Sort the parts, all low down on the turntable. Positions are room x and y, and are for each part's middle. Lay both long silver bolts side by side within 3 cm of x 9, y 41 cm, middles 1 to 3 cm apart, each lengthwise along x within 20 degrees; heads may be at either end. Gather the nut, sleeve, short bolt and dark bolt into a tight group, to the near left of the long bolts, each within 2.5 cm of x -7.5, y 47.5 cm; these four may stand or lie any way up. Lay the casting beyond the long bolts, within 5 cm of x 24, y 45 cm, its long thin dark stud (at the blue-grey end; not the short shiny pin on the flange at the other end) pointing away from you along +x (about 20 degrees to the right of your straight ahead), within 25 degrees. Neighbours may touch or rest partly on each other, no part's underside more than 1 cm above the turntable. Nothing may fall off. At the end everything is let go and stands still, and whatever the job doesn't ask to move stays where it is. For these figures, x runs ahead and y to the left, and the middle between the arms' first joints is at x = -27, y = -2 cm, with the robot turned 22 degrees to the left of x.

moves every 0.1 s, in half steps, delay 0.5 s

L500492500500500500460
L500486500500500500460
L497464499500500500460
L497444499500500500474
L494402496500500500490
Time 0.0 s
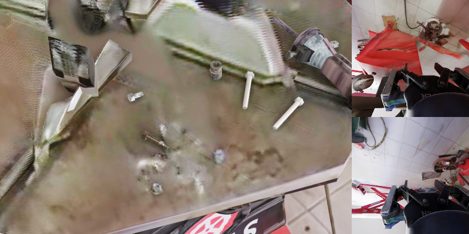C553 R644723257525588539416499555088e553679138 L398724414526588540416501554088e396662269

L493368495
L495334494
L496312493
L520308490497500499500
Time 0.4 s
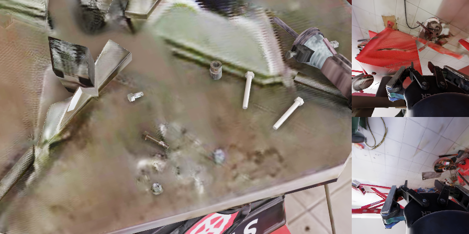C553 R644723257525588539416499555088e553679138 L398723414526588540416501554050e396662269

L543310492496500500500
L591338495490502503500
L627366499489502505500
L662412502486502507500
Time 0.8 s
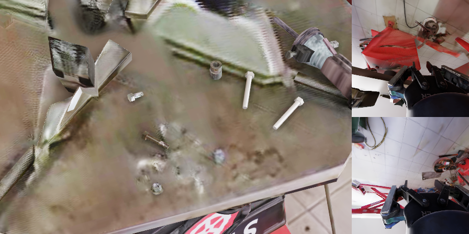C553 R644723257525588539416499555088e553679138 L396707413525588540416499554043e397662269

L679446505485502510500
L685472499482502509500
L683484496480502510500
L682488492480502510500
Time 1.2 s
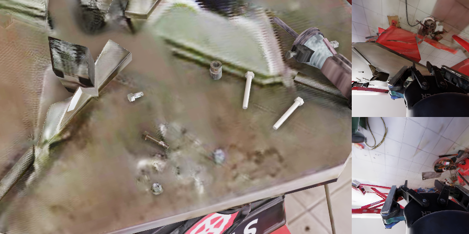C553 R644723257525588539416499555088e553679138 L404678409524589539416499555043e400660271

L681486490481504512500
L681484490481504512500
L683482491481504512500
L684482493480504510500
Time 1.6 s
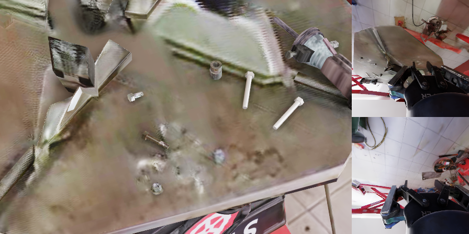C553 R644723257525588539416499555088e553679138 L428673409520592533417498556043e405657277

L685482495480504510500
L683482496480502510500
L683482496480502510500
L680482498484502508500
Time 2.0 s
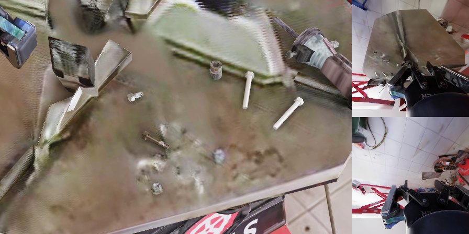C553 R644723257525588539416499555088e553679138 L458674406514596523419497559043e414655286

L678482498486502507500
L680488498492502502500
L681494495
L671520493496502497500
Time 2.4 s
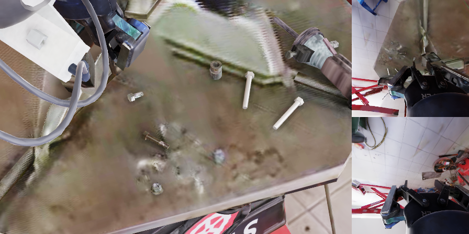C553 R644723257525588539416499555088e553679138 L482673403509598515421498561043e424654297

L658542490493502499500
L611554494488500504500
L567558496486500507500
L531540500487498506500
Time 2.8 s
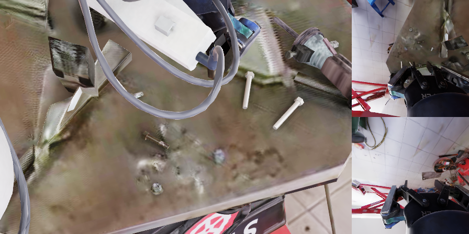C553 R644723257525588539416499555088e553679138 L507674402505599509422498563043e440657311

L513522498489498505500
L506502495494498501500
L504490494
L504486494
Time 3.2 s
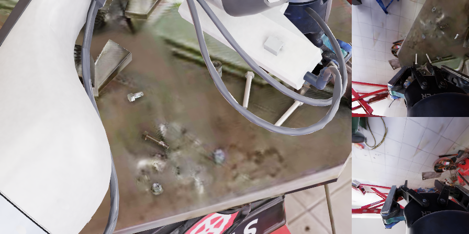C553 R644723257525588539416499555088e553679138 L529682401504600506423499564043e452663319

L504488494
L504488494
L503492496
L503496501
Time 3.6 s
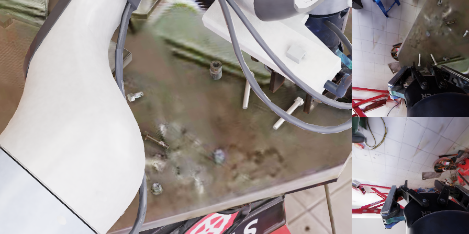C553 R644723257525588539416499555088e553679138 L531688401499600502423498564043e457667323

L502500504
L502502504
L502502504
hold
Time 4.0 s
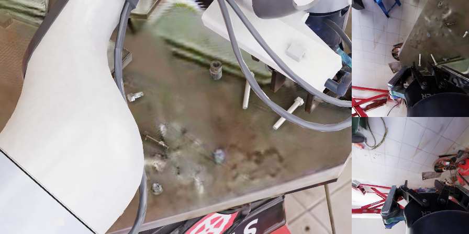C553 R644723257525588539416499555088e553679138 L531686400500600502423499564043e457667323

hold
hold
hold
hold
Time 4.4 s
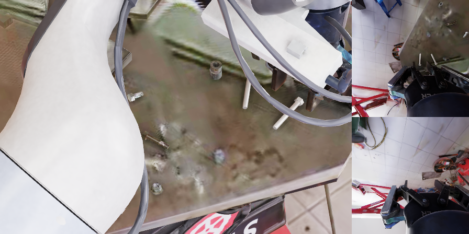C553 R644723257525588539416499555088e553679138 L531686401501600501423500564043e458668324

hold
hold
L499506498498500501490
L498512501498500501490
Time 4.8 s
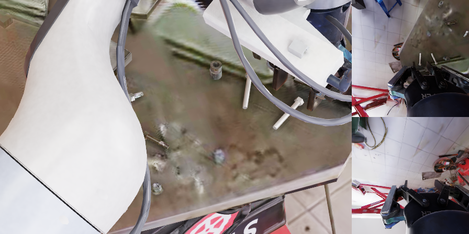C553 R644723257525588539416499555088e553679138 L531686401501600501423500564043e458668324

L498516501498500501491
L499520503
L499524503
L499524503
L500526504
L497526504
L496524502
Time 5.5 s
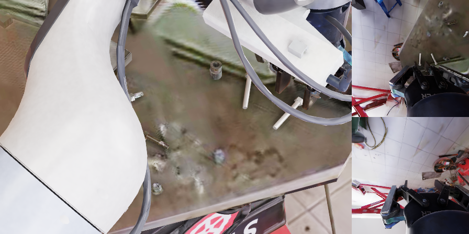C553 R644723257525588539416499555088e553679138 L531686401500600501423500563033e458668324

L496524500
L494522496
L492520493
L489520492
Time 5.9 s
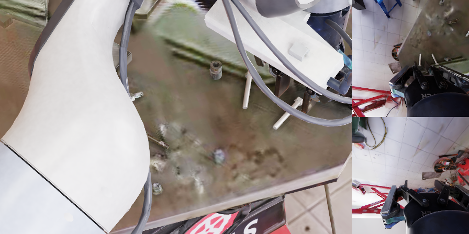C553 R644723257525588539416499555088e553679138 L532689402500600500422500563033e458668324

L487520488
L487516488
L488514486
L488512486
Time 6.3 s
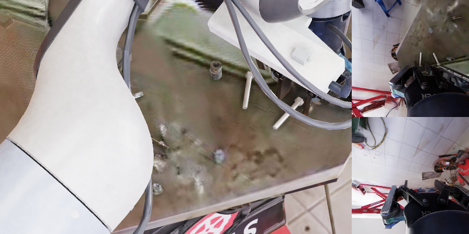C553 R644723257525588539416499555088e553679138 L532692403499600500422500563033e458668324

L489512487
L489512487
L491512487
L491514487
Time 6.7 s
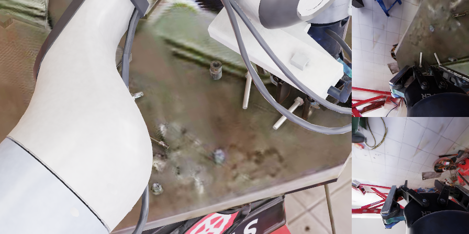C553 R644723257525588539416499555088e553679138 L532695404500600500422500563033e457667324

L491516487
L491520487
L491522487
L491526487
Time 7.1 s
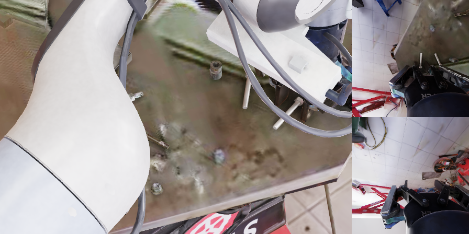C553 R644723257525588539416499555088e553679138 L532696404500600500422500563033e456666323

L491528487
L491530487
L491534487
L500500500500500500500
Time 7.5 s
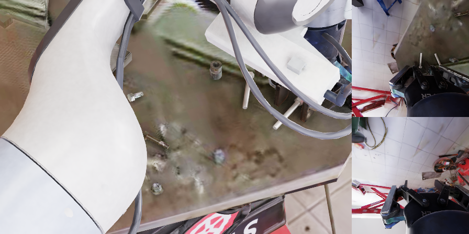C553 R644723257525588539416499555088e553679138 L532696404501600500422500563033e455666322

hold
hold
hold
hold
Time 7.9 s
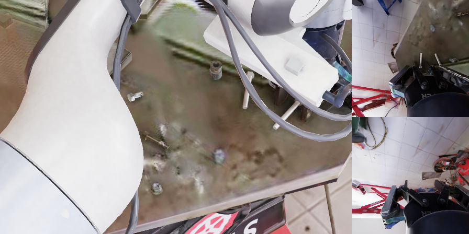C553 R644723257525588539416499555088e553679138 L532696404502600501422501563033e455665321

hold
L502500499500500500467
L502498499500500500467
L502498499500500500468
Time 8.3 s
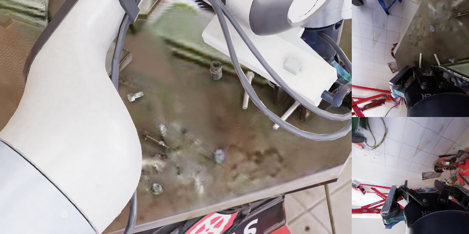C553 R644723257525588539416499555088e553679138 L532695404502600501422501562033e455665321

L502500499500500500486
L503500501500500500491
L503498501500500500491
L502486499500500500491
L502474499
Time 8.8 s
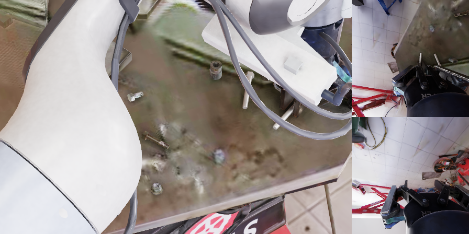C553 R644723257525588539416499555088e553679138 L532695404502600500422501562012e455665321

L488450475500514500491
L475432454502526499491
L459442427502542499491
L447456403502554499491
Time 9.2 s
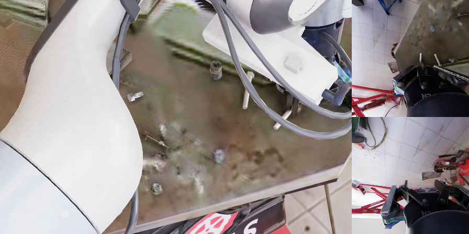C553 R644723257525588539416499555088e553679138 L532695403501600500422501562010e455665322

L438480388502554499491
L428504382501552502491
L435526401501540502491
L446542427504530503491
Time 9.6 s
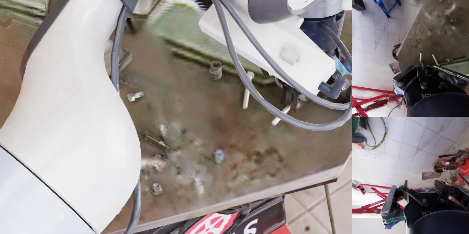C553 R644723257525588539416499555088e553679138 L531689401501600500425501567010e455665321

L459546453505520502491
L471544472505514502491
L478532482507510501491
L482522487507508501491
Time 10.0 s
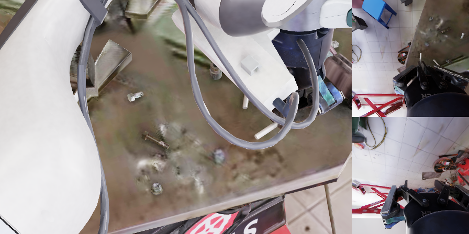C553 R644723257525588539416499555088e553679138 L526683388502600498443503582010e448660314

L483514488507508501491
L483508488507508501491
L485506487507508501491
L485506487507508501491
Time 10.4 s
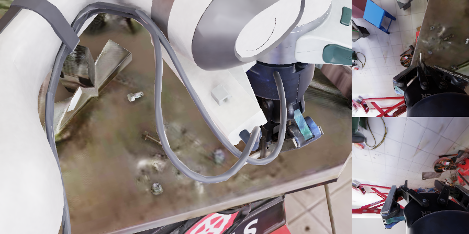C553 R644723257525588539416499555088e553679138 L522687382502600497449504586010e440656307

L482516487508506503491
L479528488504504504491
L482540491503502505491
L484548495501502506491
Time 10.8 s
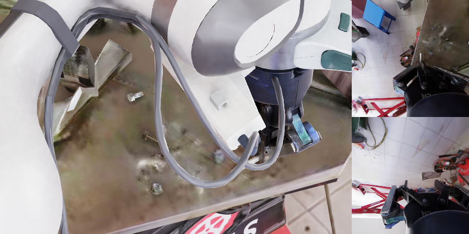C553 R644723257525588539416499555088e553679138 L522689383503600497449504586010e439656306

L488548499499502507491
L488546499499502507491
L488538499499500507491
L488534499499500507491
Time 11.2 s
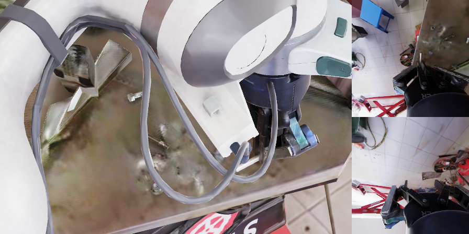C553 R644723257525588539416499555088e553679138 L521687381505600500451502587010e437655304

L487528497499500507491
L487524497501500506491
L488522499
L488520499
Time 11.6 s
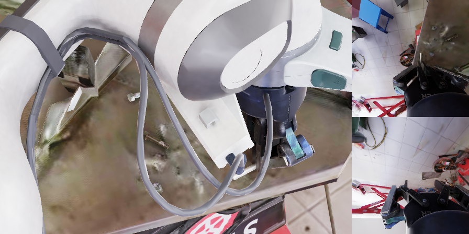C553 R644723257525588539416499555088e553679138 L521691381504600500452502587010e435655302

L490520498499500507491
L490522498499500507491
L492520497
L495514498
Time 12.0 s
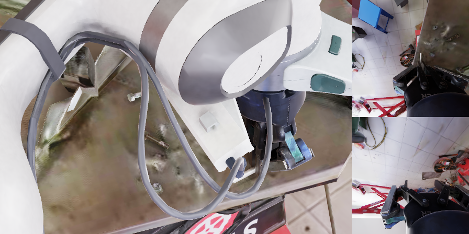C553 R644723257525588539416499555088e553679138 L521692381504600500452502587010e435655302

L497506499
hold
hold
hold
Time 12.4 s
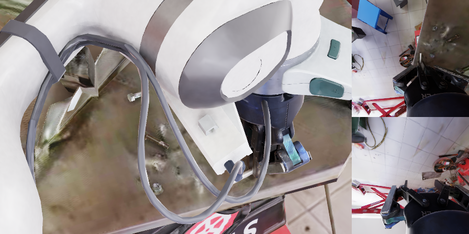C553 R644723257525588539416499555088e553679138 L520694381503600500452501588010e435655302

L500494500500500500534
L500490500500500500534
L499476503500500500534
L500464504500500500521
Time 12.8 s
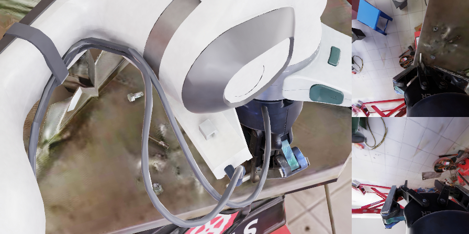C553 R644723257525588539416499555088e553679138 L520695381501600500452501588010e435655302

L500450522500486500507
L501440542498474501500
L504450570496446502500
L509466598495424503500
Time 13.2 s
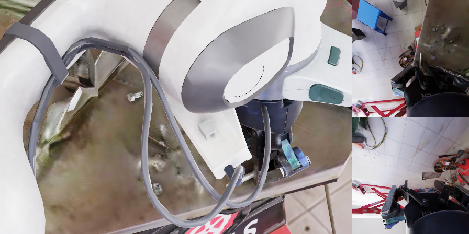C553 R644723257525588539416499555088e553679138 L520695381501600500452501588029e435655302

L516486613495410503500
L521500619494404505500
L523506614493408504500
L522506607495412503500
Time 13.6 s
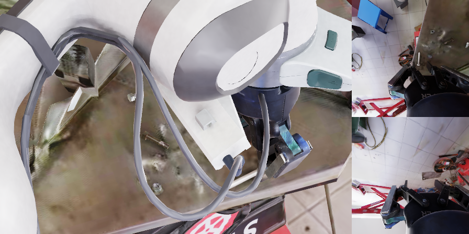C553 R644723257525588539416499555088e553679138 L518687382503600502444500583043e436655303

L522510594496430500500
L521514579496446497500
L520514553495466498500
L517514530492478497500
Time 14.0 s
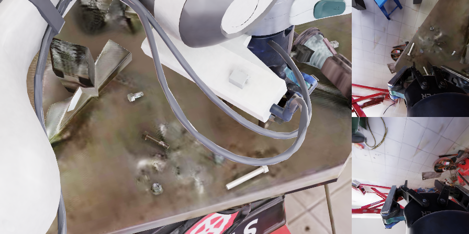C553 R644723257525588539416499555088e553679138 L518686396501600502413500550043e443658312

L516508514492488497500
L517506507491492496500
L516504505493494495500
L516504505493494495500
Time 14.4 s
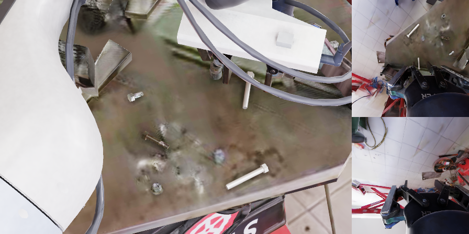C553 R644723257525588539416499555088e553679138 L518688408499600504402498522043e451663320

L516506505493494495500
L516506505493496495500
L515504508494496496500
L512498510
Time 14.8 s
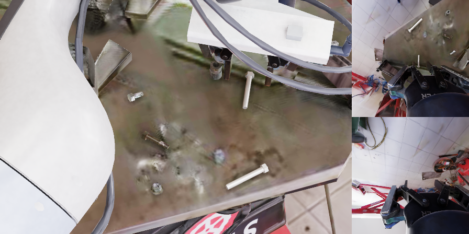C553 R644723257525588539416499555088e553679138 L518688409498600503402497518043e452665322

L508490507
L506486504
L502484499
L498488496
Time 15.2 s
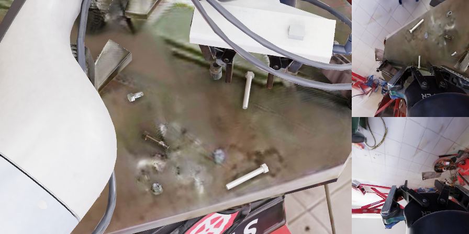C553 R644723257525588539416499555088e553679138 L519690409498600501401498517043e453665323

L496494497
L496502497
L496504497
L496504497
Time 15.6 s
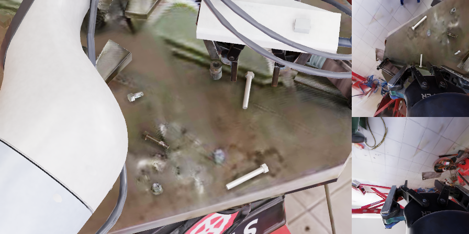C553 R644723257525588539416499555088e553679138 L521690411499600500401499516043e455668326

L498504496
L498504496
L498504496
L498504496
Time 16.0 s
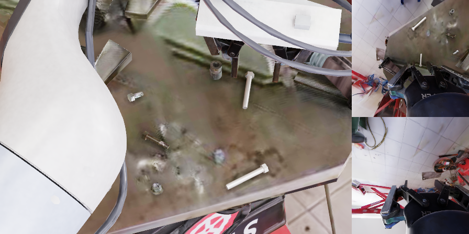C553 R644723257525588539416499555088e553679138 L521688410499600500401499516043e455668326

L498504496
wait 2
L499496498
L499496498
L499494498
L499496498
hold
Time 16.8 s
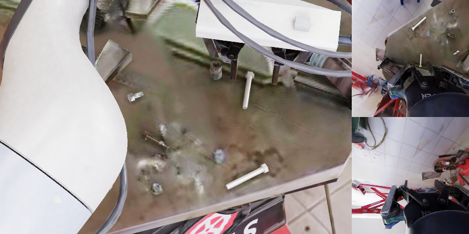C553 R644723257525588539416499555088e553679138 L520690410499600499401499516043e455668326

hold
hold
hold
L496504493500502500490
L493504486500502500490
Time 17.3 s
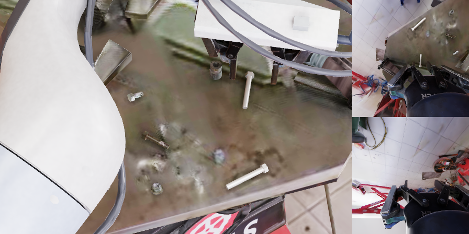C553 R644723257525588539416499555088e553679138 L520689410499600500401499516043e455667326

L491502487500502500491
L492500488
L492498493
L495500498
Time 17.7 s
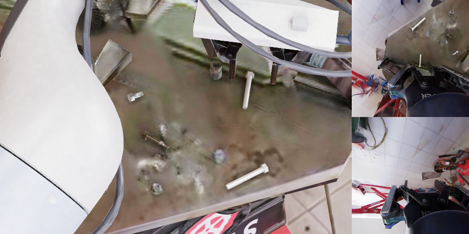C553 R644723257525588539416499555088e553679138 L520689410500600500401500516043e454667325

hold
hold
L499504503
L499508503
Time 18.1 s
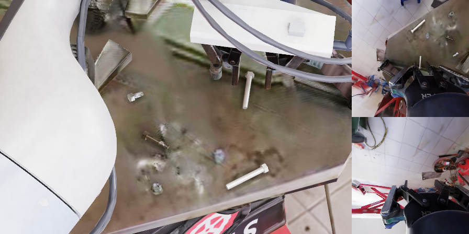C553 R644723257525588539416499555088e553679138 L520689408500600499401500516033e453665323

L498514501
L496520502
L494520501
L494520501
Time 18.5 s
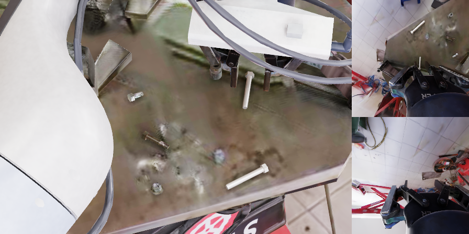C553 R644723257525588539416499555088e553679138 L519690408500600499401500516033e452665323

L491514500
L491510500
L492506502
L492504502
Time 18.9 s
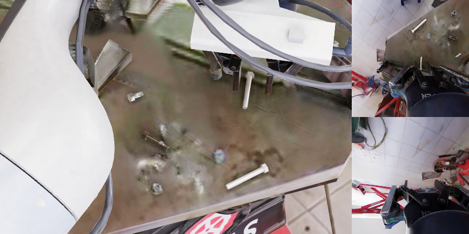C553 R644723257525588539416499555088e553679138 L520692408501600499401501516033e452664322

L493502504
L495500503
L496498504
L496498504
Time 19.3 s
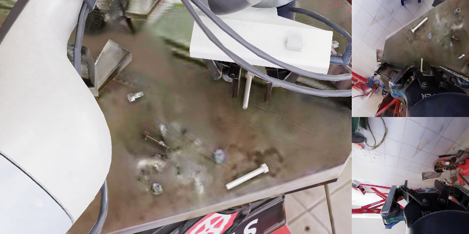C553 R644723257525588539416499555088e553679138 L520695408501600498401501516033e451663321

L494498505
L496498504
L497498504
hold
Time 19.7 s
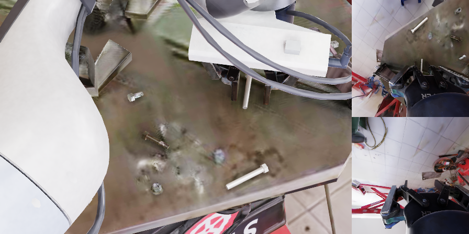C553 R644723257525588539416499555088e553679138 L520695408501600498401501517033e450663320

hold
hold
hold
L500500500500500500467
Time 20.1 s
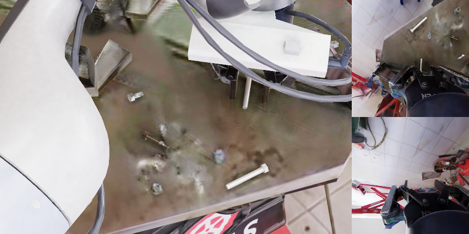C553 R644723257525588539416499555088e553679138 L519695408500600499401500517033e450663320

L500500500500500500467
L500500500500500500468
L500500500500500500486
L500496500500500500493
L500494500500500500493
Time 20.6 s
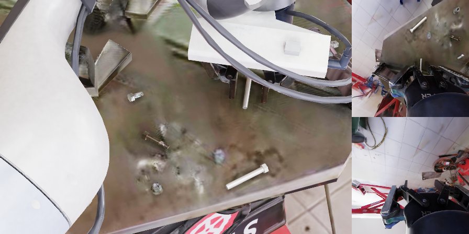C553 R644723257525588539416499555088e553679138 L519695408500600500401500517033e450663320

L500482500500500500493
L500472500
L495452485500518500493
L491438469500536500493
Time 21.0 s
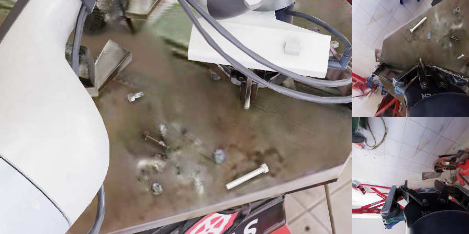C553 R644723257525588539416499555088e553679138 L519695408500600500401500517008e450663320

L485442447500562500493
L482452428498580501493
L478470415499590503493
L474488408497596504493
L471508405497590504493
L468518404496584502493
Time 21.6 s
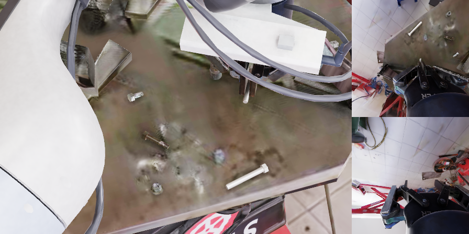C553 R644723257525588539416499555088e553679138 L518689406501600501405500530008e449662318

L474530426498562501493
L480536443500546500493
L488534466500526500493
L493530481500516500493
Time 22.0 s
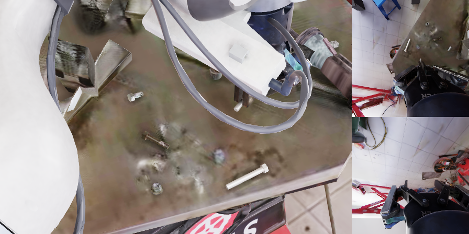C553 R644723257525588539416499555088e553679138 L516684395500600501428499569008e444659312

L497520490500508500493
L500510496502506499493
L500504496
L500500496
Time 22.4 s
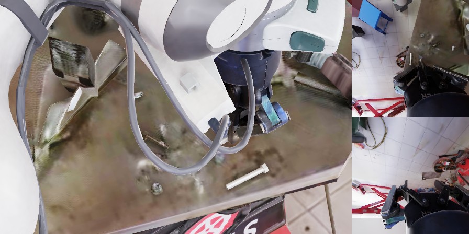C553 R644723257525588539416499555088e553679138 L513686386500600500447500585008e437656305

L500498496
L502498495
L500504496
L501512497
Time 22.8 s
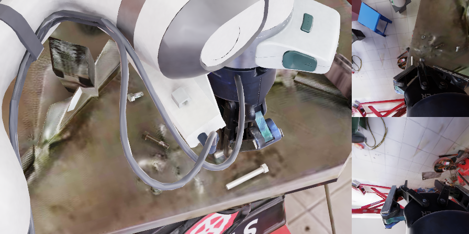C553 R644723257525588539416499555088e553679138 L513690385500600499450500586008e435655303

L498520501
L498524501
L498524501
L497520499
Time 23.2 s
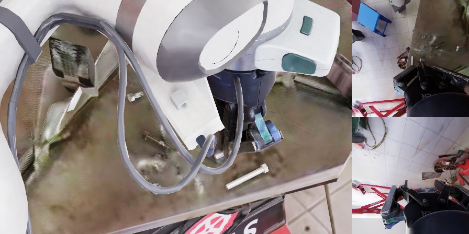C553 R644723257525588539416499555088e553679138 L513689384500600500451500587008e434655302

L498514496
L498508496
L498504496
L498502496
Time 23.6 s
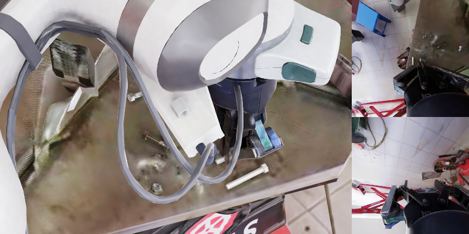C553 R644723257525588539416499555088e553679138 L513692384500600500451500587008e433654302

L498500496
L501500497
hold
hold
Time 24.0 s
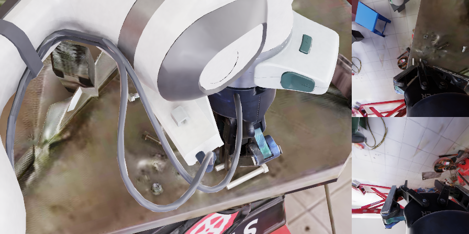C553 R644723257525588539416499555088e553679138 L513694384500600500452500587008e433654301

hold
hold
L499496503500498500514
L498492505500498500506
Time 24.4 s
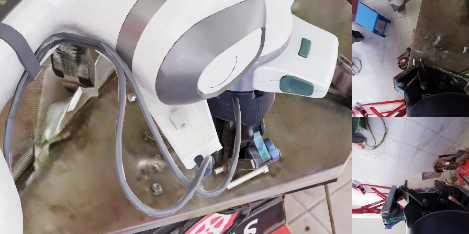C553 R644723257525588539416499555088e553679138 L513695383500600500452500588008e432654300

L498480505500498500506
L496466506
L479450524
L460436540498494501500
L425446578496490502500
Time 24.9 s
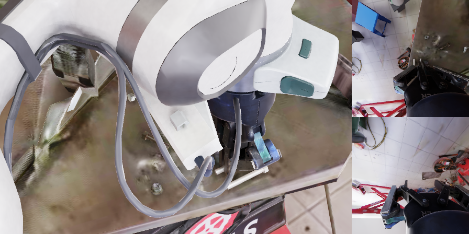C553 R644723257525588539416499555088e553679138 L513695383500600500452500588018e432654300

L401462610496486502500
L394482624495484503500
L401498625495484503500
L432510601493490504500
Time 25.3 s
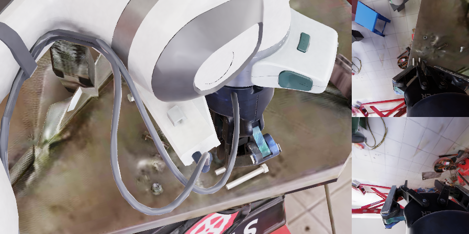C553 R644723257525588539416499555088e553679138 L511690384501600502451499587013e431654301

L458514577493494504500
L488516548495498503500
L504512530
L512506519
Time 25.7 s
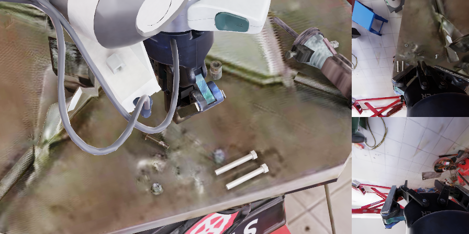C553 R644723257525588539416499555088e553679138 L494685398502600503444499583013e431654303

L511502517
L511500517
L511500517
L511500517
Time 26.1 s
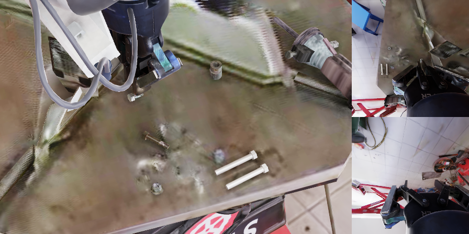C553 R644723257525588539416499555088e553679138 L487688406500600502442499581013e432655306

L511500517
L511498517
L509498513
L506496508
L504494500
L502494495
L501494493
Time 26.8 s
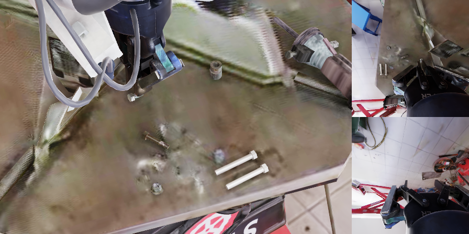C553 R644723257525588539416499555088e553679138 L487689407499600501442498581013e433655307

L499498494
L499500494
L500502496
L500502496
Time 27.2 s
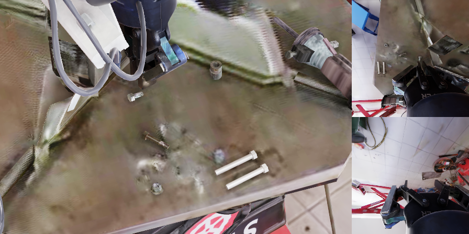C553 R644723257525588539416499555088e553679138 L488689409499600501442499582013e435656310

L498502496
L498502496
L498502496
L498502496
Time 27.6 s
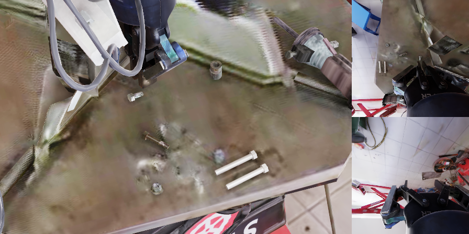C553 R644723257525588539416499555088e553679138 L489688409500600500442500581013e435656310

L498502496
L498502496
L498502496
L498502496
L498502496
L488504495500512500516
L480506492500524500516
L481504494500520500515
L484502495502512499500
L489498496
L495498498
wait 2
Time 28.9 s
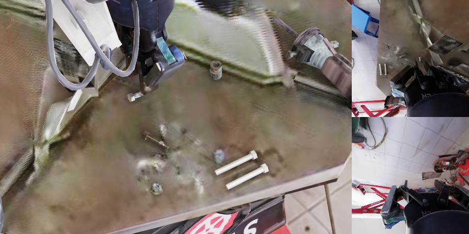C553 R644723257525588539416499555088e553679138 L487689408500600499449500586030e434656310

L499504503
L499510503
L498518501
L498522501
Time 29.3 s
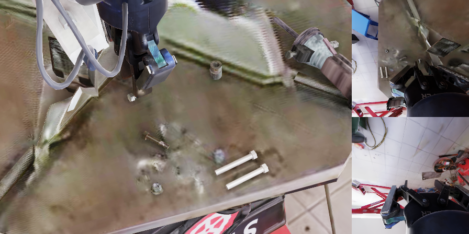C553 R644723257525588539416499555088e553679138 L486689407500600499450501587029e433656309

L498524501
L499522498
L499518498
L499512498
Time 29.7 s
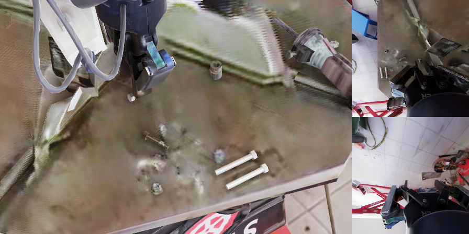C553 R644723257525588539416499555088e553679138 L486690408501600500450500587029e433655308

L499508498
L500506500
hold
hold
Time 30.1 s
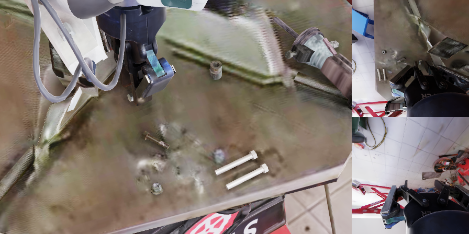C553 R644723257525588539416499555088e553679138 L486694408501600499450501587029e432655307

hold
hold
hold
hold
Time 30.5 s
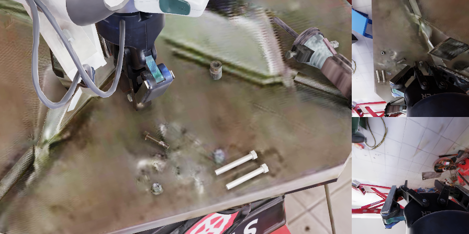C553 R644723257525588539416499555088e553679138 L486695408501600499450501587029e431655306

hold
L496500502
hold
hold
L500500500498500501471
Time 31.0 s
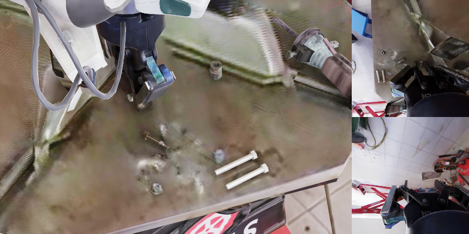C553 R644723257525588539416499555088e553679138 L486695408501600500450501587029e431655306

L500498500498500501471
L500498500498500501472
L500498500498500501490
L500494500498500501491
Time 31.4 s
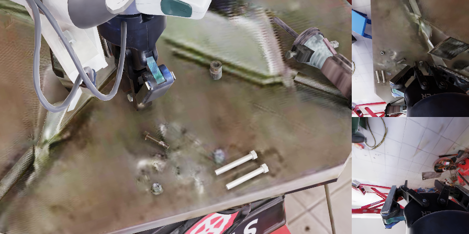C553 R644723257525588539416499555088e553679138 L486695408500600500451500587029e431655306

L500492500498500501491
L500474496498500501491
L499458494
L489440461500506500491
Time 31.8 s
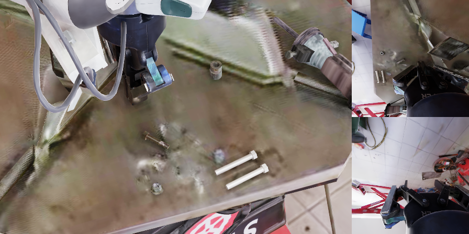C553 R644723257525588539416499555088e553679138 L486695408500600500451500587010e431655306

L483430430500512500491
L469444384500522500491
L458460349500530500491
L450486333500532500491
L447506327500530500491
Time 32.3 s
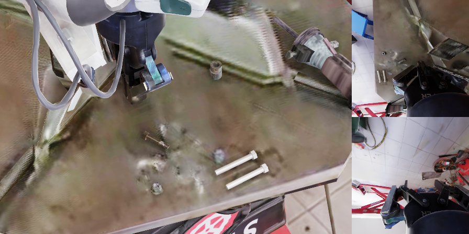C553 R644723257525588539416499555088e553679138 L486693407500600500451500587010e431655305

L454528362500524500491
L463542400500518500491
L477544445500512500491
L491538478500508500491
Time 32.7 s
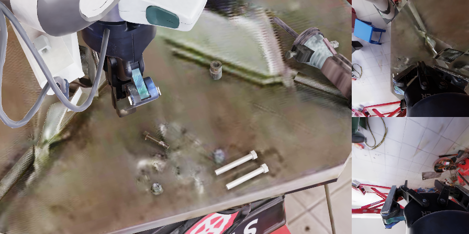C553 R644723257525588539416499555088e553679138 L483684392500600500459500591010e424654298

L501526497
L504514504
L505504506
L504498504
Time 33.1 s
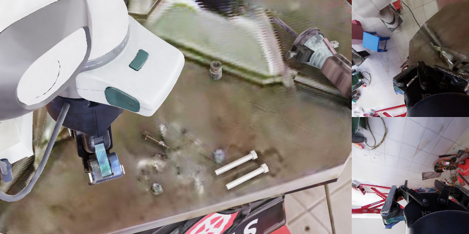C553 R644723257525588539416499555088e553679138 L476686372499600500468500595010e411655283

L504496504
L504498503
L502504504
L501512502
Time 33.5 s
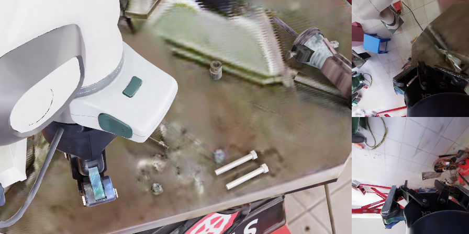C553 R644723257525588539416499555088e553679138 L475690370499600499469501595010e408656280

L500520500
L499524498
L497524499
L496522497
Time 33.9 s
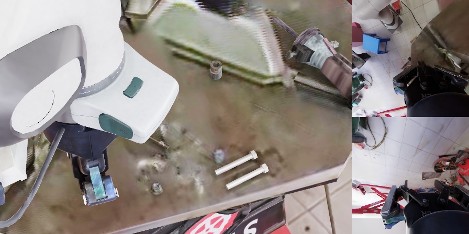C553 R644723257525588539416499555088e553679138 L476690371499600500471500596010e408656280

L496516496
L495512494
L495506494
L494504496
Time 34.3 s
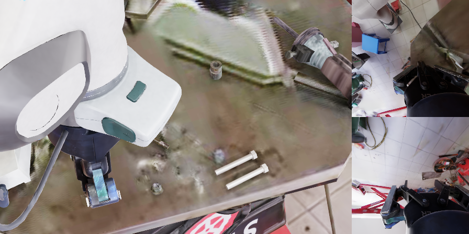C553 R644723257525588539416499555088e553679138 L476692371499600500471500596010e408656280

L494502496
L496502497
L496502497
L496500497
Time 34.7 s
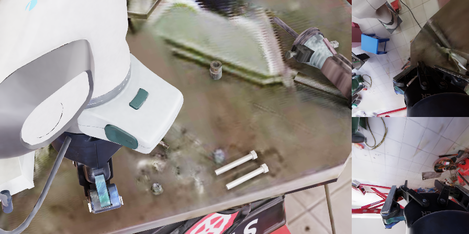C553 R644723257525588539416499555088e553679138 L477695371499600500471500596010e408656280

L496500497
hold
hold
hold
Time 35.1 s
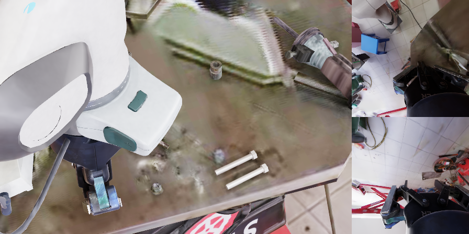C553 R644723257525588539416499555088e553679138 L476695371499600500471500596010e408656280

hold
hold
L499496503499498498534
L499494503499498498534
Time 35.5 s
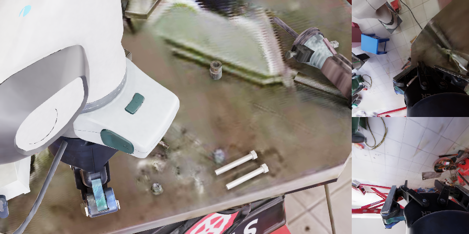C553 R644723257525588539416499555088e553679138 L476695370499600500471500596010e407656279

L502480504499498498534
L502466504500498500521
L515450517500512500508
L527438531498526501500
L542446548496552502500
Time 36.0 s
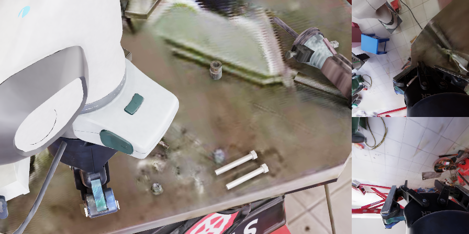C553 R644723257525588539416499555088e553679138 L476695370500600500471500596022e407656279

L558460567496572504500
L571480579495584507500
L575494583493590508500
L573500580493586508500
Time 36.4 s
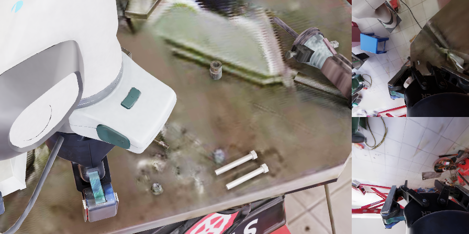C553 R644723257525588539416499555088e553679138 L476691371501600503475498597043e408656280

L571500576495580507500
L563502564494562505500
L558504554495548503500
L546506535495530503500
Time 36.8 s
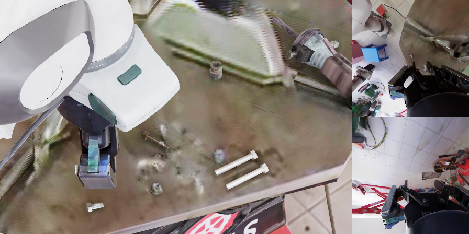C553 R644723257525588539416499555088e553679138 L482687380503600503513496599043e413655287

L537506520494520501500
L530502512495510498500
L526498507495506498500
L524496508495504498500
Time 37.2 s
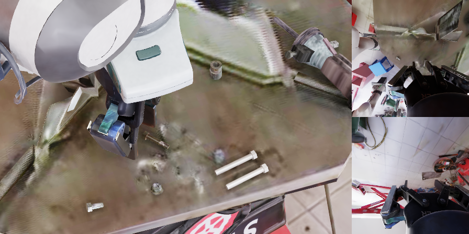C553 R644723257525588539416499555088e553679138 L488689389500600503547498588043e420654295

L523496506495504498500
L523496506495504498500
L523496506495504498500
L523504506495502498500
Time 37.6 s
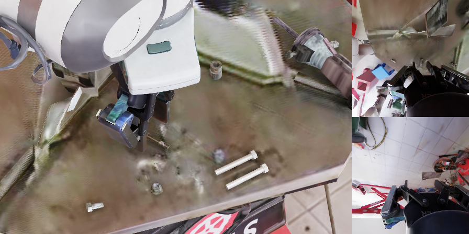C553 R644723257525588539416499555088e553679138 L490690391499600502553499585043e423654298

L518512504
L510520502
L505522497
L503520496
L502522495
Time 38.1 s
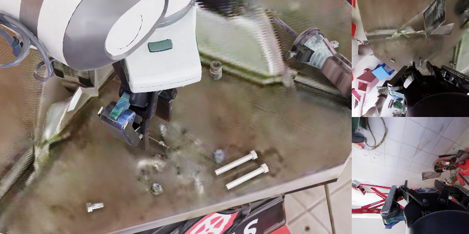C553 R644723257525588539416499555088e553679138 L491690391499600502554498584043e424654298

L502522495
L500522496
L499518494
L499512494
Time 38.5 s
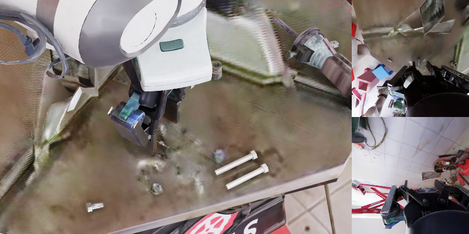C553 R644723257525588539416499555088e553679138 L493692392498600501554500584043e426654300

L498510492
L500508491
L500508491
L498506492
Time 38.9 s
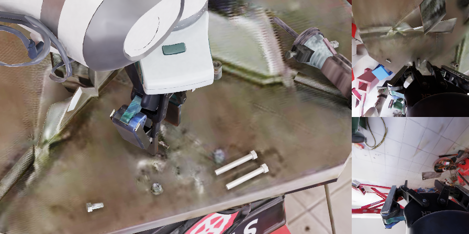C553 R644723257525588539416499555088e553679138 L493694393498600500554501584043e426654300

L497504490
L496500491
L494496492
L495496494
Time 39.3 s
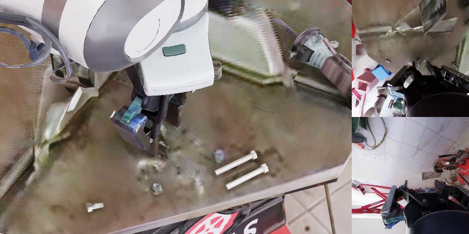C553 R644723257525588539416499555088e553679138 L493695393498600500554501584043e426654300

L497496495
hold
hold
L504502503
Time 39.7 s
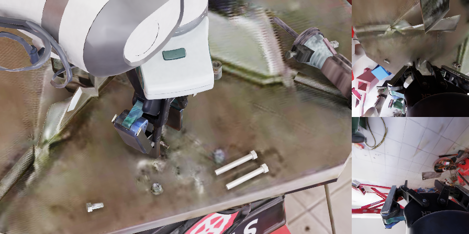C553 R644723257525588539416499555088e553679138 L493696392499600500554501584043e425654300

L504502503
L504500503
hold
hold
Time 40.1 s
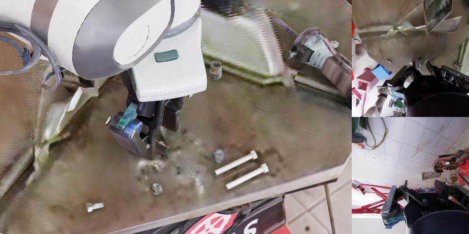C553 R644723257525588539416499555088e553679138 L493695391500600500554500584043e424654299

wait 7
L502500504500500500460
L502500504500500500460
L502500504500500500460
L502500504500500500476
L501498502500500500492
L501498502500500500492
L499498503500500500492
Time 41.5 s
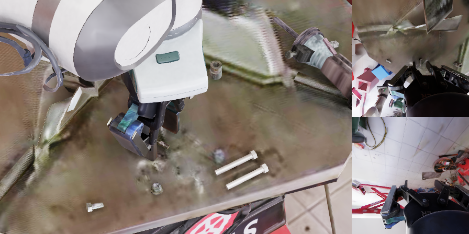C553 R644723257525588539416499555088e553679138 L493695391500600500554500584034e424654299

hold
hold
hold
hold
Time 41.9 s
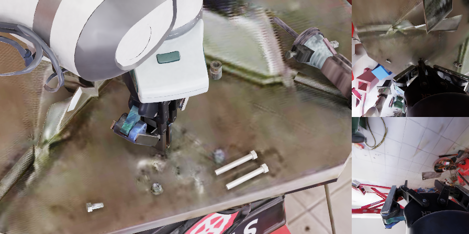C553 R644723257525588539416499555088e553679138 L493695392500600500554500584008e424654299

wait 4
L497498499
L497494499
L496480497498498501493
L496466497498496501493
L479450481498480501493
L466440468498464501492
L445450444500440500493
L428464427500424500493
L415480410502412499493
L404492401502408499493
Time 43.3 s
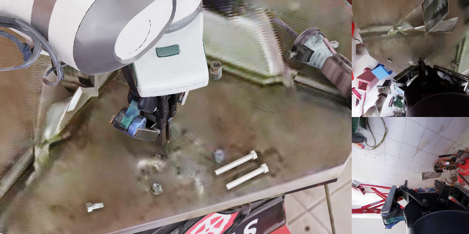C553 R644723257525588539416499555088e553679138 L493692392500600501554499584008e424654299

L400510398503414501493
L398522399504420503493
L415538415504440504493
L431550434504458504493
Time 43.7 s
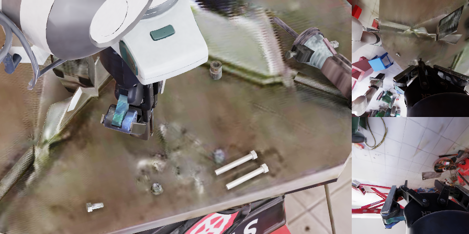C553 R644723257525588539416499555088e553679138 L487685387500600499527501596008e422654297

L453550454505476506493
L469546473507486505493
L479536486509492504493
L485526492509494504493
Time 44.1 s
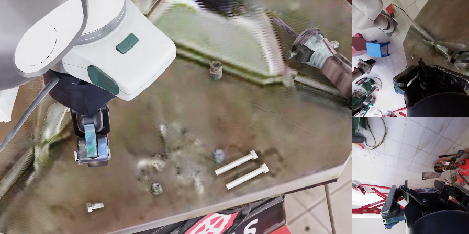C553 R644723257525588539416499555088e553679138 L476683376502600498485503599008e413655287

L483518493509496504493
L482514491509496504493
L482512491509496504493
L482512491509496504493
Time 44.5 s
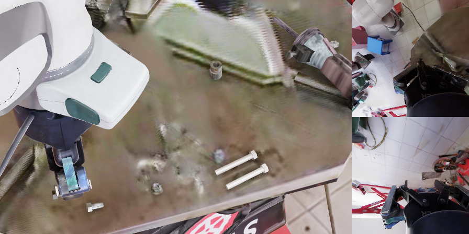C553 R644723257525588539416499555088e553679138 L471687370502600496473504596008e407656280

L482520491509496504493
L487526491506498504493
L490530494
L494532496
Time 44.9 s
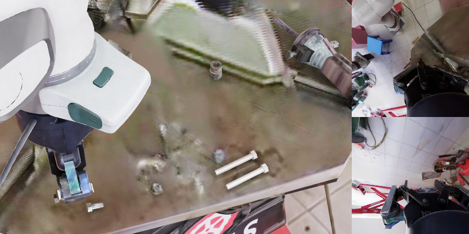C553 R644723257525588539416499555088e553679138 L471688370502600496472504596008e407656280

L496530500
L498526501
L501520502
L504516503
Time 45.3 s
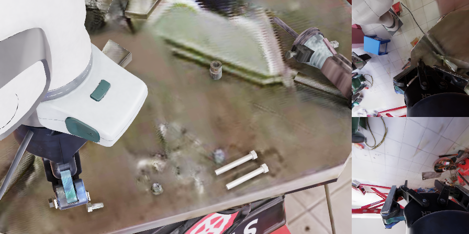C553 R644723257525588539416499555088e553679138 L469690369500600500470500596008e405657277

L505512502
L506508504
L506506504
L506506504
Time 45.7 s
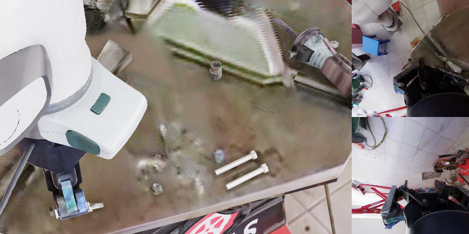C553 R644723257525588539416499555088e553679138 L470693369500600500470500596008e404658276

L504506503
L504506503
L502506504
L502506504
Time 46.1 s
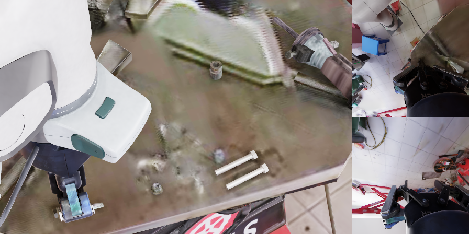C553 R644723257525588539416499555088e553679138 L470694369500600500470500596008e404658276

L502506504
L502504504
L502502504
L502502504
L502500504
L502500504
L502500504
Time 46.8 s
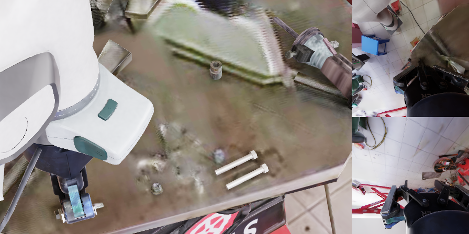C553 R644723257525588539416499555088e553679138 L471695369500600500470500595008e404658276

L504500503
L504500503
L504498503
hold
L501496502
L500496500
L500496500
L500496500
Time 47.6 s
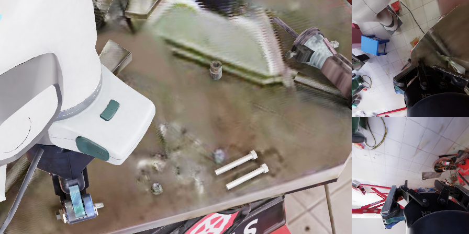C553 R644723257525588539416499555088e553679138 L471695369499600500470500595008e404658276

L500496500
L500496500
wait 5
L497498499500500500514
L495494498500500500506
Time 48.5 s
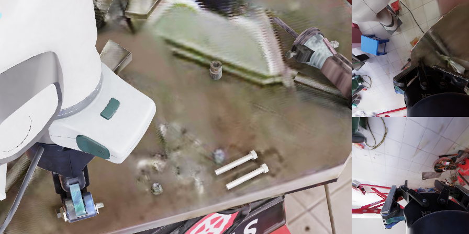C553 R644723257525588539416499555088e553679138 L471695369500600501470499595008e404658276

L495482498500500500506
L496472497
L513458503498490501500
L531448509498478501500
L555454517497456499500
L576464522497438499500
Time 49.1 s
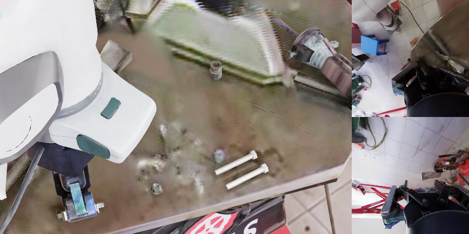C553 R644723257525588539416499555088e553679138 L471694369500600501470499595014e404657277

L589482522496424500500
L593492521494416496500
L586500520493422495500
L575504521493428495500
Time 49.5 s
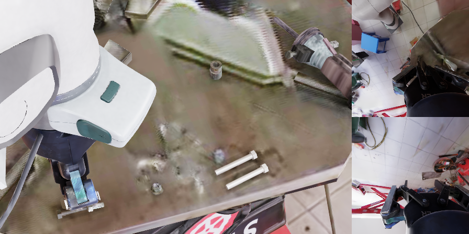C553 R644723257525588539416499555088e553679138 L473688371500600502461498592014e407656279

L560506517495446494500
L552510514494458492500
L535510507496474491500
L524510504496484491500
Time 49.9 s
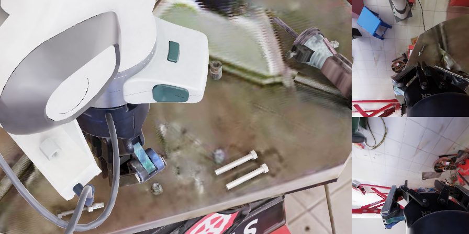C553 R644723257525588539416499555088e553679138 L483686374498600503432496573014e414655284

L515506499496492491500
L512502496496496491500
L512500496497498490500
L512500496497498490500
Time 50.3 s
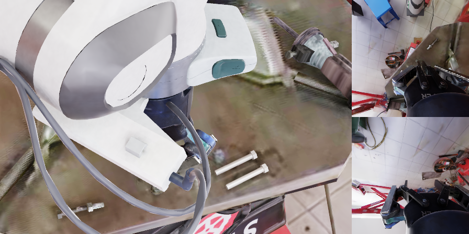C553 R644723257525588539416499555088e553679138 L492687376496600502414495551014e421654289

L512500496496498491500
L511500495496498491500
L507500496496498493500
hold
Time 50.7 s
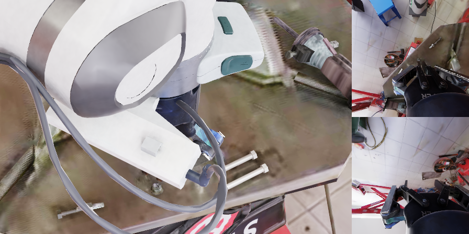C553 R644723257525588539416499555088e553679138 L493688377496600502412495547014e422653290

hold
hold
hold
hold
L494510496500502500526
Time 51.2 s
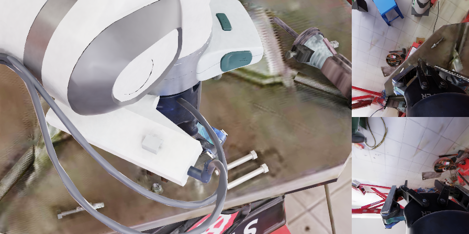C553 R644723257525588539416499555088e553679138 L494688377499600500411499546014e423653289

L490518494500502500526
L487526493500502500526
L486534489500502500512
L484534490
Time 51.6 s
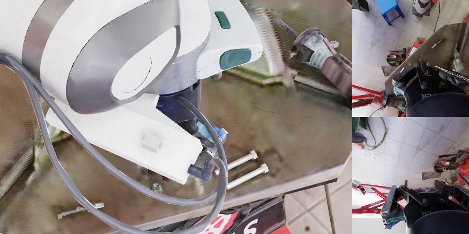C553 R644723257525588539416499555088e553679138 L494688377500600500411500546014e423653289

L483530488
L483524488
L482518487
L484514486
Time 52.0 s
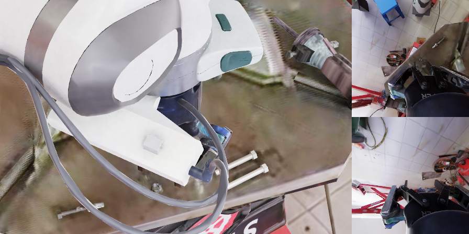C553 R644723257525588539416499555088e553679138 L495690377499600499411500546040e423653289

L485512487
L485510487
L485508487
L485506487
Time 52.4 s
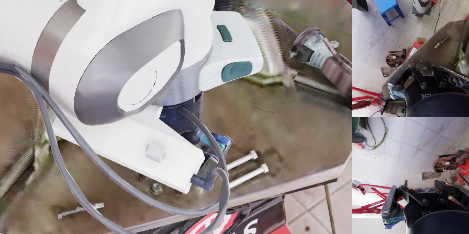C553 R644723257525588539416499555088e553679138 L495694377499600499411500546041e422653289

L486504489
L486504489
L486504489
L487502493
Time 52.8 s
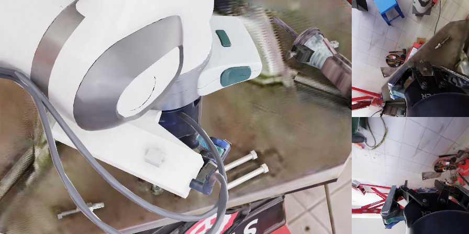C553 R644723257525588539416499555088e553679138 L494695377499600499411500546041e422654288

L492502497
L496500502
L500500504
L503500505
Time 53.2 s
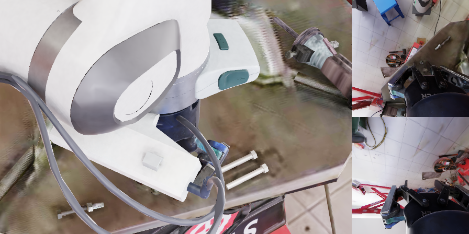C553 R644723257525588539416499555088e553679138 L494695376499600499411500546041e421654287

L504500504
L504500504
L504500503
L504500503
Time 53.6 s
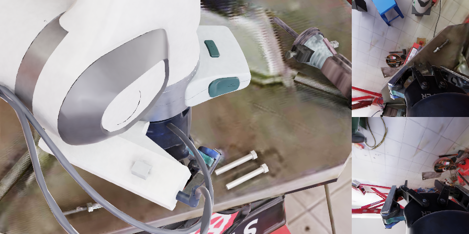C553 R644723257525588539416499555088e553679138 L492695375500600500412500547041e419654285

L504500503
L504500503
L504500503
L504500503
L504500503
L504500503
L504500503
L504498503
L504496503
L503496501
L503496501
L501494502502500499460
L498494501502500499460
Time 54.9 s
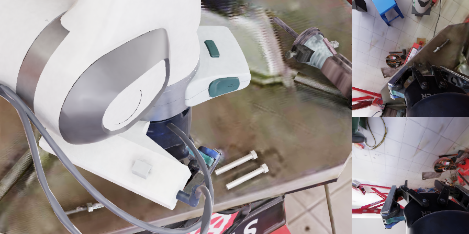C553 R644723257525588539416499555088e553679138 L492696375500600499412500547041e419654286

L498496501500500500461
L497498499500500500478
L497498499500500500488
L497498499500500500488
L497486499500498500488
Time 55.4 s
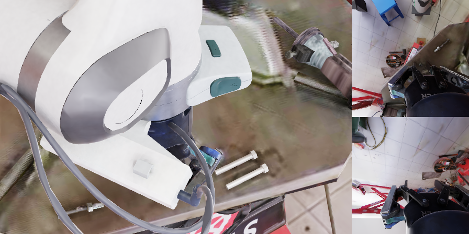C553 R644723257525588539416499555088e553679138 L493696375500600500412500547031e420654286

L497474499
L487456493500484500490
L479444486498468501490
L463446471496446502490
L450456462497428504490
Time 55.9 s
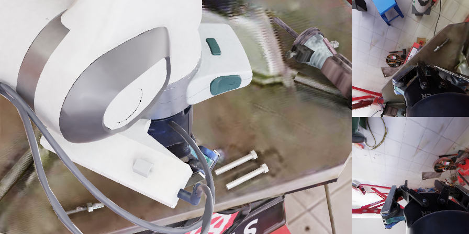C553 R644723257525588539416499555088e553679138 L493695376500600500412500547012e420654286

L435472454499418503490
L424486446501412502490
L420500439501418502490
L422514434503424501490
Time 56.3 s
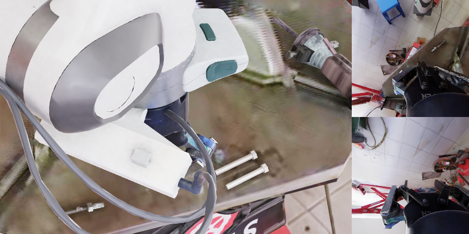C553 R644723257525588539416499555088e553679138 L492689375501600501408501540012e419654286

L437532440503442501490
L451544446500456500490
L468544458500472500490
L482540469502482499490
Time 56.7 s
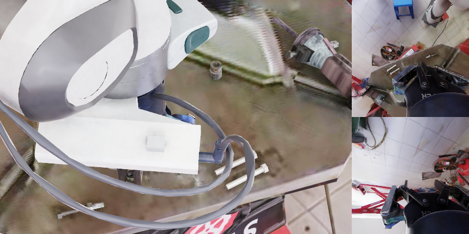C553 R644723257525588539416499555088e553679138 L485684372500600499400500503012e418654283

L493530477504488498490
L496522479504492498490
L495516480504492498490
L495514480504492498490
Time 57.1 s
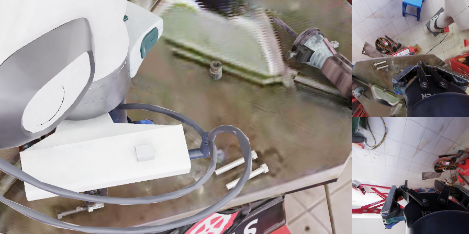C553 R644723257525588539416499555088e553679138 L477685367499600499403499477012e414656276

L493514481504492498490
L495512480501494497490
L494518483
L496522488
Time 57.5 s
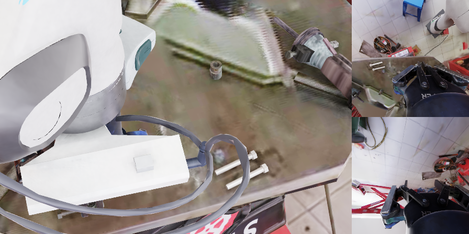C553 R644723257525588539416499555088e553679138 L476688366499600499403499474012e413656274

L498526496
L502526499
L504524503
L504520503
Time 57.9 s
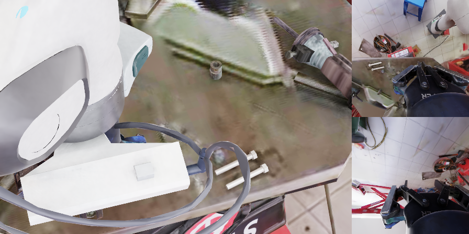C553 R644723257525588539416499555088e553679138 L476689364499600500404499471012e413657271

L503514505
L502510508
L500504509
L499502512
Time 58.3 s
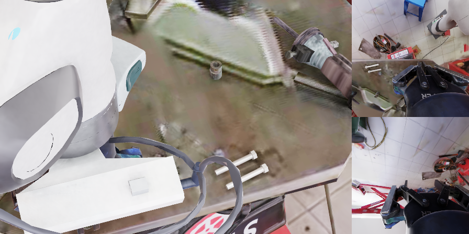C553 R644723257525588539416499555088e553679138 L475692363500600500404500470012e412658269

L499500512
L498500510
L500500509
L502500508
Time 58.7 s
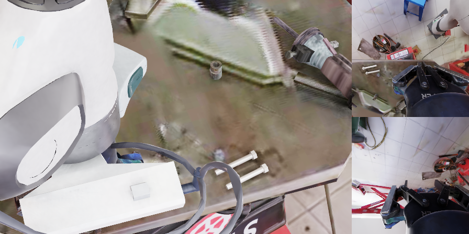C553 R644723257525588539416499555088e553679138 L475695364500600500405500470012e412658268

L502500508
L501500506
L501500506
L501500506
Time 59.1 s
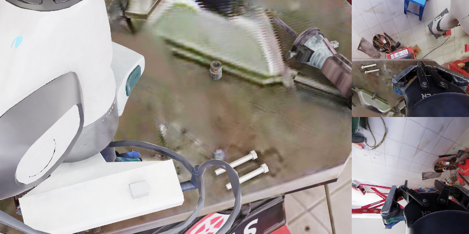C553 R644723257525588539416499555088e553679138 L474695364500600500405500469012e412658268

L501500506
L503500505
L504500504
L504500504
L506498504
L505498502
L505496502
L503496501
L503496501
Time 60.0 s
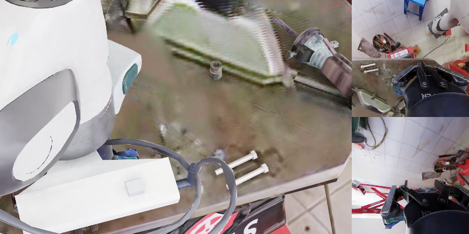C553 R644723257525588539416499555088e553679138 L474695365500600500405500470012e412658268

L501496502
L500496500
L497496499
L496498497
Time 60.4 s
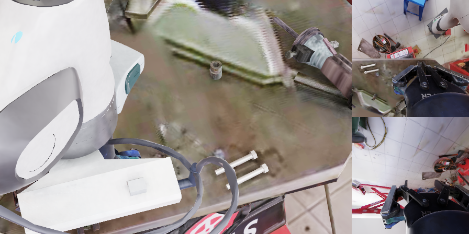C553 R644723257525588539416499555088e553679138 L474695365500600500404500471012e412658269

L496498497
L496500497
L498500496
L498500496
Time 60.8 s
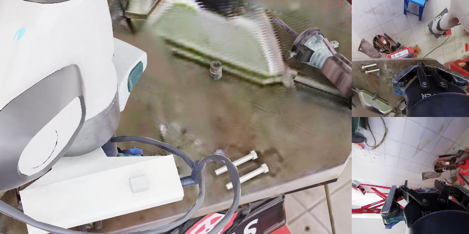C553 R644723257525588539416499555088e553679138 L475695366500600499404500471012e413657270

hold
hold
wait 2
L499496498503498501514
L500490496503498501506
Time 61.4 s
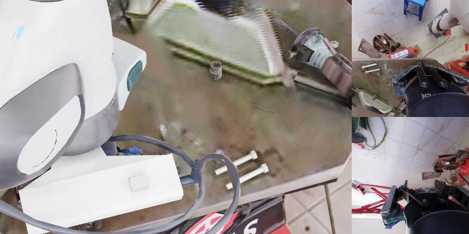C553 R644723257525588539416499555088e553679138 L475695365500600499404500471012e413657270

L501476497503498501506
L503462501
L518450527
L534446555
L563460598
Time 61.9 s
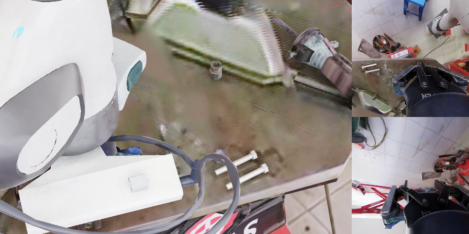C553 R644723257525588539416499555088e553679138 L475695365500600499404500471017e413657270

L584476632
L599492654496498504500
L607498666496498504500
L604500660
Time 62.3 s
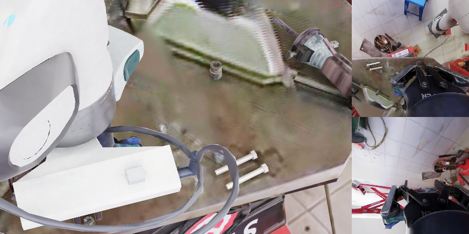C553 R644723257525588539416499555088e553679138 L475689366501600501404501471018e414657272

L598494652
L585490634
L574486622
L562486606504498504500
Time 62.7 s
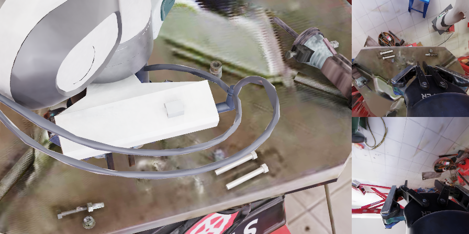C553 R644723257525588539416499555088e553679138 L485685381502600500404502471018e423654286

L552488595504498504500
L540494581506496504500
L532500573506496504500
L517504556506496504500
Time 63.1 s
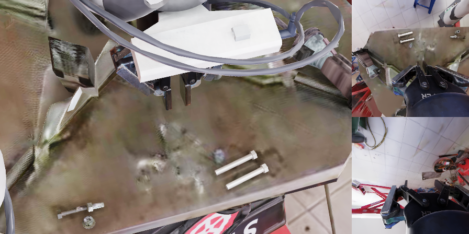C553 R644723257525588539416499555088e553679138 L501687403502600498404501472018e438657311

L504506540504496504500
L495502527504496504500
L489498519504496504500
L487494515504496504500
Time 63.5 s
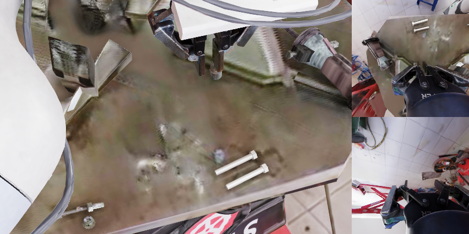C553 R644723257525588539416499555088e553679138 L508687412502600498404501472018e446663324

L487494513504496504500
L487494515504496504500
L488496517506496504500
L491498513
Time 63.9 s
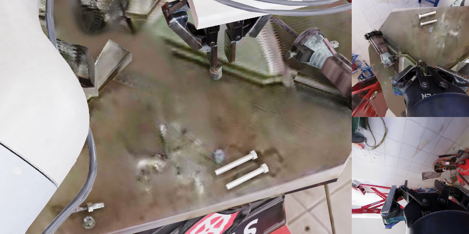C553 R644723257525588539416499555088e553679138 L511688417502600498404501472018e450668330

L496500509
L499500507
L503500505
L503500505
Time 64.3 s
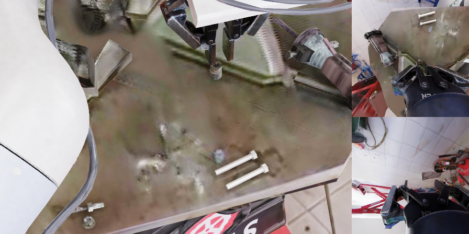C553 R644723257525588539416499555088e553679138 L510688417500600499404500471018e450668330

L502500504
hold
hold
hold
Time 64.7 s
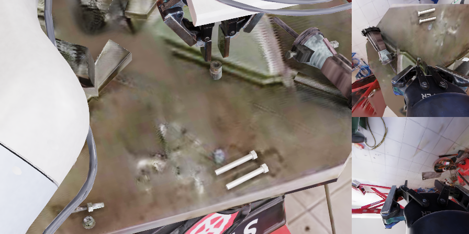C553 R644723257525588539416499555088e553679138 L509687418499600500405499470018e450668330

hold
L499506498498500501533
L501510497498500501533
L501514497498500501532
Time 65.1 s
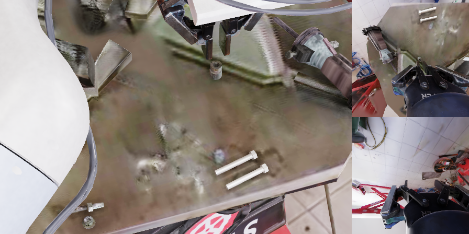C553 R644723257525588539416499555088e553679138 L509687419500600500405500470018e450668330

L501516497498500501518
L500522496500500500505
L497528495
L496530491
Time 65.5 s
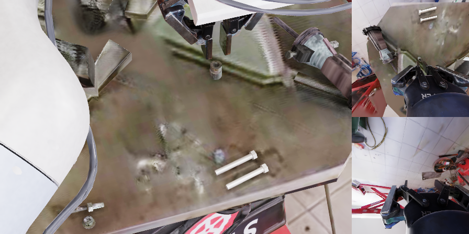C553 R644723257525588539416499555088e553679138 L510687419500600500405500470026e450668330

L492528484
L487518478
L486512476
L483506475
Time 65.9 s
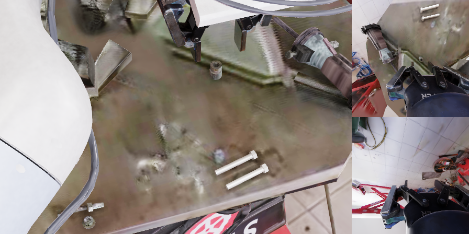C553 R644723257525588539416499555088e553679138 L511690420500600501405500470051e451668331

L484506477
L484504477
L485502479
L485500479
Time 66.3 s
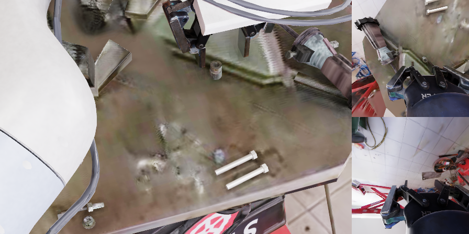C553 R644723257525588539416499555088e553679138 L512694421500600501404500470051e450667330

L486498480
L488498479
L488498479
L488500479
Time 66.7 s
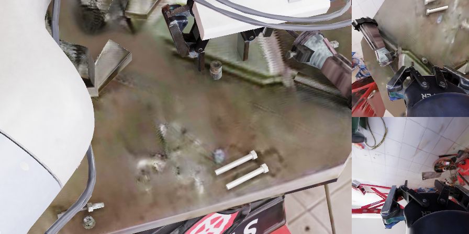C553 R644723257525588539416499555088e553679138 L511695421500600501404500470051e449667329

L489504483
L493510490
L496514497
L501512502
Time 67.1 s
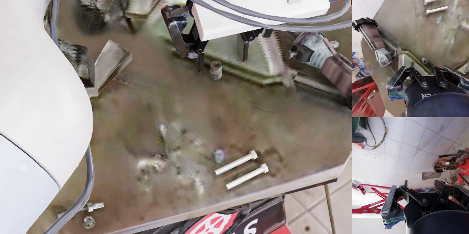C553 R644723257525588539416499555088e553679138 L511694420500600501404500470051e449666328

L503508505
L503502505
L503498505
L503496505
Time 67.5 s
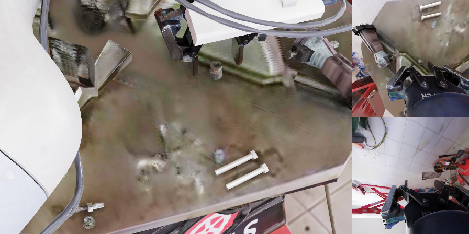C553 R644723257525588539416499555088e553679138 L509694418500600501405500470051e447664325

L503496505
L504496504
L504496504
L504496504
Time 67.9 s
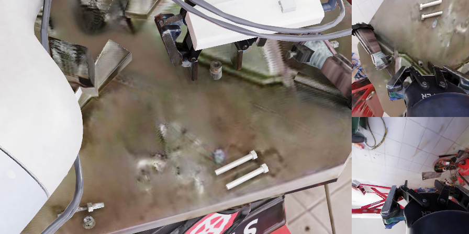C553 R644723257525588539416499555088e553679138 L509695418499600500405499470051e447664325

L504498503
L504498503
L504500503
L504502503
L503504501
L503504501
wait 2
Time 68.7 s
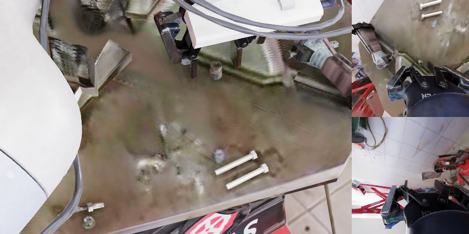C553 R644723257525588539416499555088e553679138 L509695418500600501405500470051e447664325

L500498496
L500498496
L500498496
L500500496497502499460
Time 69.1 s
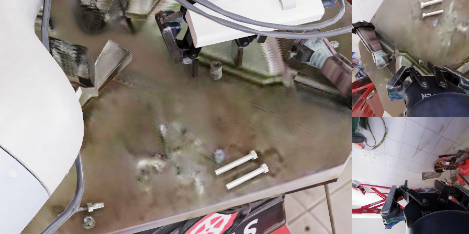C553 R644723257525588539416499555088e553679138 L510695419500600501405500470051e447664325

L501500497497502499460
L500500500497502499460
L501500502500502500468
L499500503500502500484
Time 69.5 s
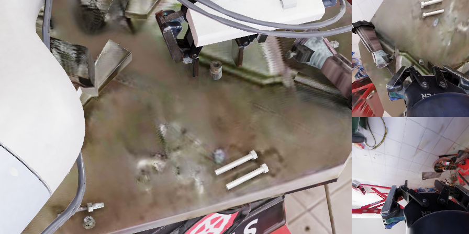C553 R644723257525588539416499555088e553679138 L510695419499600501405500470051e447664326

L498500501500502500487
L498500501500502500487
L498500501500502500487
hold
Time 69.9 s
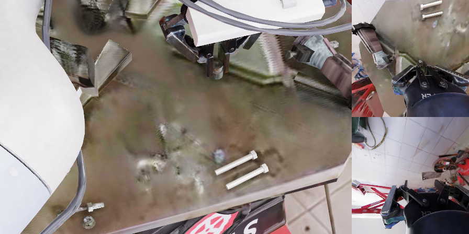C553 R644723257525588539416499555088e553679138 L510695418500600500405500470015e447664326

hold
hold
hold
hold
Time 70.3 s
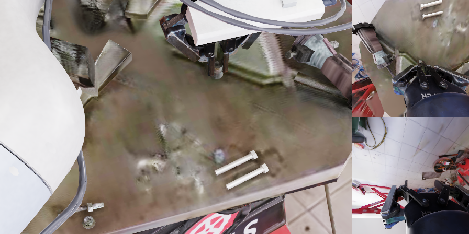C553 R644723257525588539416499555088e553679138 L510695418500600500404500471014e448665326

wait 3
L500498500
L502494499
L499480498
L499468498
L479450477
L461436457
L440448434
L423460413
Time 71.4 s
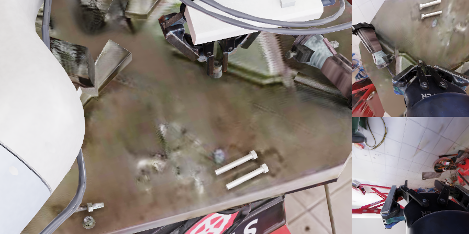C553 R644723257525588539416499555088e553679138 L509694418500600500404500471014e448665326

L404478392
L389496372
L375508357
L368516347
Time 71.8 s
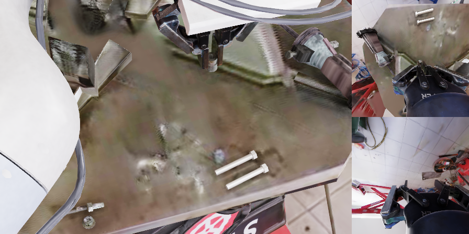C553 R644723257525588539416499555088e553679138 L507688416500600499404499471014e447664325

L369526344
L372534347
L398550376
L424562406505500497490
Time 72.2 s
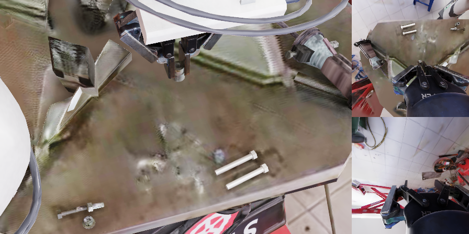C553 R644723257525588539416499555088e553679138 L496682405499600499404499471014e439658314

L454564443506500499490
L473560469
L486546485
L489534492
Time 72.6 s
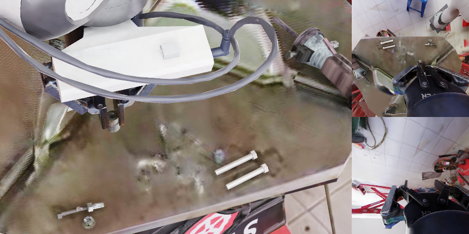C553 R644723257525588539416499555088e553679138 L479680386499600497404498471014e425654293

L489524492
L489518492
L489516492507500501490
L487516488
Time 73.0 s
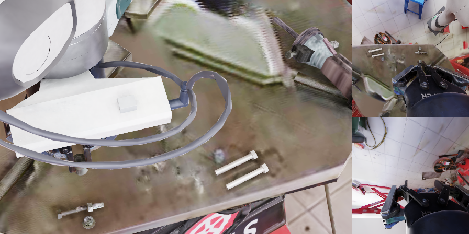C553 R644723257525588539416499555088e553679138 L472686377500600497404499471014e418654282

L487524488
L488530490
L491532496
L494534501
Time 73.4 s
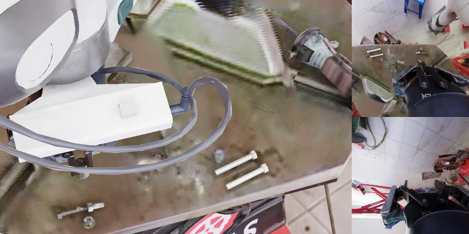C553 R644723257525588539416499555088e553679138 L473687378501600498404500471014e417655281

L496530502
L496526502
L497520499
L498514496
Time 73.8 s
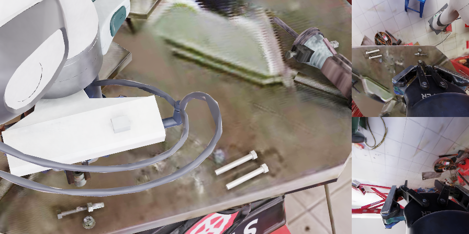C553 R644723257525588539416499555088e553679138 L472689376502600500404502471014e415655277

L498510496
L499506494
L498506496
L499506498
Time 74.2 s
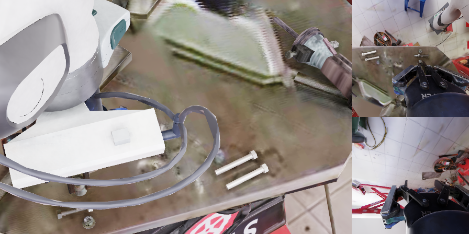C553 R644723257525588539416499555088e553679138 L472693376502600500404502471014e414656276

L500506500
L498504501
L499504503
L499504503
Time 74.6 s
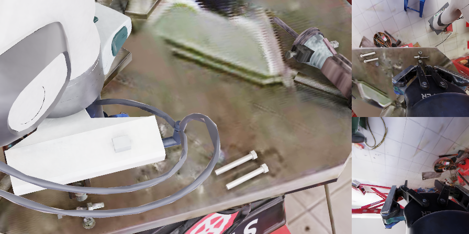C553 R644723257525588539416499555088e553679138 L472694375502600500404502472014e414656275

L497502504
L497502504
hold
hold
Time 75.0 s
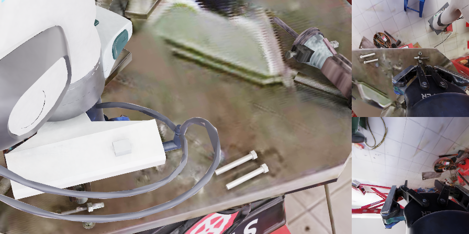C553 R644723257525588539416499555088e553679138 L472694374502600500404502472014e414656275

hold
hold
hold
L502500504498500501514
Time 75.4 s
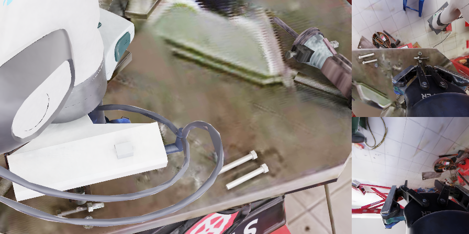C553 R644723257525588539416499555088e553679138 L472694374500600501404500472014e414656275

L501500506498500501513
L501494506498500501513
L501490506
L502472504
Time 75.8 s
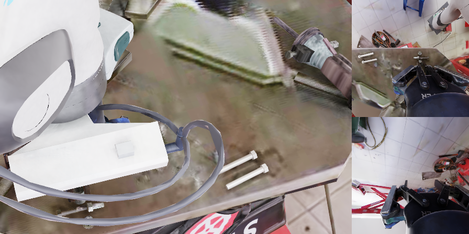C553 R644723257525588539416499555088e553679138 L471694374500600501404500471014e414656274

L502454504
L507418505500498500500
L513388507502494499500
L553386530504490498500
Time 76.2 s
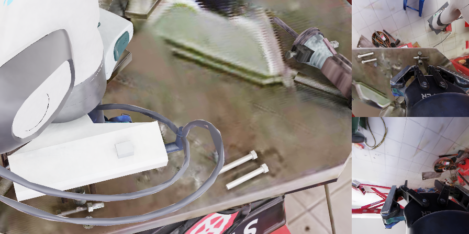C553 R644723257525588539416499555088e553679138 L471694374500600501404500471027e414656275

L590394551505486497500
L634434576506482495500
L663470593506480495500
L677494604507478492500
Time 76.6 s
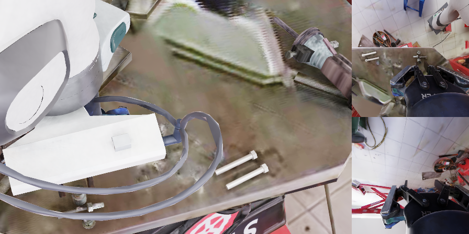C553 R644723257525588539416499555088e553679138 L471689374500600502405501470027e415656275

L683504608511476490500
L681502607512476487500
L678498601514476488500
L675494596514478488500
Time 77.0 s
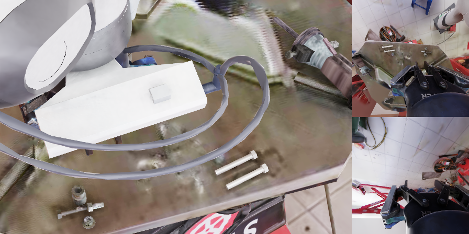C553 R644723257525588539416499555088e553679138 L482675379502600509407505463027e421654283

L673492592514480488500
L660494583510484488500
L647496579508486489500
L622502566506490490500
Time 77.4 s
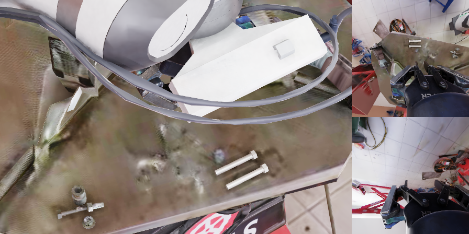C553 R644723257525588539416499555088e553679138 L510678395506599516414513450027e434655300

L601506555505494493500
L568508533
L542508517500498500500
L523502506
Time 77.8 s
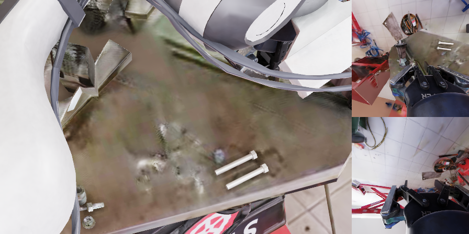C553 R644723257525588539416499555088e553679138 L529678405508597523420520444027e445659313

L513496498
L511492495
L511494495
L511496495
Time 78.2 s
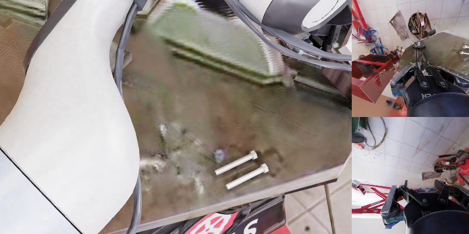C553 R644723257525588539416499555088e553679138 L543681414511596526422525442027e455666323

L511498495
L512498496
L509498500
L504498503
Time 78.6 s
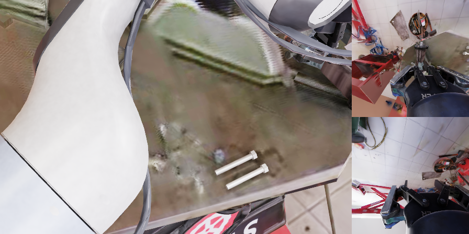C553 R644723257525588539416499555088e553679138 L543681414511596525423524441027e457668325

L499498503
L495498503
L496498500
L497498499
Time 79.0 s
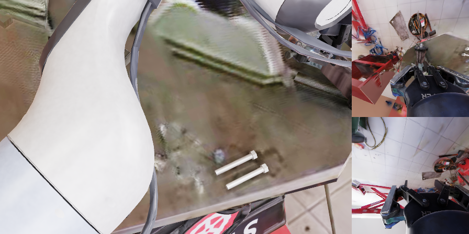C553 R644723257525588539416499555088e553679138 L545681413510596525422523441027e459669325

hold
hold
hold
hold
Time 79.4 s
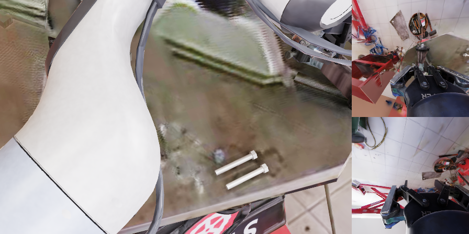C553 R644723257525588539416499555088e553679138 L545681414510596525423524441027e460669326

L497504499500500500529
L496506497498500501529
L493516499496500504527
L491528500492498506513
L494540505489498510500
L496550511489496510500
L503548514490498507500
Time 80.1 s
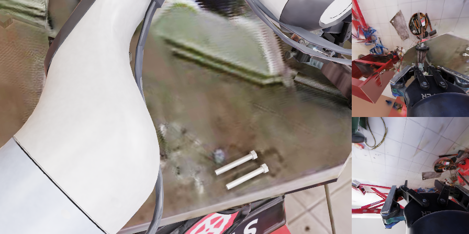C553 R644723257525588539416499555088e553679138 L545681414510596525423524441035e460670326

L507544514492498506500
L507532510494498505500
L508522507
L507510505
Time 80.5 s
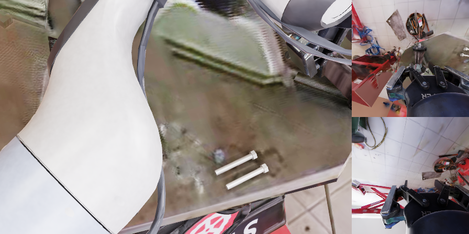C553 R644723257525588539416499555088e553679138 L543685413505598521423517439055e461671327

L504504504
hold
hold
hold
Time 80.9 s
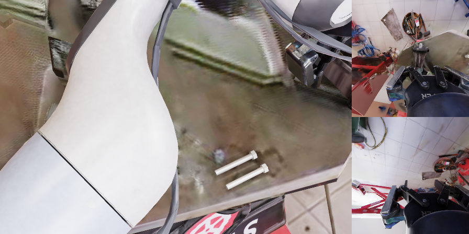C553 R644723257525588539416499555088e553679138 L543692414502599517423512438055e463674330

hold
L501500502500500500460
L503500501500500500460
L503502501500500500460
L503502501500500500464
L503504501498500501470
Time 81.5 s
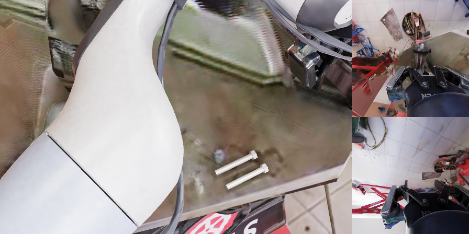C553 R644723257525588539416499555088e553679138 L543692415501599517423512438055e464675331

L503504501498500501470
L503504501498500501470
hold
Le497498499
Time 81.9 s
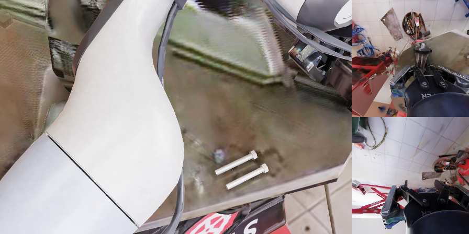C553 R644723257525588539416499555088e553679138 L543692415501599517423512438031e465675331

Le495494498
Le494494496
Le494492496
Le493492495
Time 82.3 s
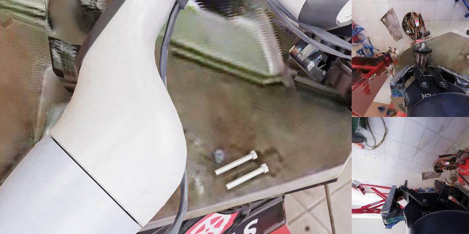C553 R644723257525588539416499555088e553679138 L544692415501599516423511437031e466677331

L501500502e491490496
L501498502501502497490e490488494
L501488502503502496490e486482489
L501478502505504493490
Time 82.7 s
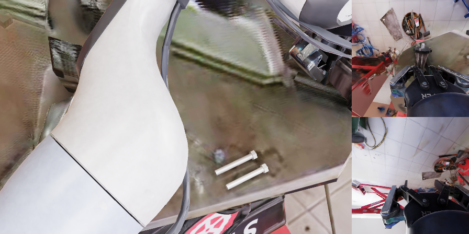C553 R644723257525588539416499555088e553679138 L544692415501599516423511437031e466677332

L500470500505516493490
L499462498507528492490
L492452493506546495490
L485444487504558494490
L477440480502566495490
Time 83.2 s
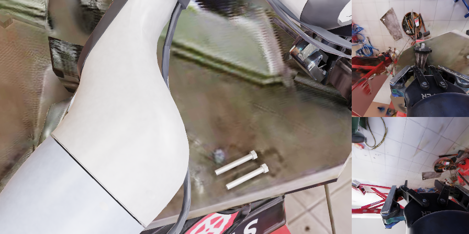C553 R644723257525588539416499555088e553679138 L544692415501599517423511437031e466677332

L475438477501570493490
L473440473501572493490
L473446469500574496490
L473452464500574496490
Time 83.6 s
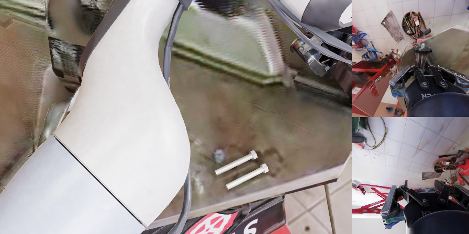C553 R644723257525588539416499555088e553679138 L545691417503598519415512449031e466677332

L474456462498574496490
L473460460498572496490
L473462460498572496490
L470466457496572497490
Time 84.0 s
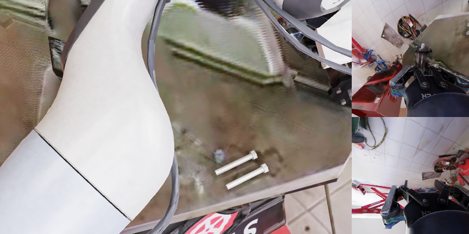C553 R644723257525588539416499555088e553679138 L543687416508598516402511485031e463675332

L469468455496572496490
L471472454496572496490
L471476454496572496490
L473482455496570496490
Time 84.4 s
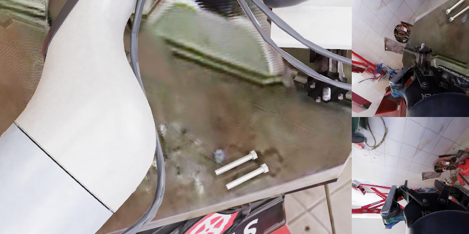C553 R644723257525588539416499555088e553679138 L542686415512599512403509521031e460674332

L475486454495566494490
L479488457496558493490
L480490461496550493490
L481490462496534493490
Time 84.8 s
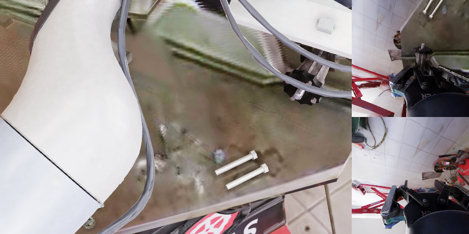C553 R644723257525588539416499555088e553679138 L539687414513599506414508550031e459673333

L484490463498522492490
L487486464498512492490
L488490463499508494490
L488492463499504494490
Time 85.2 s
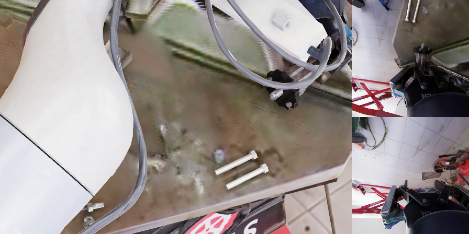C553 R644723257525588539416499555088e553679138 L538690412514599500433509574031e457673334

L488496463497504495490
L488496463497504495490
L488498463496504496490
L488500463496504496490
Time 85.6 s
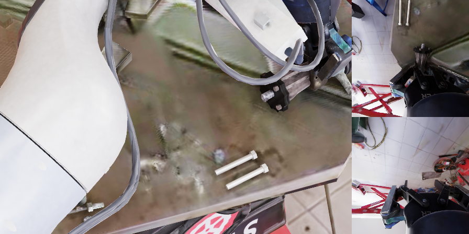C553 R644723257525588539416499555088e553679138 L537692412514599498442510581031e455672333

L489502465496504496490
L489502465496504496490
L489504465496504497490
L489504465495504498490
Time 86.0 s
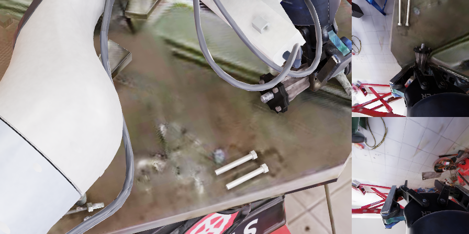C553 R644723257525588539416499555088e553679138 L537692412515599499442510581031e454670332

L489504465495504498490
L489504465495504498490
L489504465495504498490
L488504468495504498490
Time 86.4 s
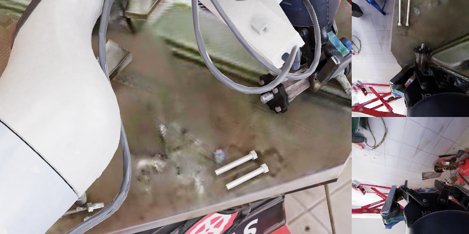C553 R644723257525588539416499555088e553679138 L537692412516599499442510581031e453669331

L488504470
L489504479
L493504486
L497504495
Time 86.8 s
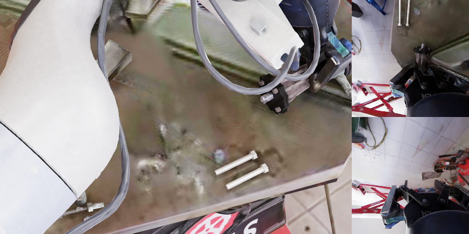C553 R644723257525588539416499555088e553679138 L537692411516599499442510581031e452669330

hold
L503504505
L503504505
L503504505
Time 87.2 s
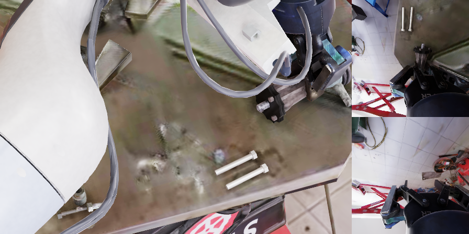C553 R644723257525588539416499555088e553679138 L535692408517599497444512582031e450666328

L503504505500500500516
L503504505500500500516
L503504505500500500516
L503504505500500500509
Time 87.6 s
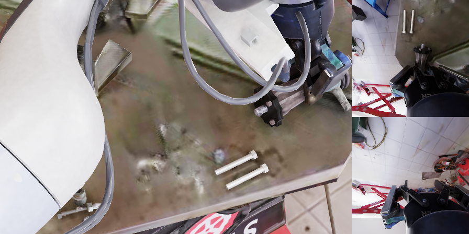C553 R644723257525588539416499555088e553679138 L535692407517599497444512582031e449665326

L501504502
L501504502
L501504502
L501504502
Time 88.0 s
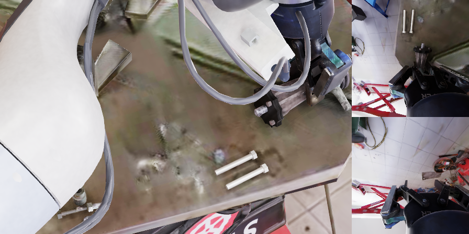C553 R644723257525588539416499555088e553679138 L535692407517599497444512582047e449665326

L501504502
L501504502
L501504502
L501500502
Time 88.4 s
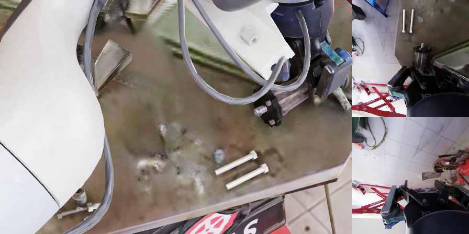C553 R644723257525588539416499555088e553679138 L535692407517599497444512582047e449665326

L501494502
L498480501
L496466502
L490432503506498495500
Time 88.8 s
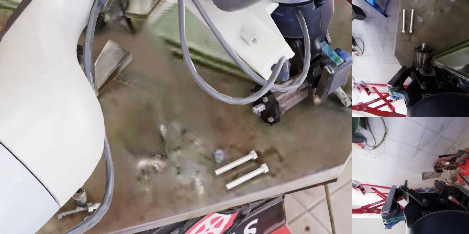C553 R644723257525588539416499555088e553679138 L535692407517599497444512582047e449665326

L487404504513498489500
L463378480516498492500
L437366455517498498500
L409390416509498513500
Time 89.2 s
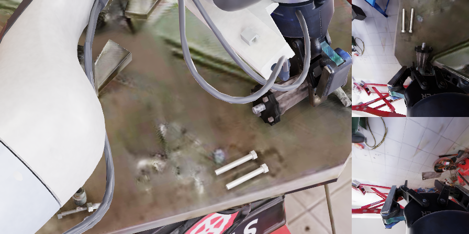C553 R644723257525588539416499555088e553679138 L535691407517598497444512582047e449665327

L390420387501498529500
L387452380495498536500
L393474388493496539500
L416488412497496530500
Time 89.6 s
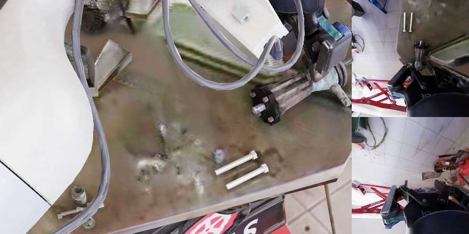C553 R644723257525588539416499555088e553679138 L534680408522598502444510582047e449665326

L433496433501496524500
L451500455504494518500
L457504468505494515500
L464506478506494513500
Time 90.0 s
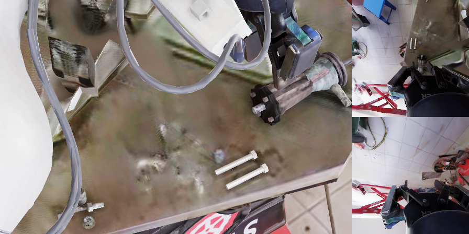C553 R644723257525588539416499555088e553679138 L520667392513599500444507583047e445661319

L469506487505494511500
L471504492505494511500
L472504494505494511500
L473502495507494510500
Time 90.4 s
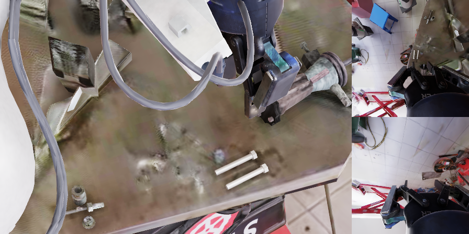C553 R644723257525588539416499555088e553679138 L514665383505600497445505583047e444659315

L473502495507494510500
L477500494506494508500
L485500492504496504500
L493500495
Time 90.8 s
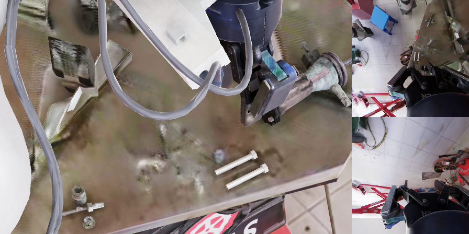C553 R644723257525588539416499555088e553679138 L513666381504600497445505583047e443658313

hold
L504502504
L508502507
L510502506
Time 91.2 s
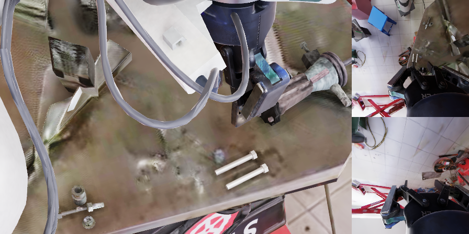C553 R644723257525588539416499555088e553679138 L509666381500600499443501582047e442658311

L508500503
L505498502
L505498502
L504498500
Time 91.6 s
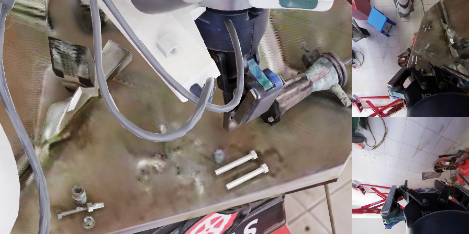C553 R644723257525588539416499555088e553679138 L508666380499600500443500582047e441657309

L504498500
L504498500
L504498503
L504498503
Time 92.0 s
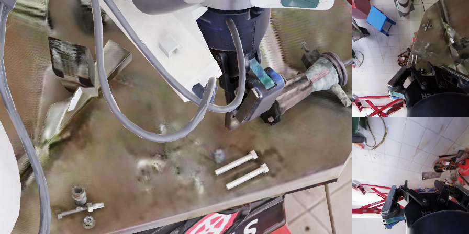C553 R644723257525588539416499555088e553679138 L509666380500600500442500582047e441657309

hold
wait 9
L497500495
L496500496
L496500496
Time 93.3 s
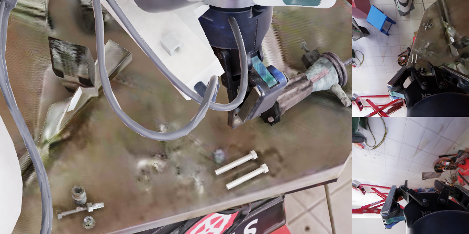C553 R644723257525588539416499555088e553679138 L509666381500600500443500582047e441657310

L496500496
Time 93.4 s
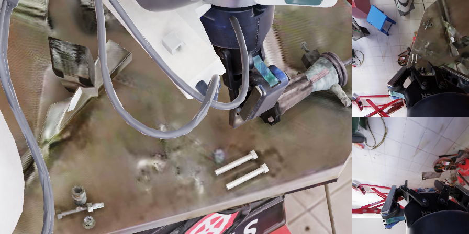C553 R644723257525588539416499555088e553679138 L510666381500600500443500582047e441657310

done
